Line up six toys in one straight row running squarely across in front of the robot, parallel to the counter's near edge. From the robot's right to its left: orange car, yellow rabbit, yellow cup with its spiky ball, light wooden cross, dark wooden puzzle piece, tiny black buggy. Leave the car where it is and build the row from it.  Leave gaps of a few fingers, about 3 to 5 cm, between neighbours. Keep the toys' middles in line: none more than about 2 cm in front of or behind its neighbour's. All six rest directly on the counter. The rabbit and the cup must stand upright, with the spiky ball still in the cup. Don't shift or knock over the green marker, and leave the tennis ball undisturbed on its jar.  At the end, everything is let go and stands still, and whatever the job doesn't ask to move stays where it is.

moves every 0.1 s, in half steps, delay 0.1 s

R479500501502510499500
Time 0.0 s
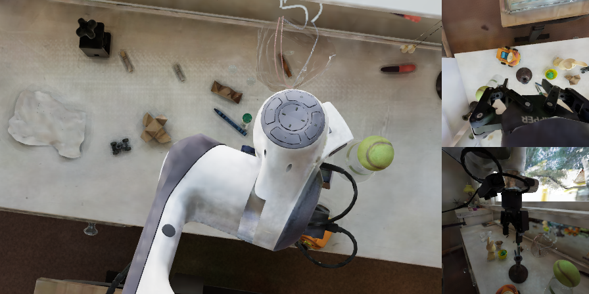C585 R527732258509599488404511524088e473627164

R461500501504520500500
R424500502508544498500
R393498502513562499500
R378496499515578498500
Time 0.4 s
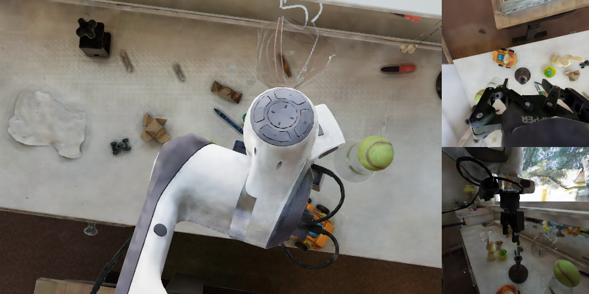C585 R520733259508599488409512541088e471627163

R375494499518586499500
R380496496518590499500
R385498495519592500500
R389516495517592501495
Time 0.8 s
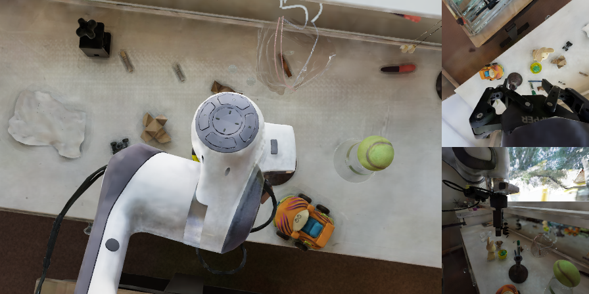C585 R502733260504600492436509576088e467627157

R392532496517592501495
R404546495513582502500
R414554494511572503500
R438550494509552504500
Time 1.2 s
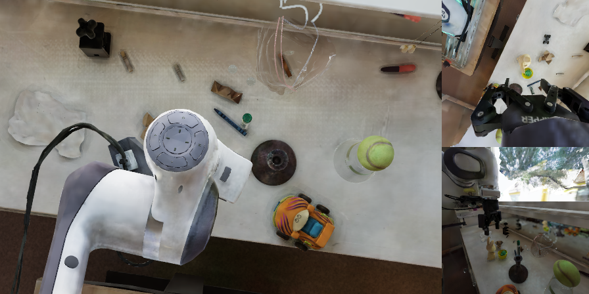C585 R486739260501600497473503596083e464627154

R455542495507538503500
R475524497505522501500
R486510499504514502500
R491502501504508502500
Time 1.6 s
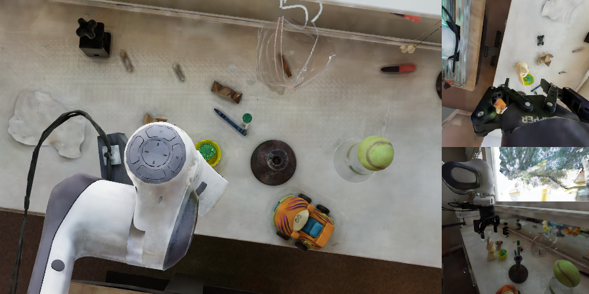C585 R482744260501600499486502599083e463627154

R494500501504506502500
R494500501
R493500500
R495500499
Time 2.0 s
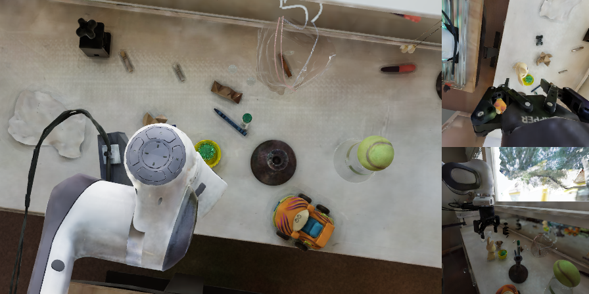C585 R481745260500600500488500599083e463627154

R496498498
R498496497
R499496498
hold
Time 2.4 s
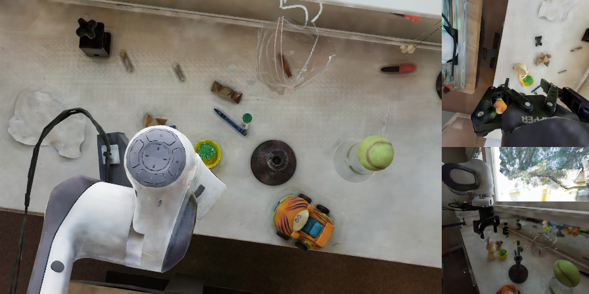C585 R481745260500600500489500599083e463628153

hold
hold
hold
hold
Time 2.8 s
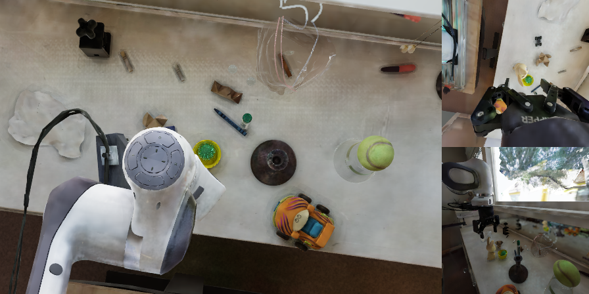C585 R481744260500600501489499599083e462628153

R500522500499484498500
R499542498499470498500
R499564498499472498500
R500580500497480499500
R502588503497486499500
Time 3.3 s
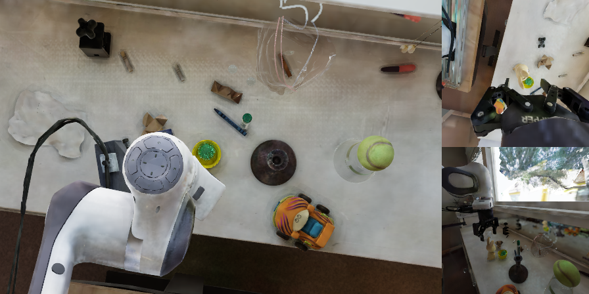C585 R480750259500600501480499598083e463627156

R501592506497490499500
R501580506497492499500
R501570506497492499500
R504546507497492499500
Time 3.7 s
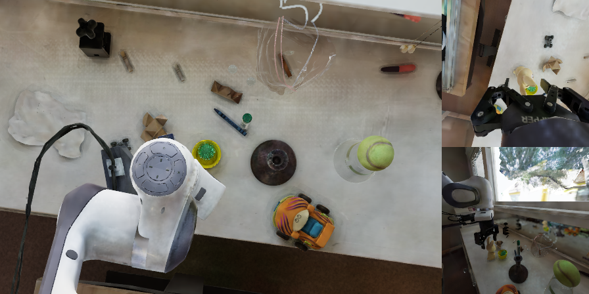C585 R480762259499600501479499598083e465627163

R504530507497492499500
R506516506499492498500
R506510506499492498500
R506506506499492498500
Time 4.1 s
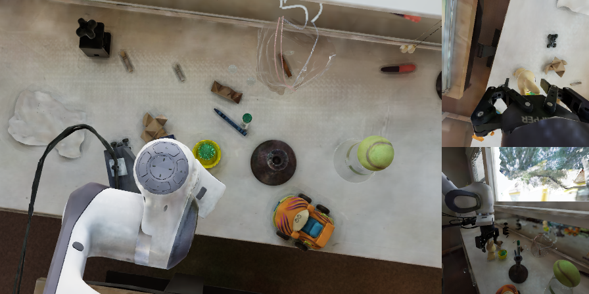C585 R480765259499600501479499598083e466627167

R505506504499492498500
R505506504499492498500
R505506504498494497500
R505506504498494497500
R505506504
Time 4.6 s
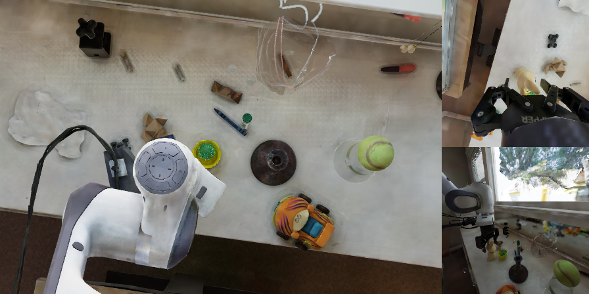C585 R480765259500600501477499597083e467627167

R503502505
R501500506
R501498506
R500498504
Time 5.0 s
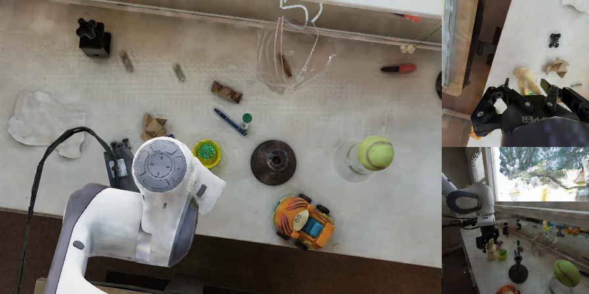C585 R480766260501600500475500597083e467627168

hold
hold
hold
hold
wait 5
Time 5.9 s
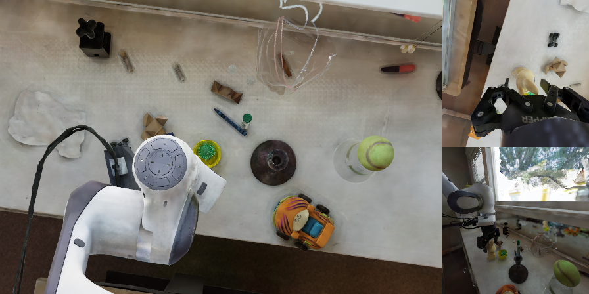C585 R480766260501600501476500597083e467627168

R501498497498502501460
R501498497498502501460
R501498497498500501460
R499498498500500500460
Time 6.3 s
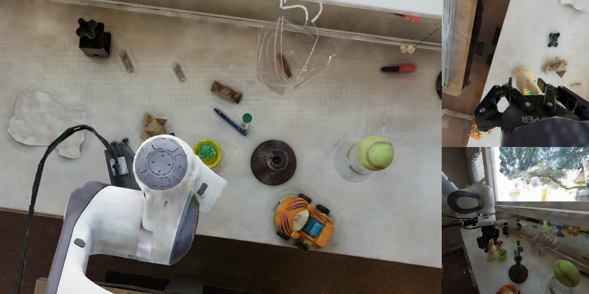C585 R481766260500600500476500597059e467627168

R499498498500500500460
R499500498500500500460
R503480493500500500460
R507460489500502500460
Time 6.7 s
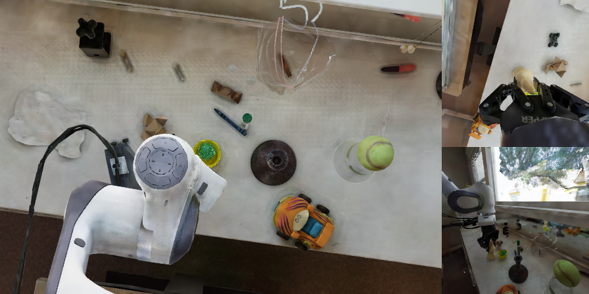C585 R481766260500600500476500597046e467627167

R536440467501506502460
R564428447503508501490
R597442429504512500490
R621464417504514500490
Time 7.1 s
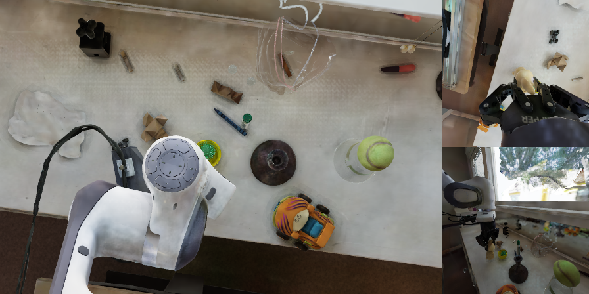C585 R488758255499600498481501598046e466627161

R619498418503512498490
R607524426502508499490
R574540445
R554546465503500498490
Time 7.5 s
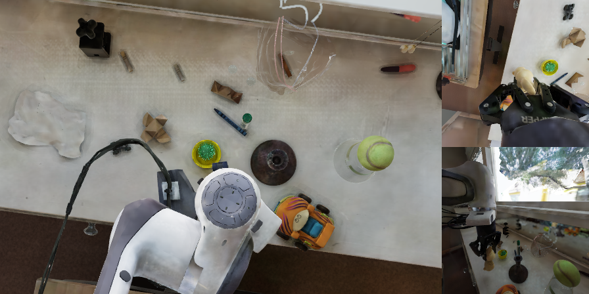C585 R504758244499600498489502599046e466627155

R531544486
R518542496505498497490
R512532500505496497490
R512522500505496497490
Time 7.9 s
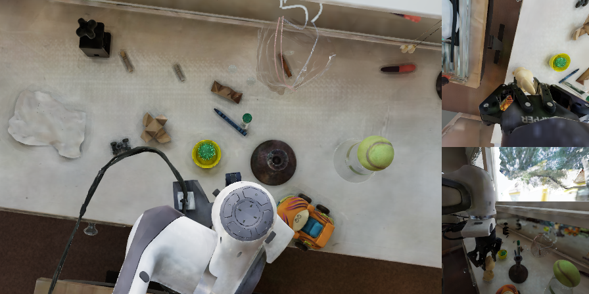C585 R507763242499600498490502599046e467627157

R512516500503496498490
R512512500505496497490
R512510500505496497490
R512508500505496497490
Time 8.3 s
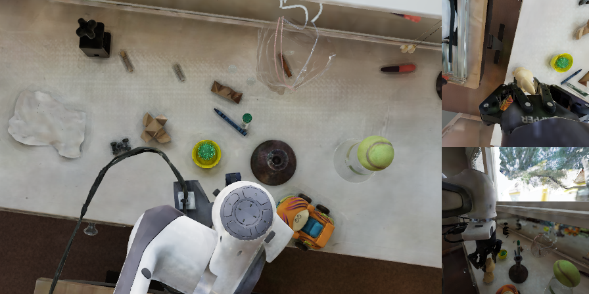C585 R507764242499600498490502599046e468627159

R512508500505496497490
R512508500505496497490
R512508500505496497490
R508506498
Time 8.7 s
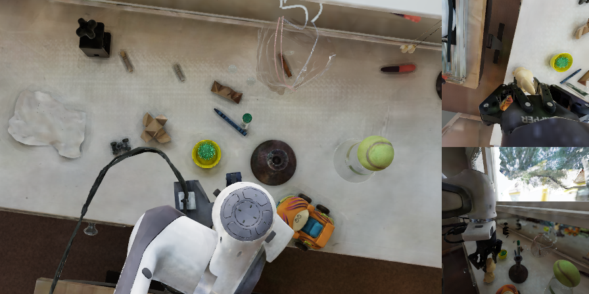C585 R508765243500600499489501599046e468627159

R505504497
hold
hold
hold
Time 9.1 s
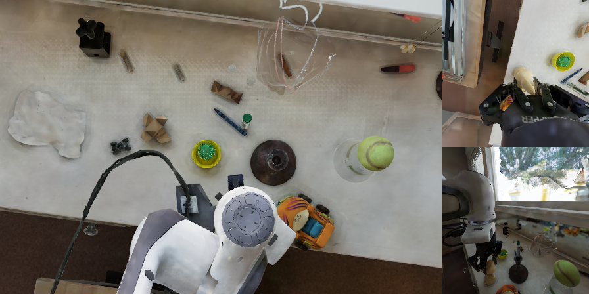C585 R509766242500600500488500599046e468627159

hold
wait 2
R498498501500500500523
R498498501500500500523
R500498500500500500523
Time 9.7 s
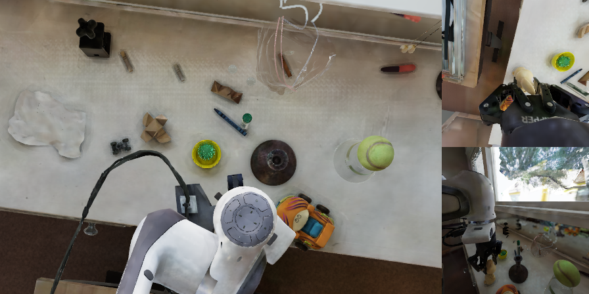C585 R508766242500600500488500599054e468627159

R500498500500500500514
R500498500500500500505
hold
R500480500
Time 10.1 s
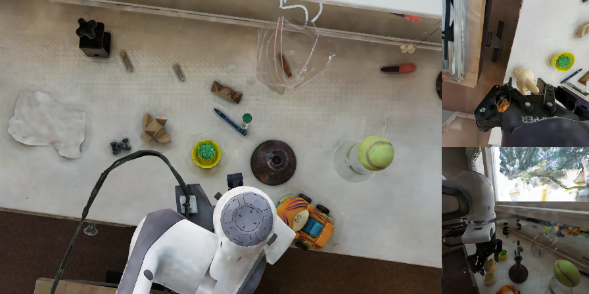C585 R508765242500600500488500599069e467627158

R500462500
R500432500
R497408499
R495388503497494502500
R491378508496488505500
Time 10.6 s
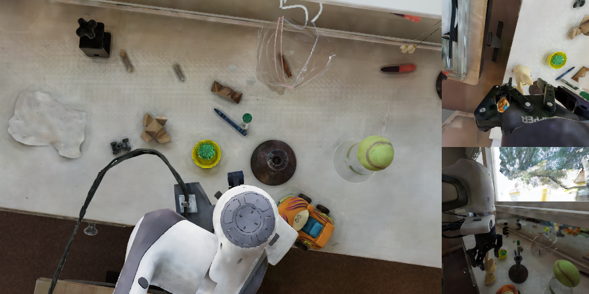C585 R509756243501600501487499599069e464628152

R476402538494478509506
R462428568492472510506
R445480602490462515511
R435520624486454520506
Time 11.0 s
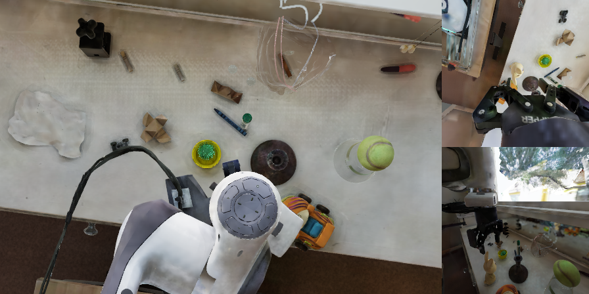C585 R506741250500600501475500597077e464628151

R437576623485450525511
R444616616483448527506
R458630596486454523507
R467628581489462521500
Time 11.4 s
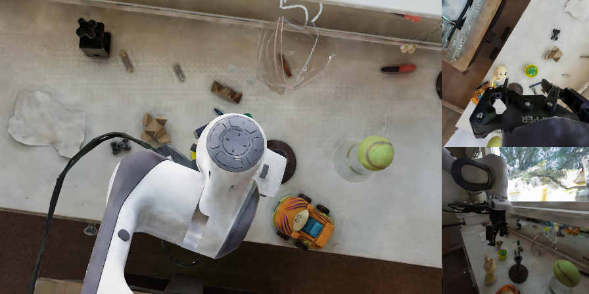C585 R498752264492600494450501587088e470628167

R475604562493474516500
R480578547496484512500
R484546535498492508500
R485524525500496507500
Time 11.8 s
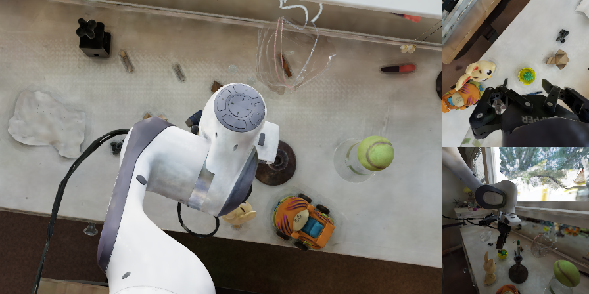C585 R496765269489599489441502581088e475630183

R486510520501498506500
R487506517
R488506514
R487506513
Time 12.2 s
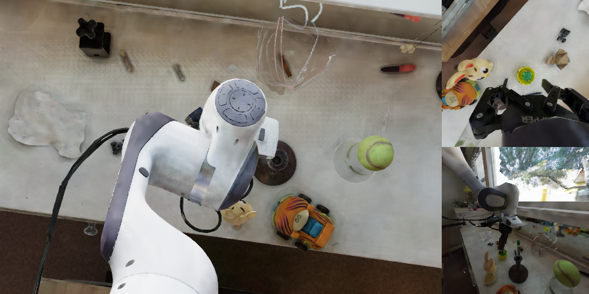C585 R495766270488599489440501580088e476631185

R490506511
R495506508
R500506504
R503504501
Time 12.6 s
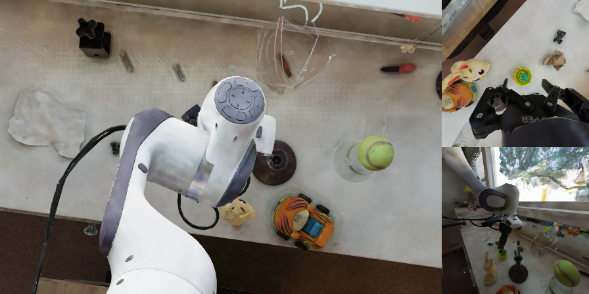C585 R494766272486598490440500580088e476631186

hold
hold
hold
hold
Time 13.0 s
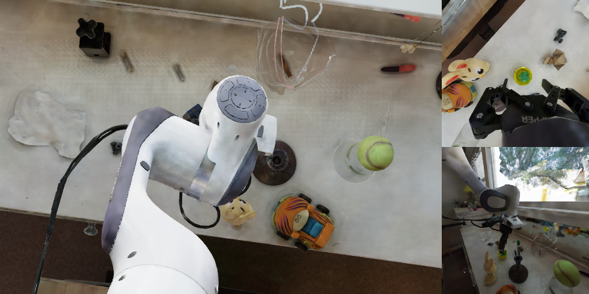C585 R494767272486598489440500580088e476631187

hold
R498514497
R494532494
R492550491
R490566487
R491564485
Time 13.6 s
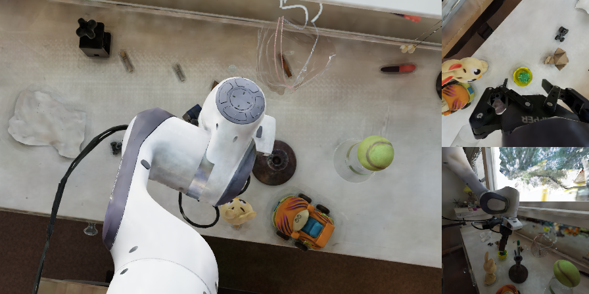C585 R494771272486599490440500580088e476632190

R492556486
R494538490
R493522492
R494510494
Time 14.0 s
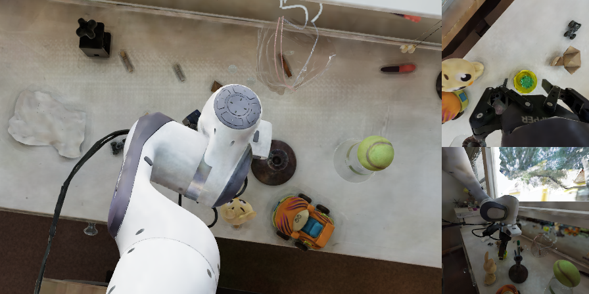C585 R493778271486598489440500580088e477634194

R494504494
R494502494
R496502493
R496502493
R496502493
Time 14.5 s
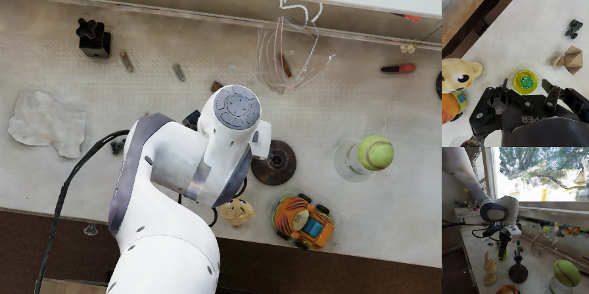C585 R493779271486598489440500580088e477634194

R495500496
R496498498
R497496499
R499496498
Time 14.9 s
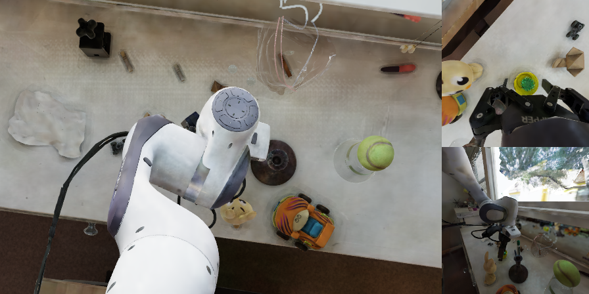C585 R492779270486598489440500580088e477634194

R502496499
R502496499
R502496499
R501498497
R501498497
hold
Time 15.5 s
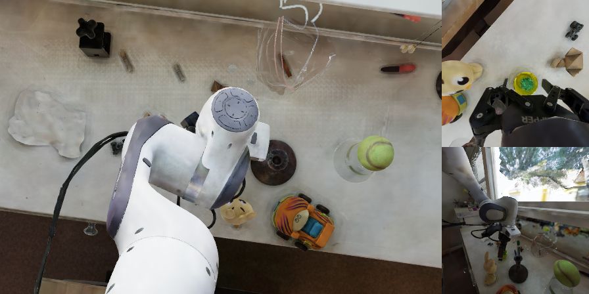C585 R492779270486598490440500580088e477634194

hold
hold
hold
R500500500500500500460
R500500500500500500460
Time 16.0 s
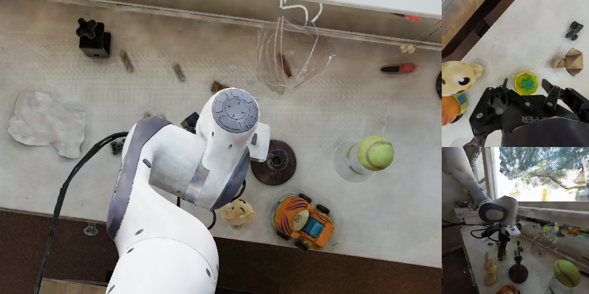C585 R492779270486598490440500580085e477634194

R500500500500500500460
R500500500500500500460
R500500500500500500460
R500500500500500500460
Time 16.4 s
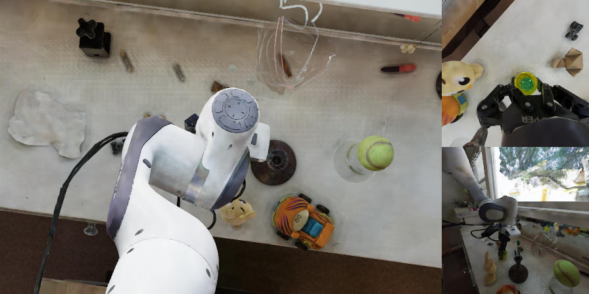C585 R492779270486598490440500580056e477634193

R494474494500506500460
R489448490500512500460
R461434451500534500490
R433430412498554501490
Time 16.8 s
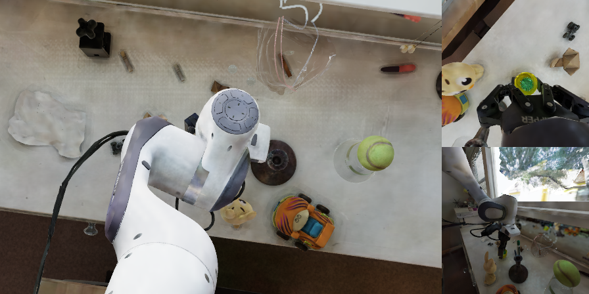C585 R492775270486599491445499583056e476632189

R432460373497546499490
R443488349497530499490
R468520370499516498490
R485540402502510499490
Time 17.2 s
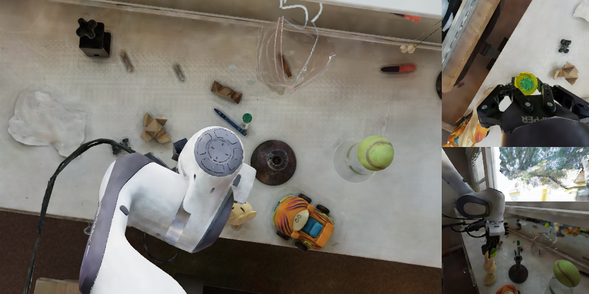C585 R483772251484598492460501592056e472628175

R495544445502506499490
R500540477
R502524499
R502514508
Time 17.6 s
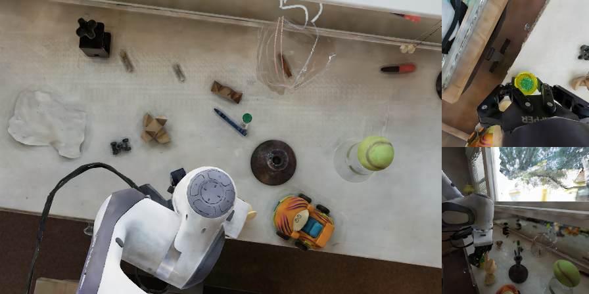C585 R482778243484598493463501593056e471627171

R502510511
R502506511
R502506511
R502506511
R502506511
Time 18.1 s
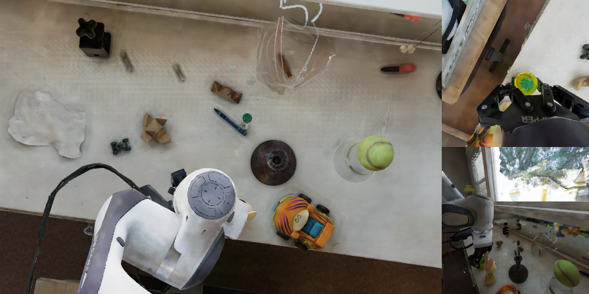C585 R482778243484599493463500593056e471628172

R501504509
R501502509
R501500506
hold
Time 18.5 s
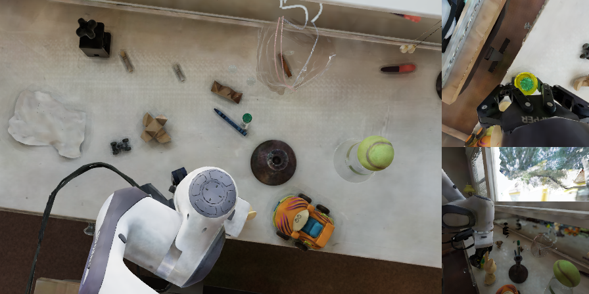C585 R483779245484598493463500593056e471628173

hold
hold
hold
hold
R499500498500500500523
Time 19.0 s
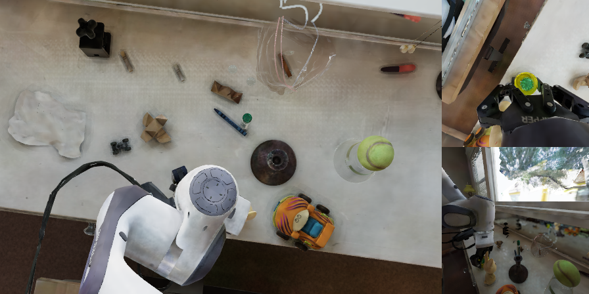C585 R483779245484598493463500593056e472628174

R499498498500500500523
R499498498500500500523
R499498498500500500515
R503474501500500500505
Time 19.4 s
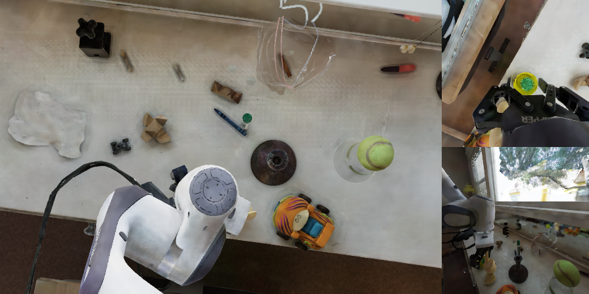C585 R483779245484598493463500593079e471628173

R507450503
R499418533500490500495
R494394560501482497495
R485394591501470497489
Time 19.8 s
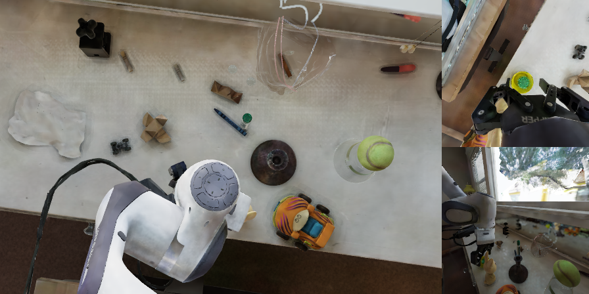C585 R482774248483598493461499592076e471627171

R476404611500464496493
R461434629498456497487
R453460641497450495492
R448500634492454495492
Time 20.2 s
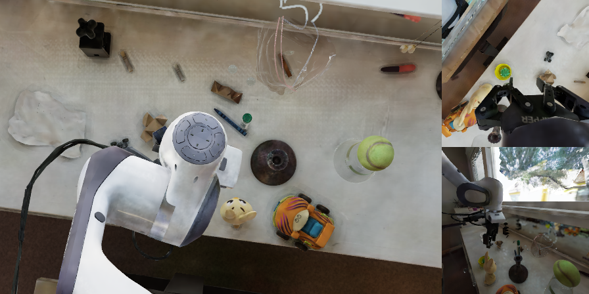C585 R476758267484599494442496582058e470628174

R447532624492460495500
R458548593491472496500
R471550567493480497500
R490532541493488497500
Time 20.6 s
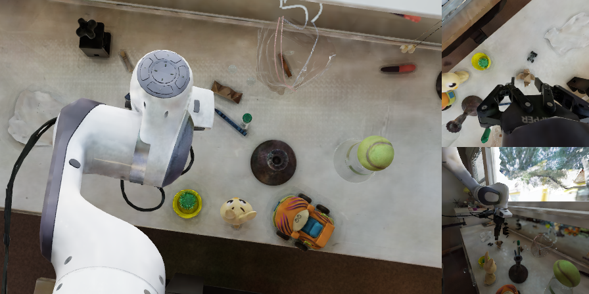C585 R467762282486598489430498572057e471631188

R500514523497492495500
R506500513500496496500
R506494506500496496500
R507494503
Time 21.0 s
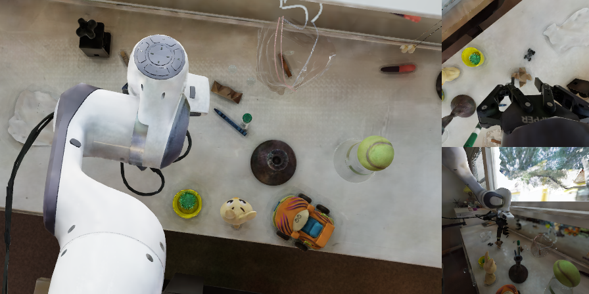C585 R467765285486598488429498570057e471633194

R505494501
R504496500
R503496498
R503498498
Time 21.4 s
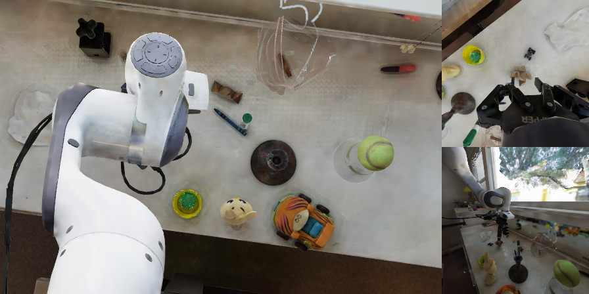C585 R467764285488599488427499569057e471633194

R503498498
hold
hold
hold
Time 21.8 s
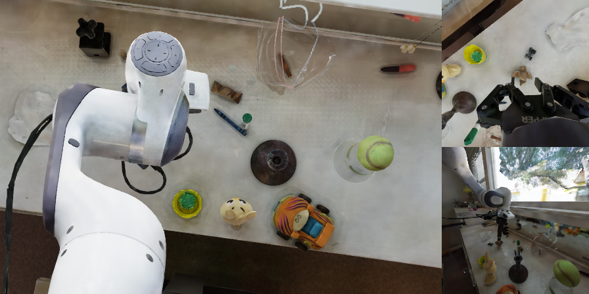C585 R468764285488598488428500569057e471633194

hold
hold
hold
hold
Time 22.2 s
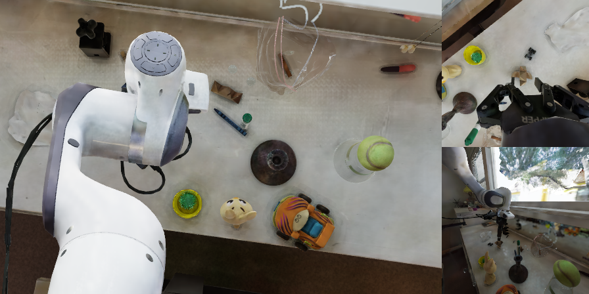C585 R468764285488598488428500569057e471634194

R497522495
R495544491
R492560491
R493568492
R493556497
R496538500
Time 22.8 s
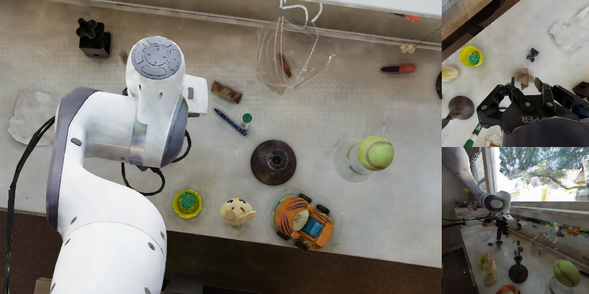C585 R467771283488598486428501569057e472635197

R497522502
R499512503
R499508503
R499508503
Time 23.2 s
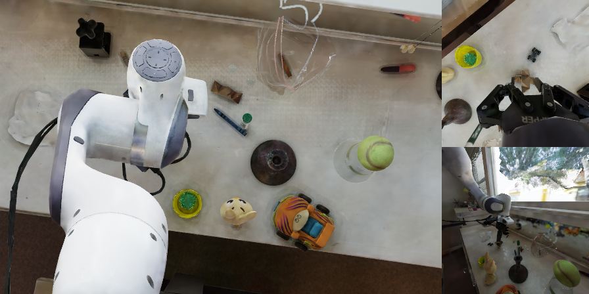C585 R467773283488598485428501569057e472636199

R499508503
R498508501
R497506499
R496504498
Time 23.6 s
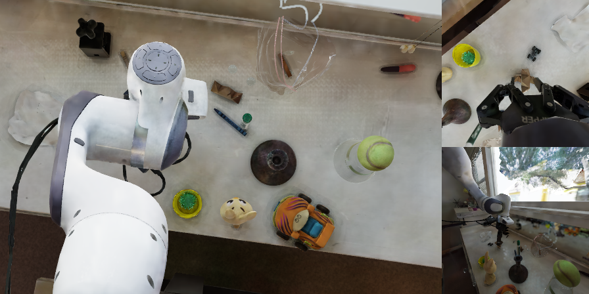C585 R467774283488598487428500569057e472636199

hold
hold
hold
hold
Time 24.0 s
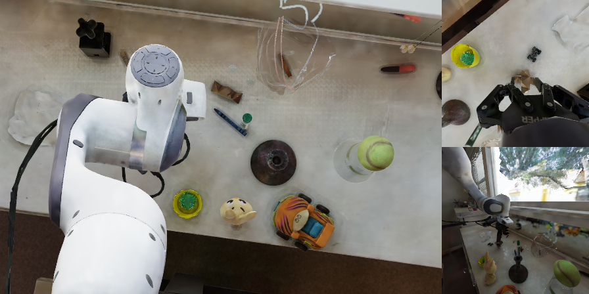C585 R466774283488599488428500569057e472636199

hold
R500498500500500500460
R500496500500500500460
R500496500500500500460
R500496500500500500460
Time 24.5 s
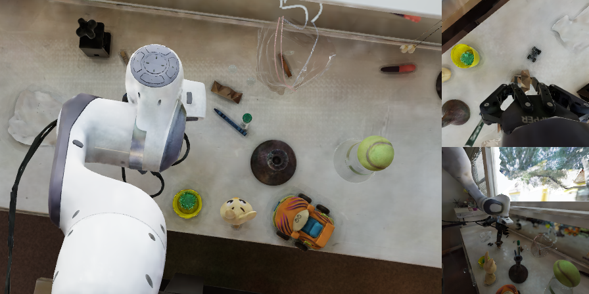C585 R466774283488599488428500569032e472636199

R501496502500500500468
R501496502500500500479
R500476493500500500480
R498454485500500500480
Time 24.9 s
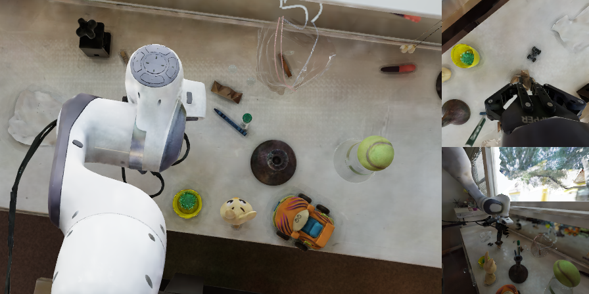C585 R466774283488599488428500569021e471635198

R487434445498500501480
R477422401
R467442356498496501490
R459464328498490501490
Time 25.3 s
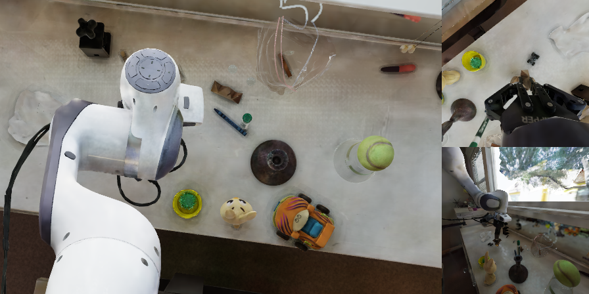C585 R464766276488599488428500569021e470632188

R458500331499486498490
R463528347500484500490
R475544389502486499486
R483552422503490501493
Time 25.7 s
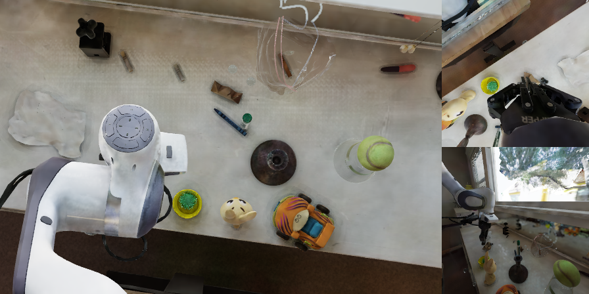C585 R458768254489598485423501564001e467628173

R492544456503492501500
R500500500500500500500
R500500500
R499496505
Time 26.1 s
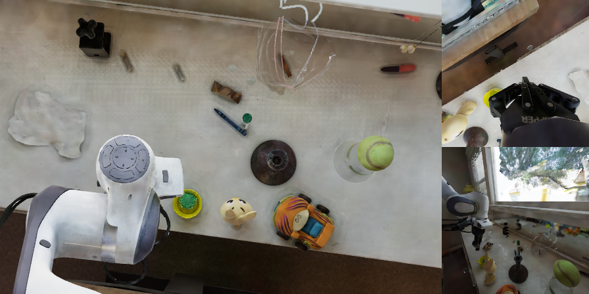C585 R457772249489598486422500563001e467627171

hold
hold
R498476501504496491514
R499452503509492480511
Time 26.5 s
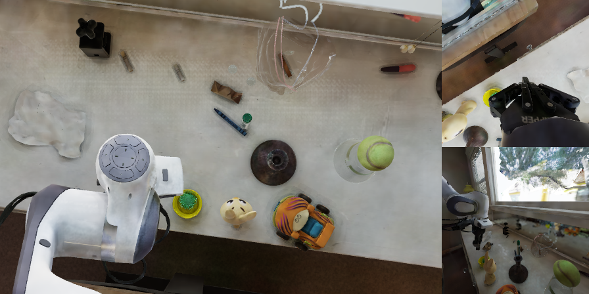C585 R457771249489598486422500563004e466627169

R486434520521480457534
R478424532530472437525
R468444548532470426540
R465468561533470424533
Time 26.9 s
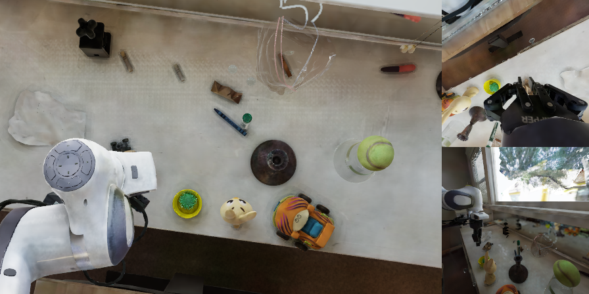C585 R454764253510599496417511555030e463627164

R484502559525478441523
R500528554514484458513
R509532541504492479500
R510526531498498489500
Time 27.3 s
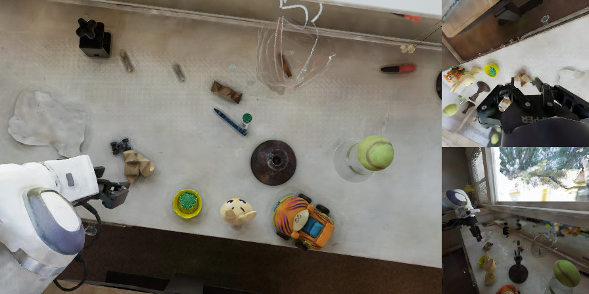C585 R451763259540591513417529548058e459628165

R503514524
R499504522
R498500515
R499498514
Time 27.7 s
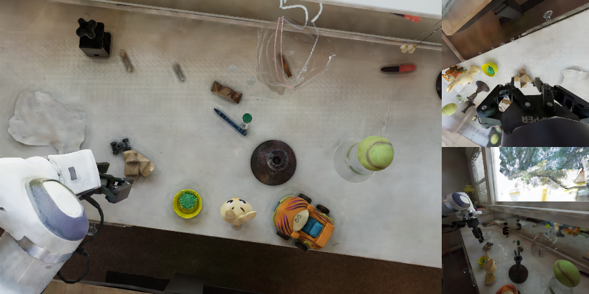C585 R451765260540591512418530548058e459628170

R499500510
R500502507
R500502504
hold
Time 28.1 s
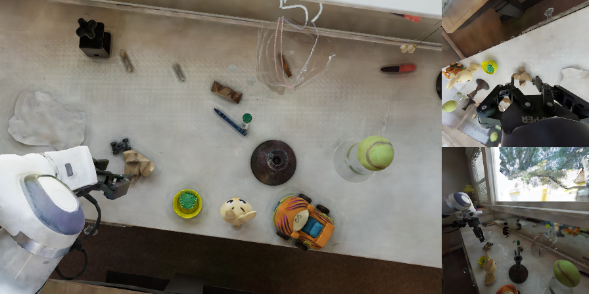C585 R451765262542590512418532548058e459628172

hold
hold
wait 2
R508510498498496501500
R518522499494494501500
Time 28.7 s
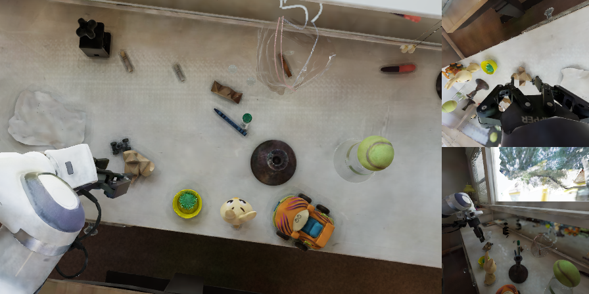C585 R451765262542590512418532547058e460628173

R523538500494494501500
R524550502495496503500
R518550503498496504500
R512546504499498505500
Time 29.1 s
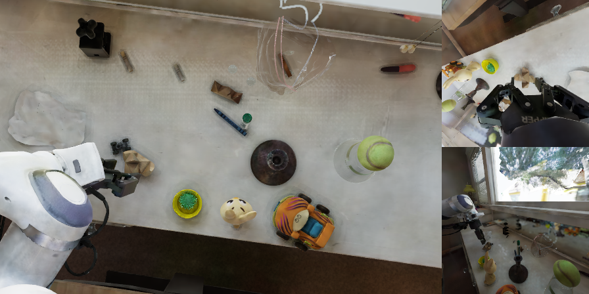C585 R455770262544589511418535545058e461629177

R503534505500500507500
R499524505501500506500
R497514507501500506500
R494508506501498506500
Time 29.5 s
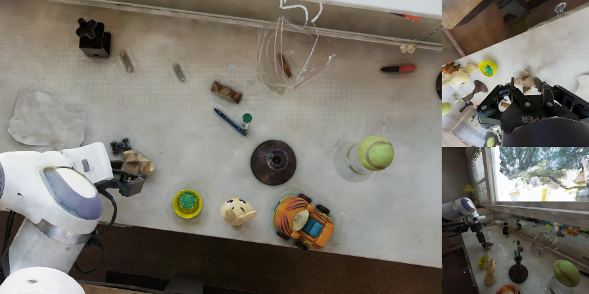C585 R457773262544589510418535545058e462629181

R496506505501498506500
R496506505501498506500
R496506505501498506500
R497506502
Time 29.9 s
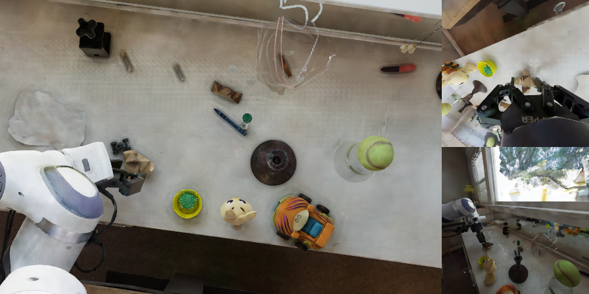C585 R456774263542590511417534545058e462629182

R499504498
R498504497
R500502496
R500500496
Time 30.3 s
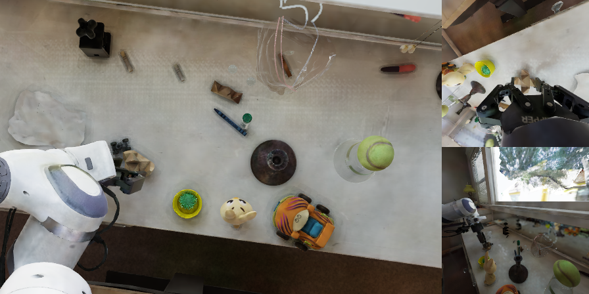C585 R456774263541591511417532545058e463630182

R500498496
hold
hold
hold
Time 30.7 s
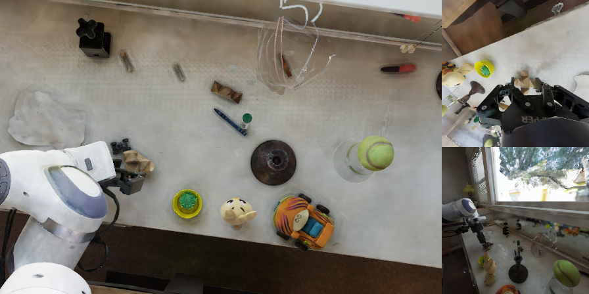C585 R456775263541591511416533544058e463630182

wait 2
R502496499502502499460
R502496499502502499460
R502496499502502499460
R502496499502502499460
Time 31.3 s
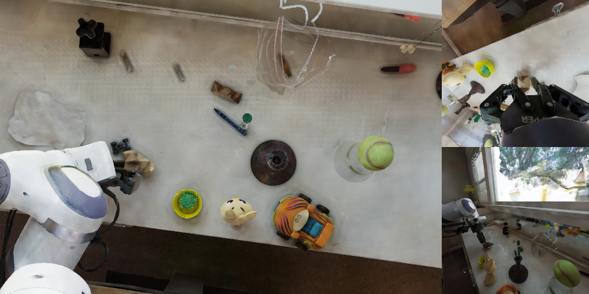C585 R456774263541591511416533544033e463629182

R499498498500502500468
R499500498500502500478
R500480493492500507481
R503458486483498515481
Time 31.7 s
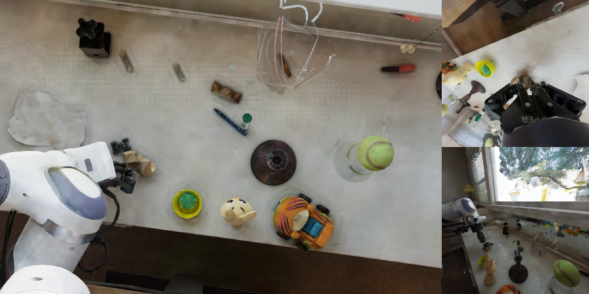C585 R456774262541591510416532544020e462629180

R508448474467494527481
R510452475469492526490
R511454460456488539490
R506472440442484551490
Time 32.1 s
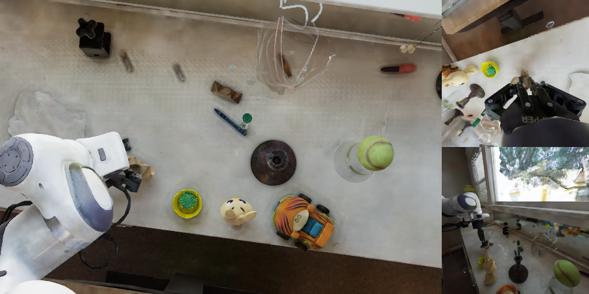C585 R457768259527596497411526538020e462628175

R500486427432482565490
R493512443436482565490
R487538459445484559490
R484550482460490543490
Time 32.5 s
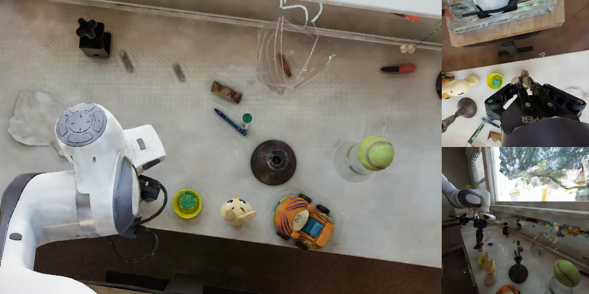C585 R459766248500595469404508526020e465628176

R485552498473494526490
R487538506483498515490
R486524508489498509490
R489510509492500507490
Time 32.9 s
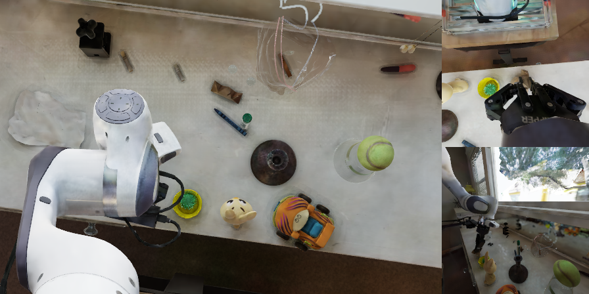C585 R458773246493592461403502523020e468630184

R492504510494500506490
R492502510494500506490
R492504507494500506490
R492504507494500506490
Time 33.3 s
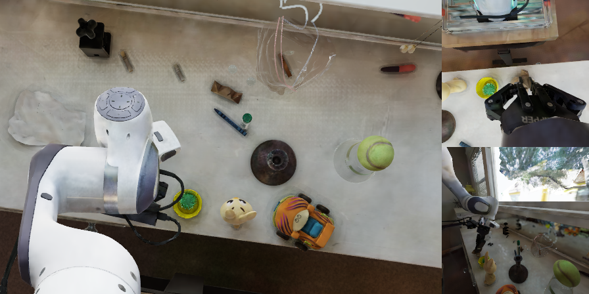C585 R458773247492592461403501523020e468631186

R493504504493500504490
R495502503
R497502502
hold
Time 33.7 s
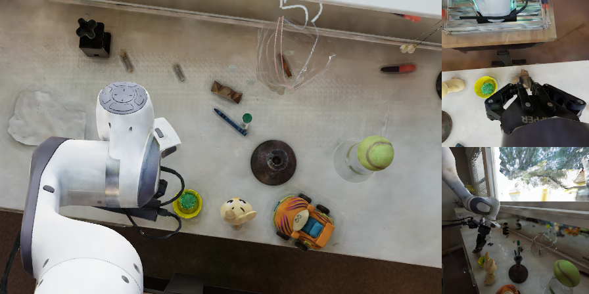C585 R457773247491590458403501523020e469631188

hold
hold
hold
hold
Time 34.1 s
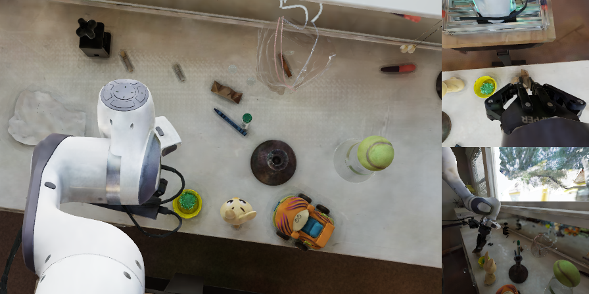C585 R457773247490590458403500523020e469631189

hold
hold
hold
R502500499503502501524
R502498499503502501524
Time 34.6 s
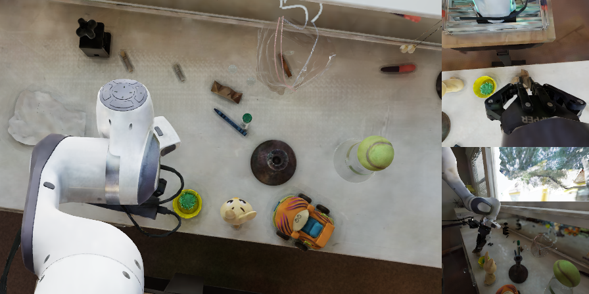C585 R457773247490590458403500523020e469631189

R502498499502500499523
R503496498502500499513
R506476510
R509454523
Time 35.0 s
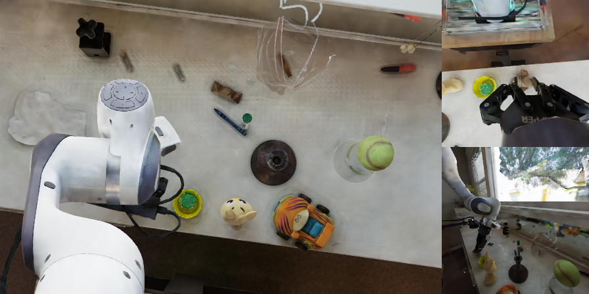C585 R456773248490590458403500523043e469631189

R530438564509502495508
R548424597514506492508
R581428622519510489515
R609440633521512485510
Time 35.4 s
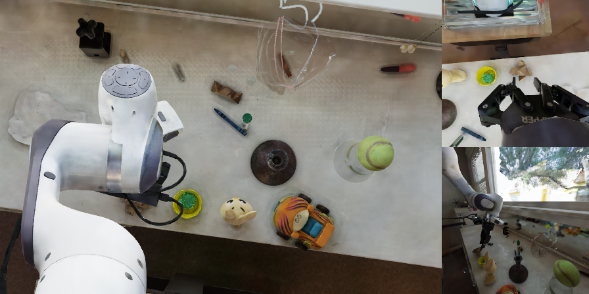C585 R460766261489593466403498526054e470631189

R621450637523514484518
R620458643525516483511
R618470648526516482519
R619476653527518483510
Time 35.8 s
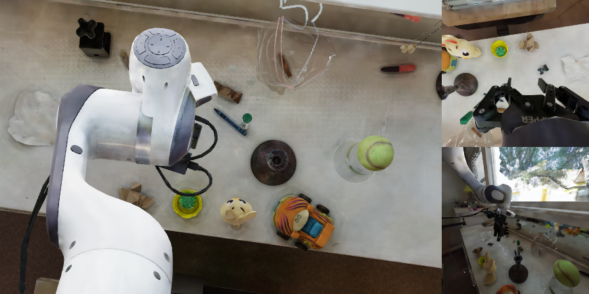C585 R476758281492598480405499533074e474633192

R626502641526516484514
R633524630524516485505
R622556592518514487500
R605580560514510489500
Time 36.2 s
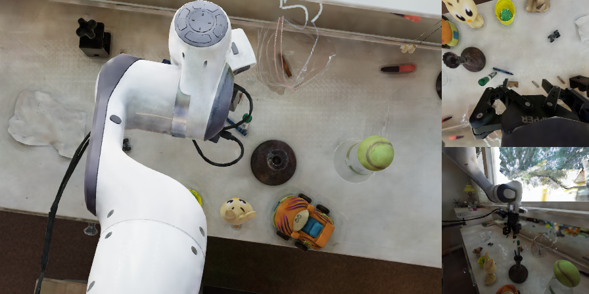C585 R494760300496600495409498540088e479637200

R573578531510506489500
R547566516506502491500
R526536508502500492500
R516510504502498492500
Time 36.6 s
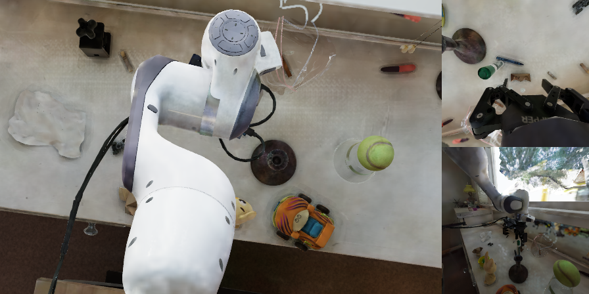C585 R502772303497600499410497544088e483641206

R515494502500498493500
R514488501500498493500
R514488501500498493500
R514488501500498493500
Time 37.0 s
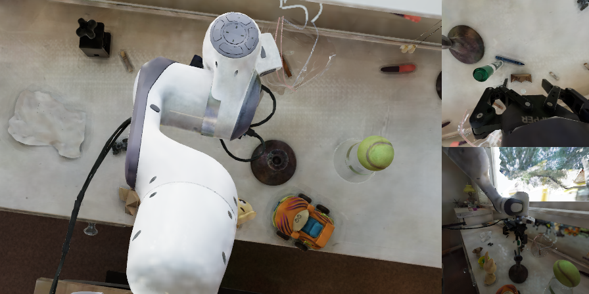C585 R502773303497600499410498544088e483642207

R512490500500498493500
R506490499
R502492499
R499496498
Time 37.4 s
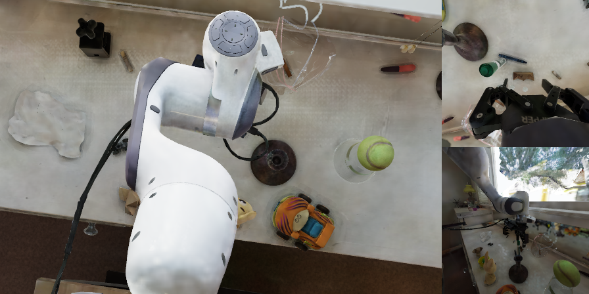C585 R504772304500600500409500542088e483642207

R498498497
R500502496
R499502494
R499502494
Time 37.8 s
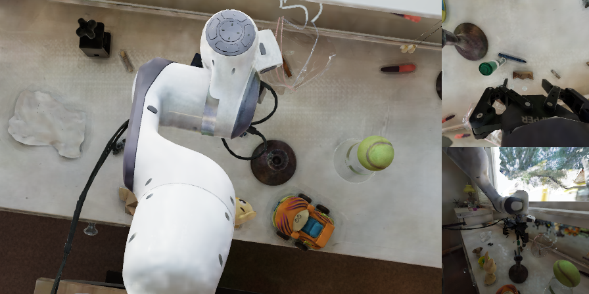C585 R504771304500600500410500543088e483642207

R499502494
R500502496
R500500496
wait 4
R499514498
R501528497500502500500
R502542499
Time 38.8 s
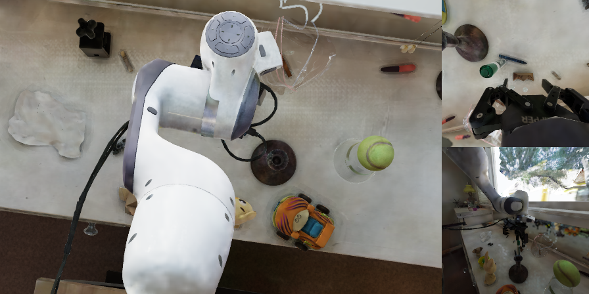C585 R503772303500600499410501543088e483642207

R502554503
R501556509
R500554512
R501542513
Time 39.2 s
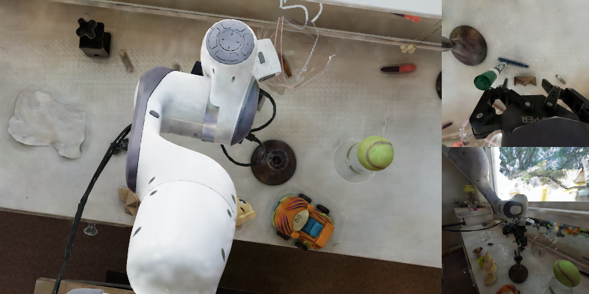C585 R503778301500600499410501544088e483643208

R502532515
R502522515
R502514515
R502512515
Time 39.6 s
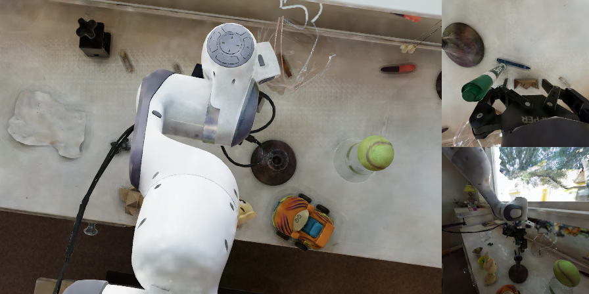C585 R503780301500600499410501544088e484644210

R502512515
R501512513
R500510512
R502506511
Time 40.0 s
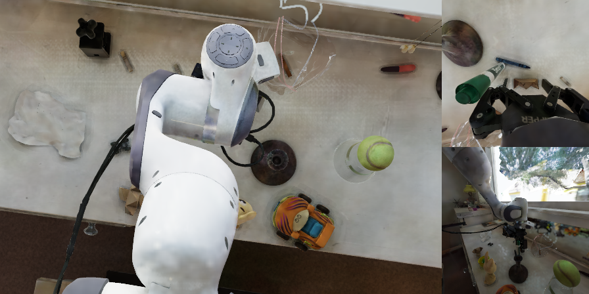C585 R503781302500600500410500544088e484645210

R502502508
R503498505
hold
hold
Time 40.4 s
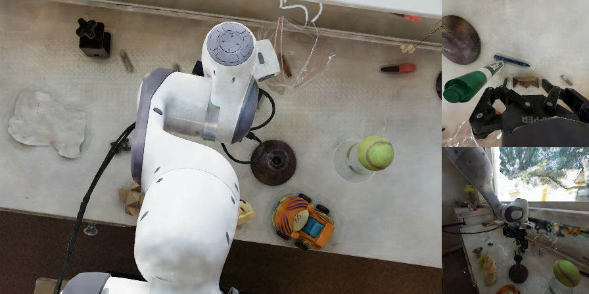C585 R504782303500600500410500544088e484646211

hold
R498500497
R498500497
R498500497
R498500497
R498500497
R498500497
R500500496498500501460
R500498496498500501460
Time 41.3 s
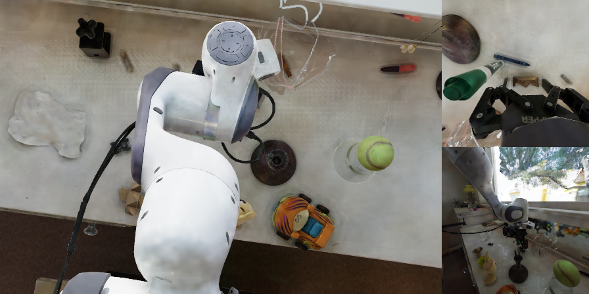C585 R504782304500600500410500544085e484646212

R500498496498500501460
R499498498500500500460
R492476502500500500460
R485454507500500500460
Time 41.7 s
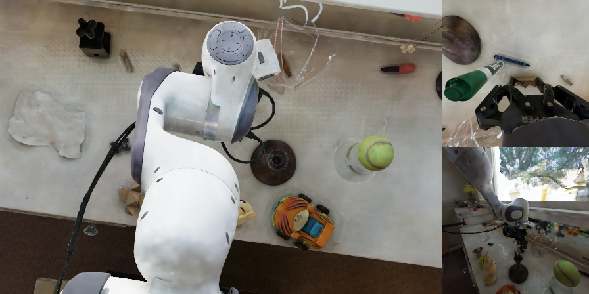C585 R504782303500600500410501544063e484645211

R453430507500510500460
R421414508501522502490
R383420477501538502490
R357434446501552502490
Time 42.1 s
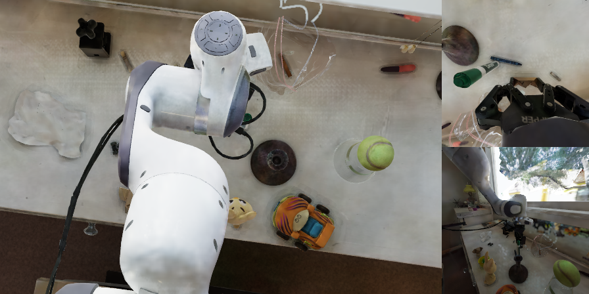C585 R496773305501600499414502551063e480642207

R347458406501566502490
R349476379502576503490
R359486364504582502490
R368488360505586501490
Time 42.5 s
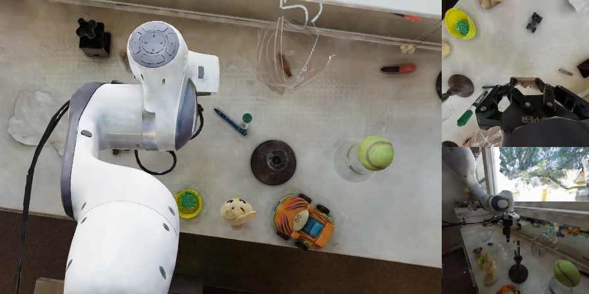C585 R473769293501600497437503577063e472636198

R373482360508588502490
R371476361508588502490
R378490361508584502490
R385508361508582502490
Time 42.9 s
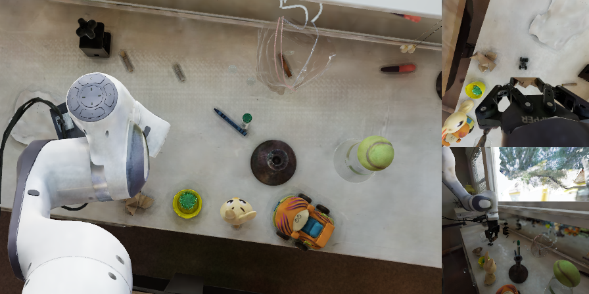C585 R452769274501600496475504597063e466630185

R408534371508570502490
R426550386508560502490
R450554414507544503490
R464550437507532503490
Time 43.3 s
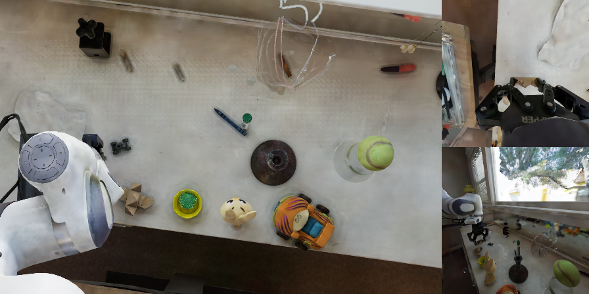C585 R439775256501600497506503600063e463629178

R478538464507520503490
R487532482505512504490
R492522495504508502490
R494514501504504502490
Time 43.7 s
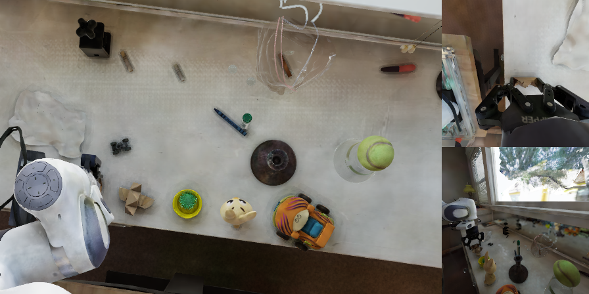C585 R437780251501600498513502599063e462629179

R495508503
R496504505
R496502505
R497500507
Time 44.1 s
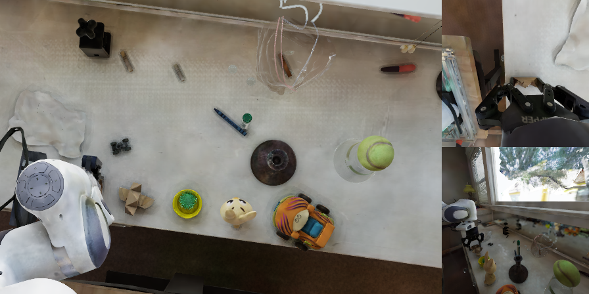C585 R436781251501600498514502599063e462629180

R498502504
hold
hold
hold
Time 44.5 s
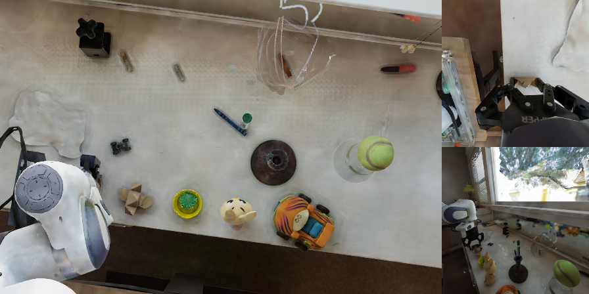C585 R436781251500600499514501599063e462629180

hold
hold
hold
hold
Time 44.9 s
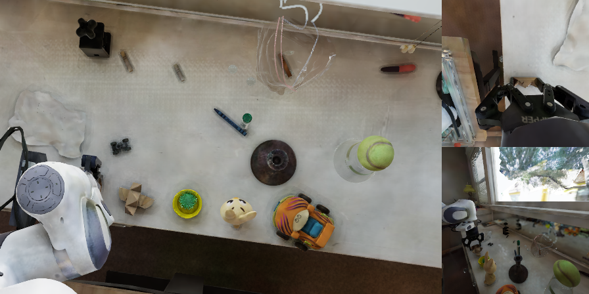C585 R436781252500600499514500599063e462629180

hold
R500498500500500500523
R500498500500500500523
R500498500500500500523
R500498500500500500515
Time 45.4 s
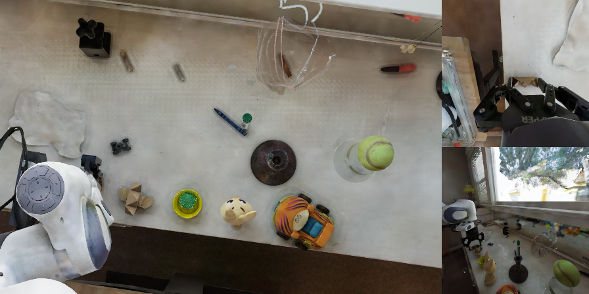C585 R436781251500600500514500599081e462629180

R501474502
R502450503
R520420530500480500489
R536394555498462501489
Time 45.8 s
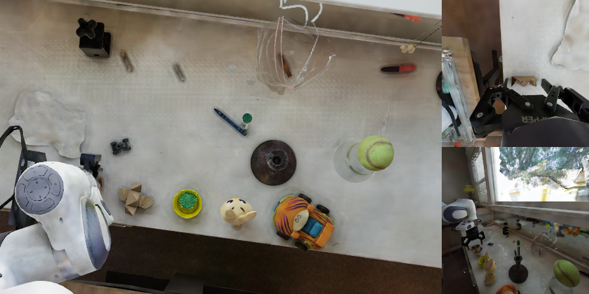C585 R436779252500600500513500599085e462629178

R550402582498450501482
R559420597497446502490
R552466593495452503489
R543504586494456501500
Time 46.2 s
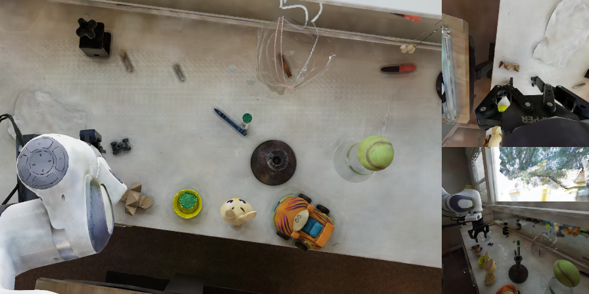C585 R444765266501600503488497599064e464628174

R528534565491466501500
R516548549491476501500
R508540533492484502500
R503526524497490502500
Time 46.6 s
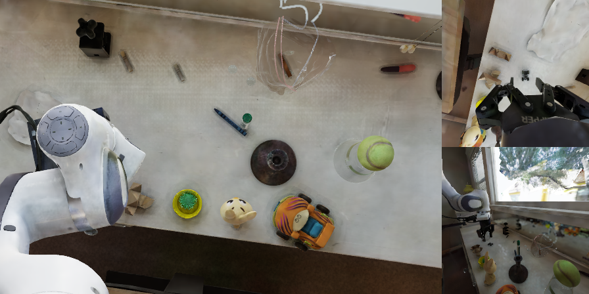C585 R448769273501600501476500597062e465629181

R501512518498492501500
R501502513
R502500511
R503500510
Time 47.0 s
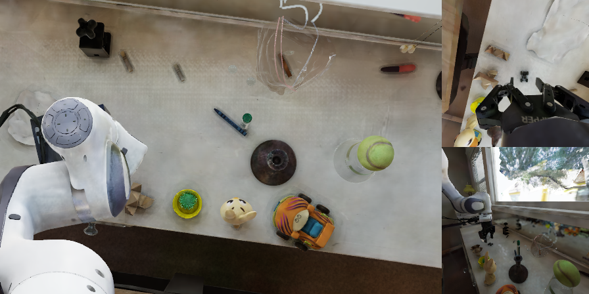C585 R448771274500600500474500597062e465630185

R502500508
R500502504
hold
R496502498
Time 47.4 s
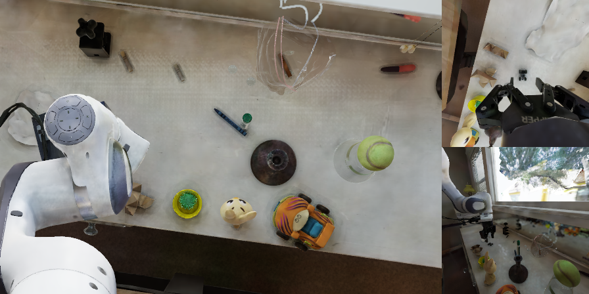C585 R449771275500600501472499596062e466630186

R498500497
hold
hold
hold
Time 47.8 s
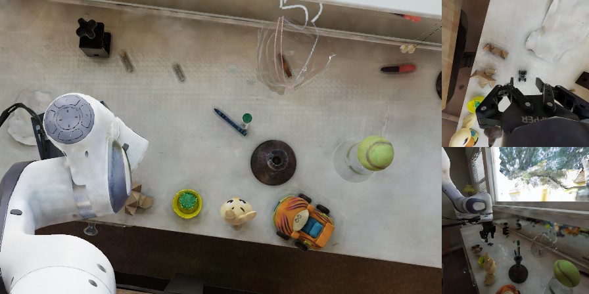C585 R448771275500600500472500596062e465631186

R501498497
hold
hold
R501520497
R502540496
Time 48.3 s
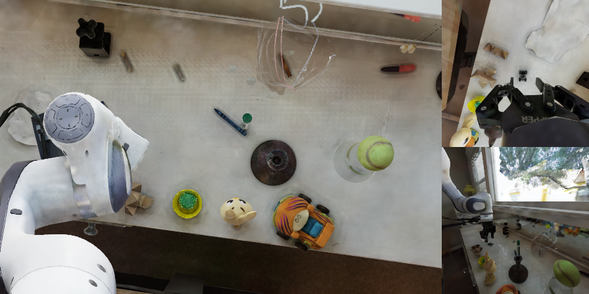C585 R449771275500600500472500596062e466631187

R502554499
R501562502
R500550504
R499536505
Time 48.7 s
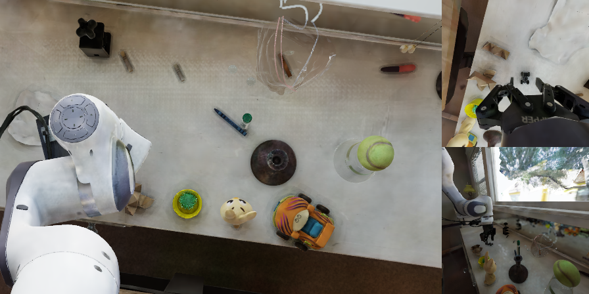C585 R449778274500600498471502596062e466632191

R499520505
R497510507
R498504508
R498504508
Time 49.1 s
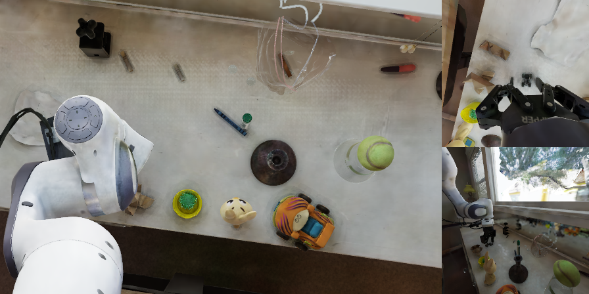C585 R449780274500600497471502596062e466633193

R498504508
R498504508
R498504504
R498506501
R499504498
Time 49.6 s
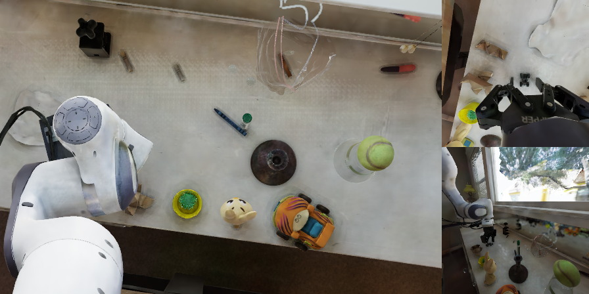C585 R449780275500600500472500596062e466633193

R500502496
R501500495
R500500496
R501498497
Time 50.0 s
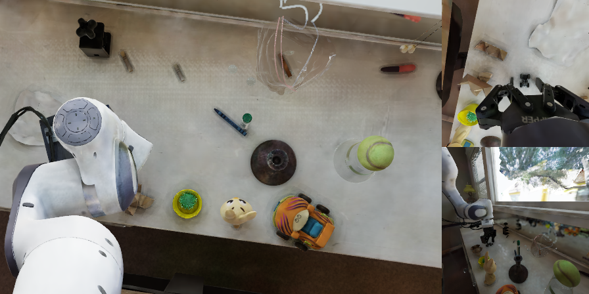C585 R449781275500600500472500596062e466633194

hold
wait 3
R502496499500498500460
R502496499500498500460
R502496499500498500460
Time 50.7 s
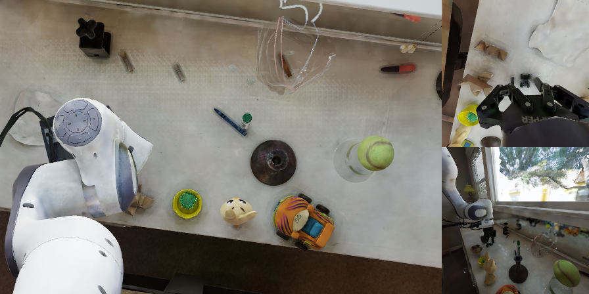C585 R449781275500600500472500596047e466633194

R502496499500498500460
R502498499500498500464
R501498497500498500474
R495476491498502501477
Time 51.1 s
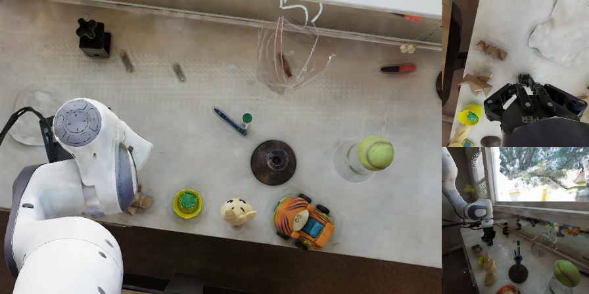C585 R449780275500600500472500596024e466633193

R490454487498504501477
R461428458498518501476
R430408428498532501490
R389428399498546501490
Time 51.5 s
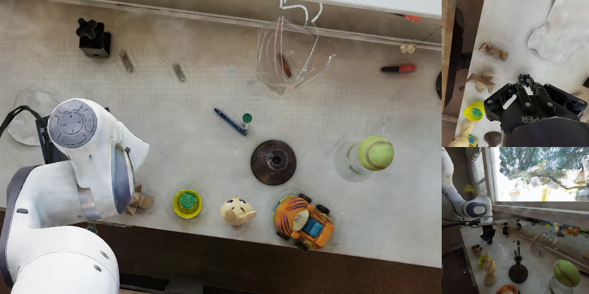C585 R446773273500600500478500597024e465631186

R365454383498556501490
R369502392498554501490
R382540410497550502490
R415560444497540502490
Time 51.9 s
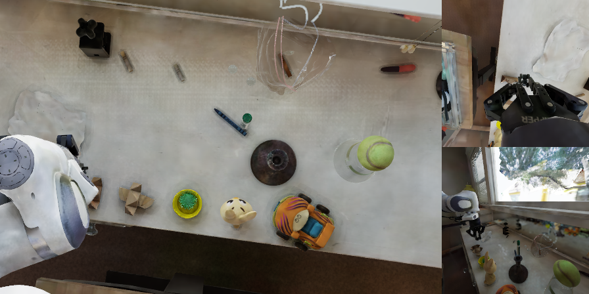C585 R426769257502600501501499600024e461628175

R437568470498530504490
R462562491498520504490
R476556503498512504490
R481540507498508504490
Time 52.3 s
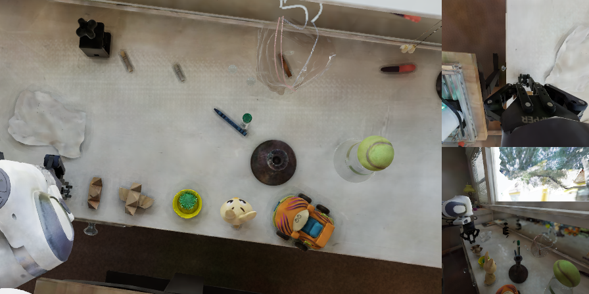C585 R420777252501600500512500599024e459629179

R485524509499506503490
R488514512499506503490
R489508513
R489506513
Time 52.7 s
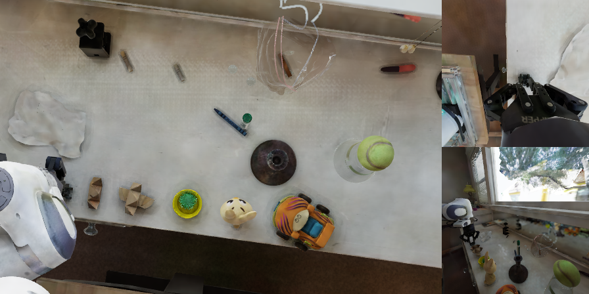C585 R420779252501600500513500599024e459630182

R489506513
R490506511
R492506510
R494506506
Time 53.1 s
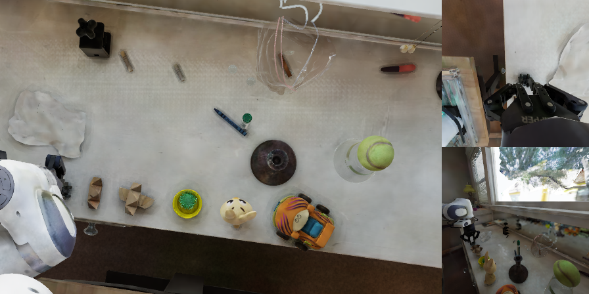C585 R419780253500600500514500599024e459630183

R495502503
R497500499
hold
R500498496
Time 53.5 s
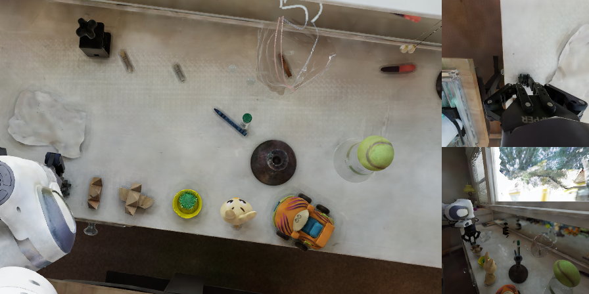C585 R418780254500600500515500599024e459631185

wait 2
R503498498
R503498498
R503498498
R503498498
R503498498
R503498498499500498524
R503498498499500498524
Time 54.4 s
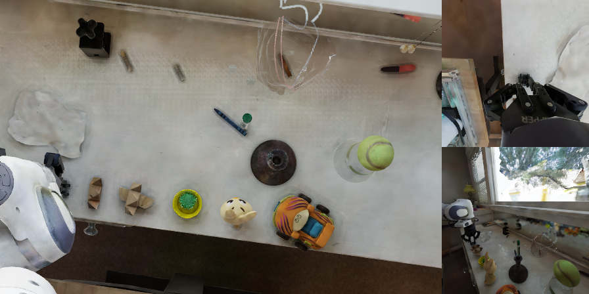C585 R418780254500600500515500599024e459631185

R503498498499500498524
R503498498499500498515
R503472498499500498505
R503448498
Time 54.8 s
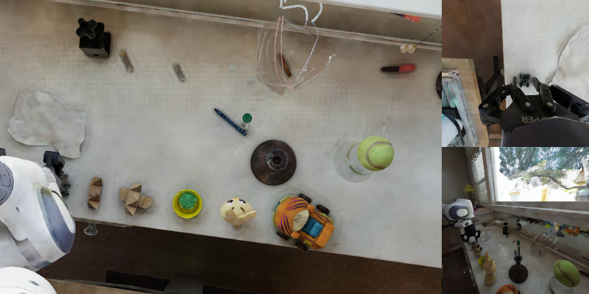C585 R418780254500600499515501599048e459630183

R502414499
R497388499
R492392498
R490406495
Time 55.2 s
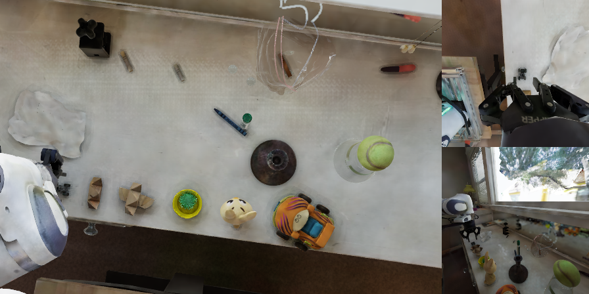C585 R420768254502600500516500599048e460628174

R488440491500496504500
R486468492499496505500
R486488492496496505500
R488500491494496506500
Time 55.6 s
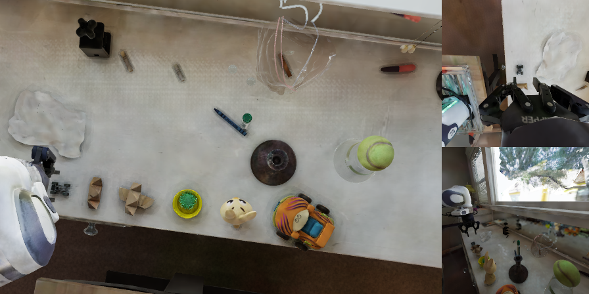C585 R420760255503600502516498599048e461627165

R486502492494496506500
R486502492496496505500
R487500494496496505500
R491500496
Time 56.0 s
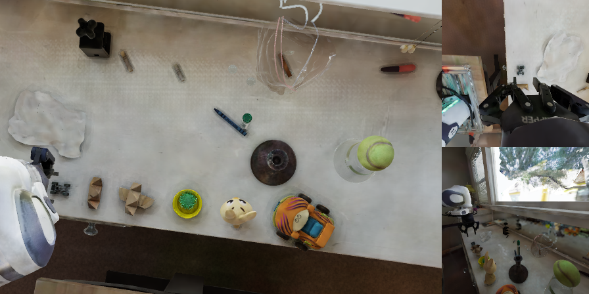C585 R419761253501600500515500599048e461627165

R495500499
hold
R500500504
R500500504
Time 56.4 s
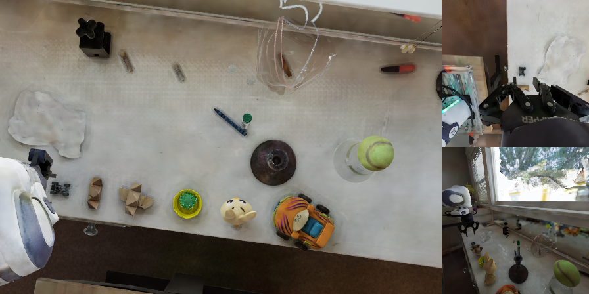C585 R418761253500600500514500599048e461627165

R500500504
hold
hold
hold
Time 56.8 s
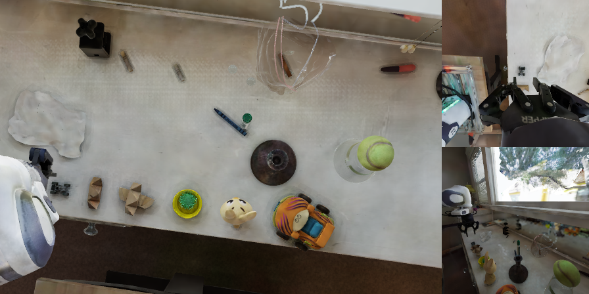C585 R419760253500600499514501599048e461627165

hold
hold
hold
hold
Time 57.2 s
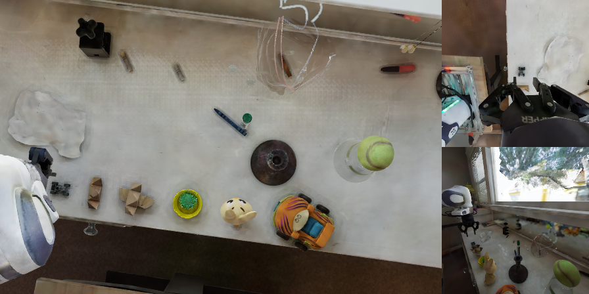C585 R418761253500600499514501599048e461627166

hold
hold
hold
hold
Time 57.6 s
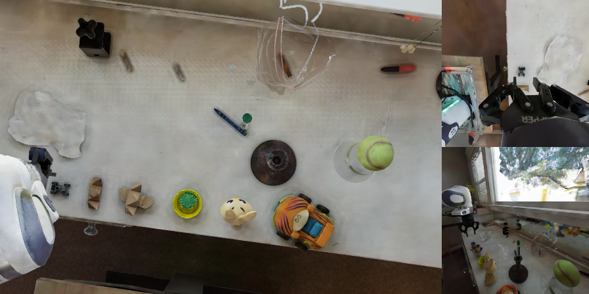C585 R418761253500600499514501599048e461627166

hold
hold
hold
hold
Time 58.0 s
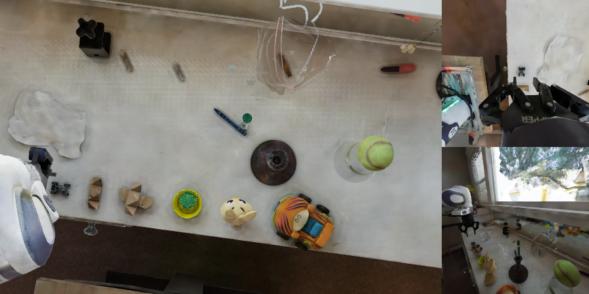C585 R418761253500600499514501599048e461627166

hold
hold
hold
hold
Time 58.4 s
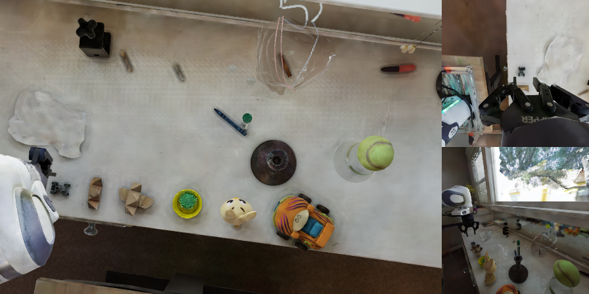C585 R418761253500600499514501599048e461627166

done
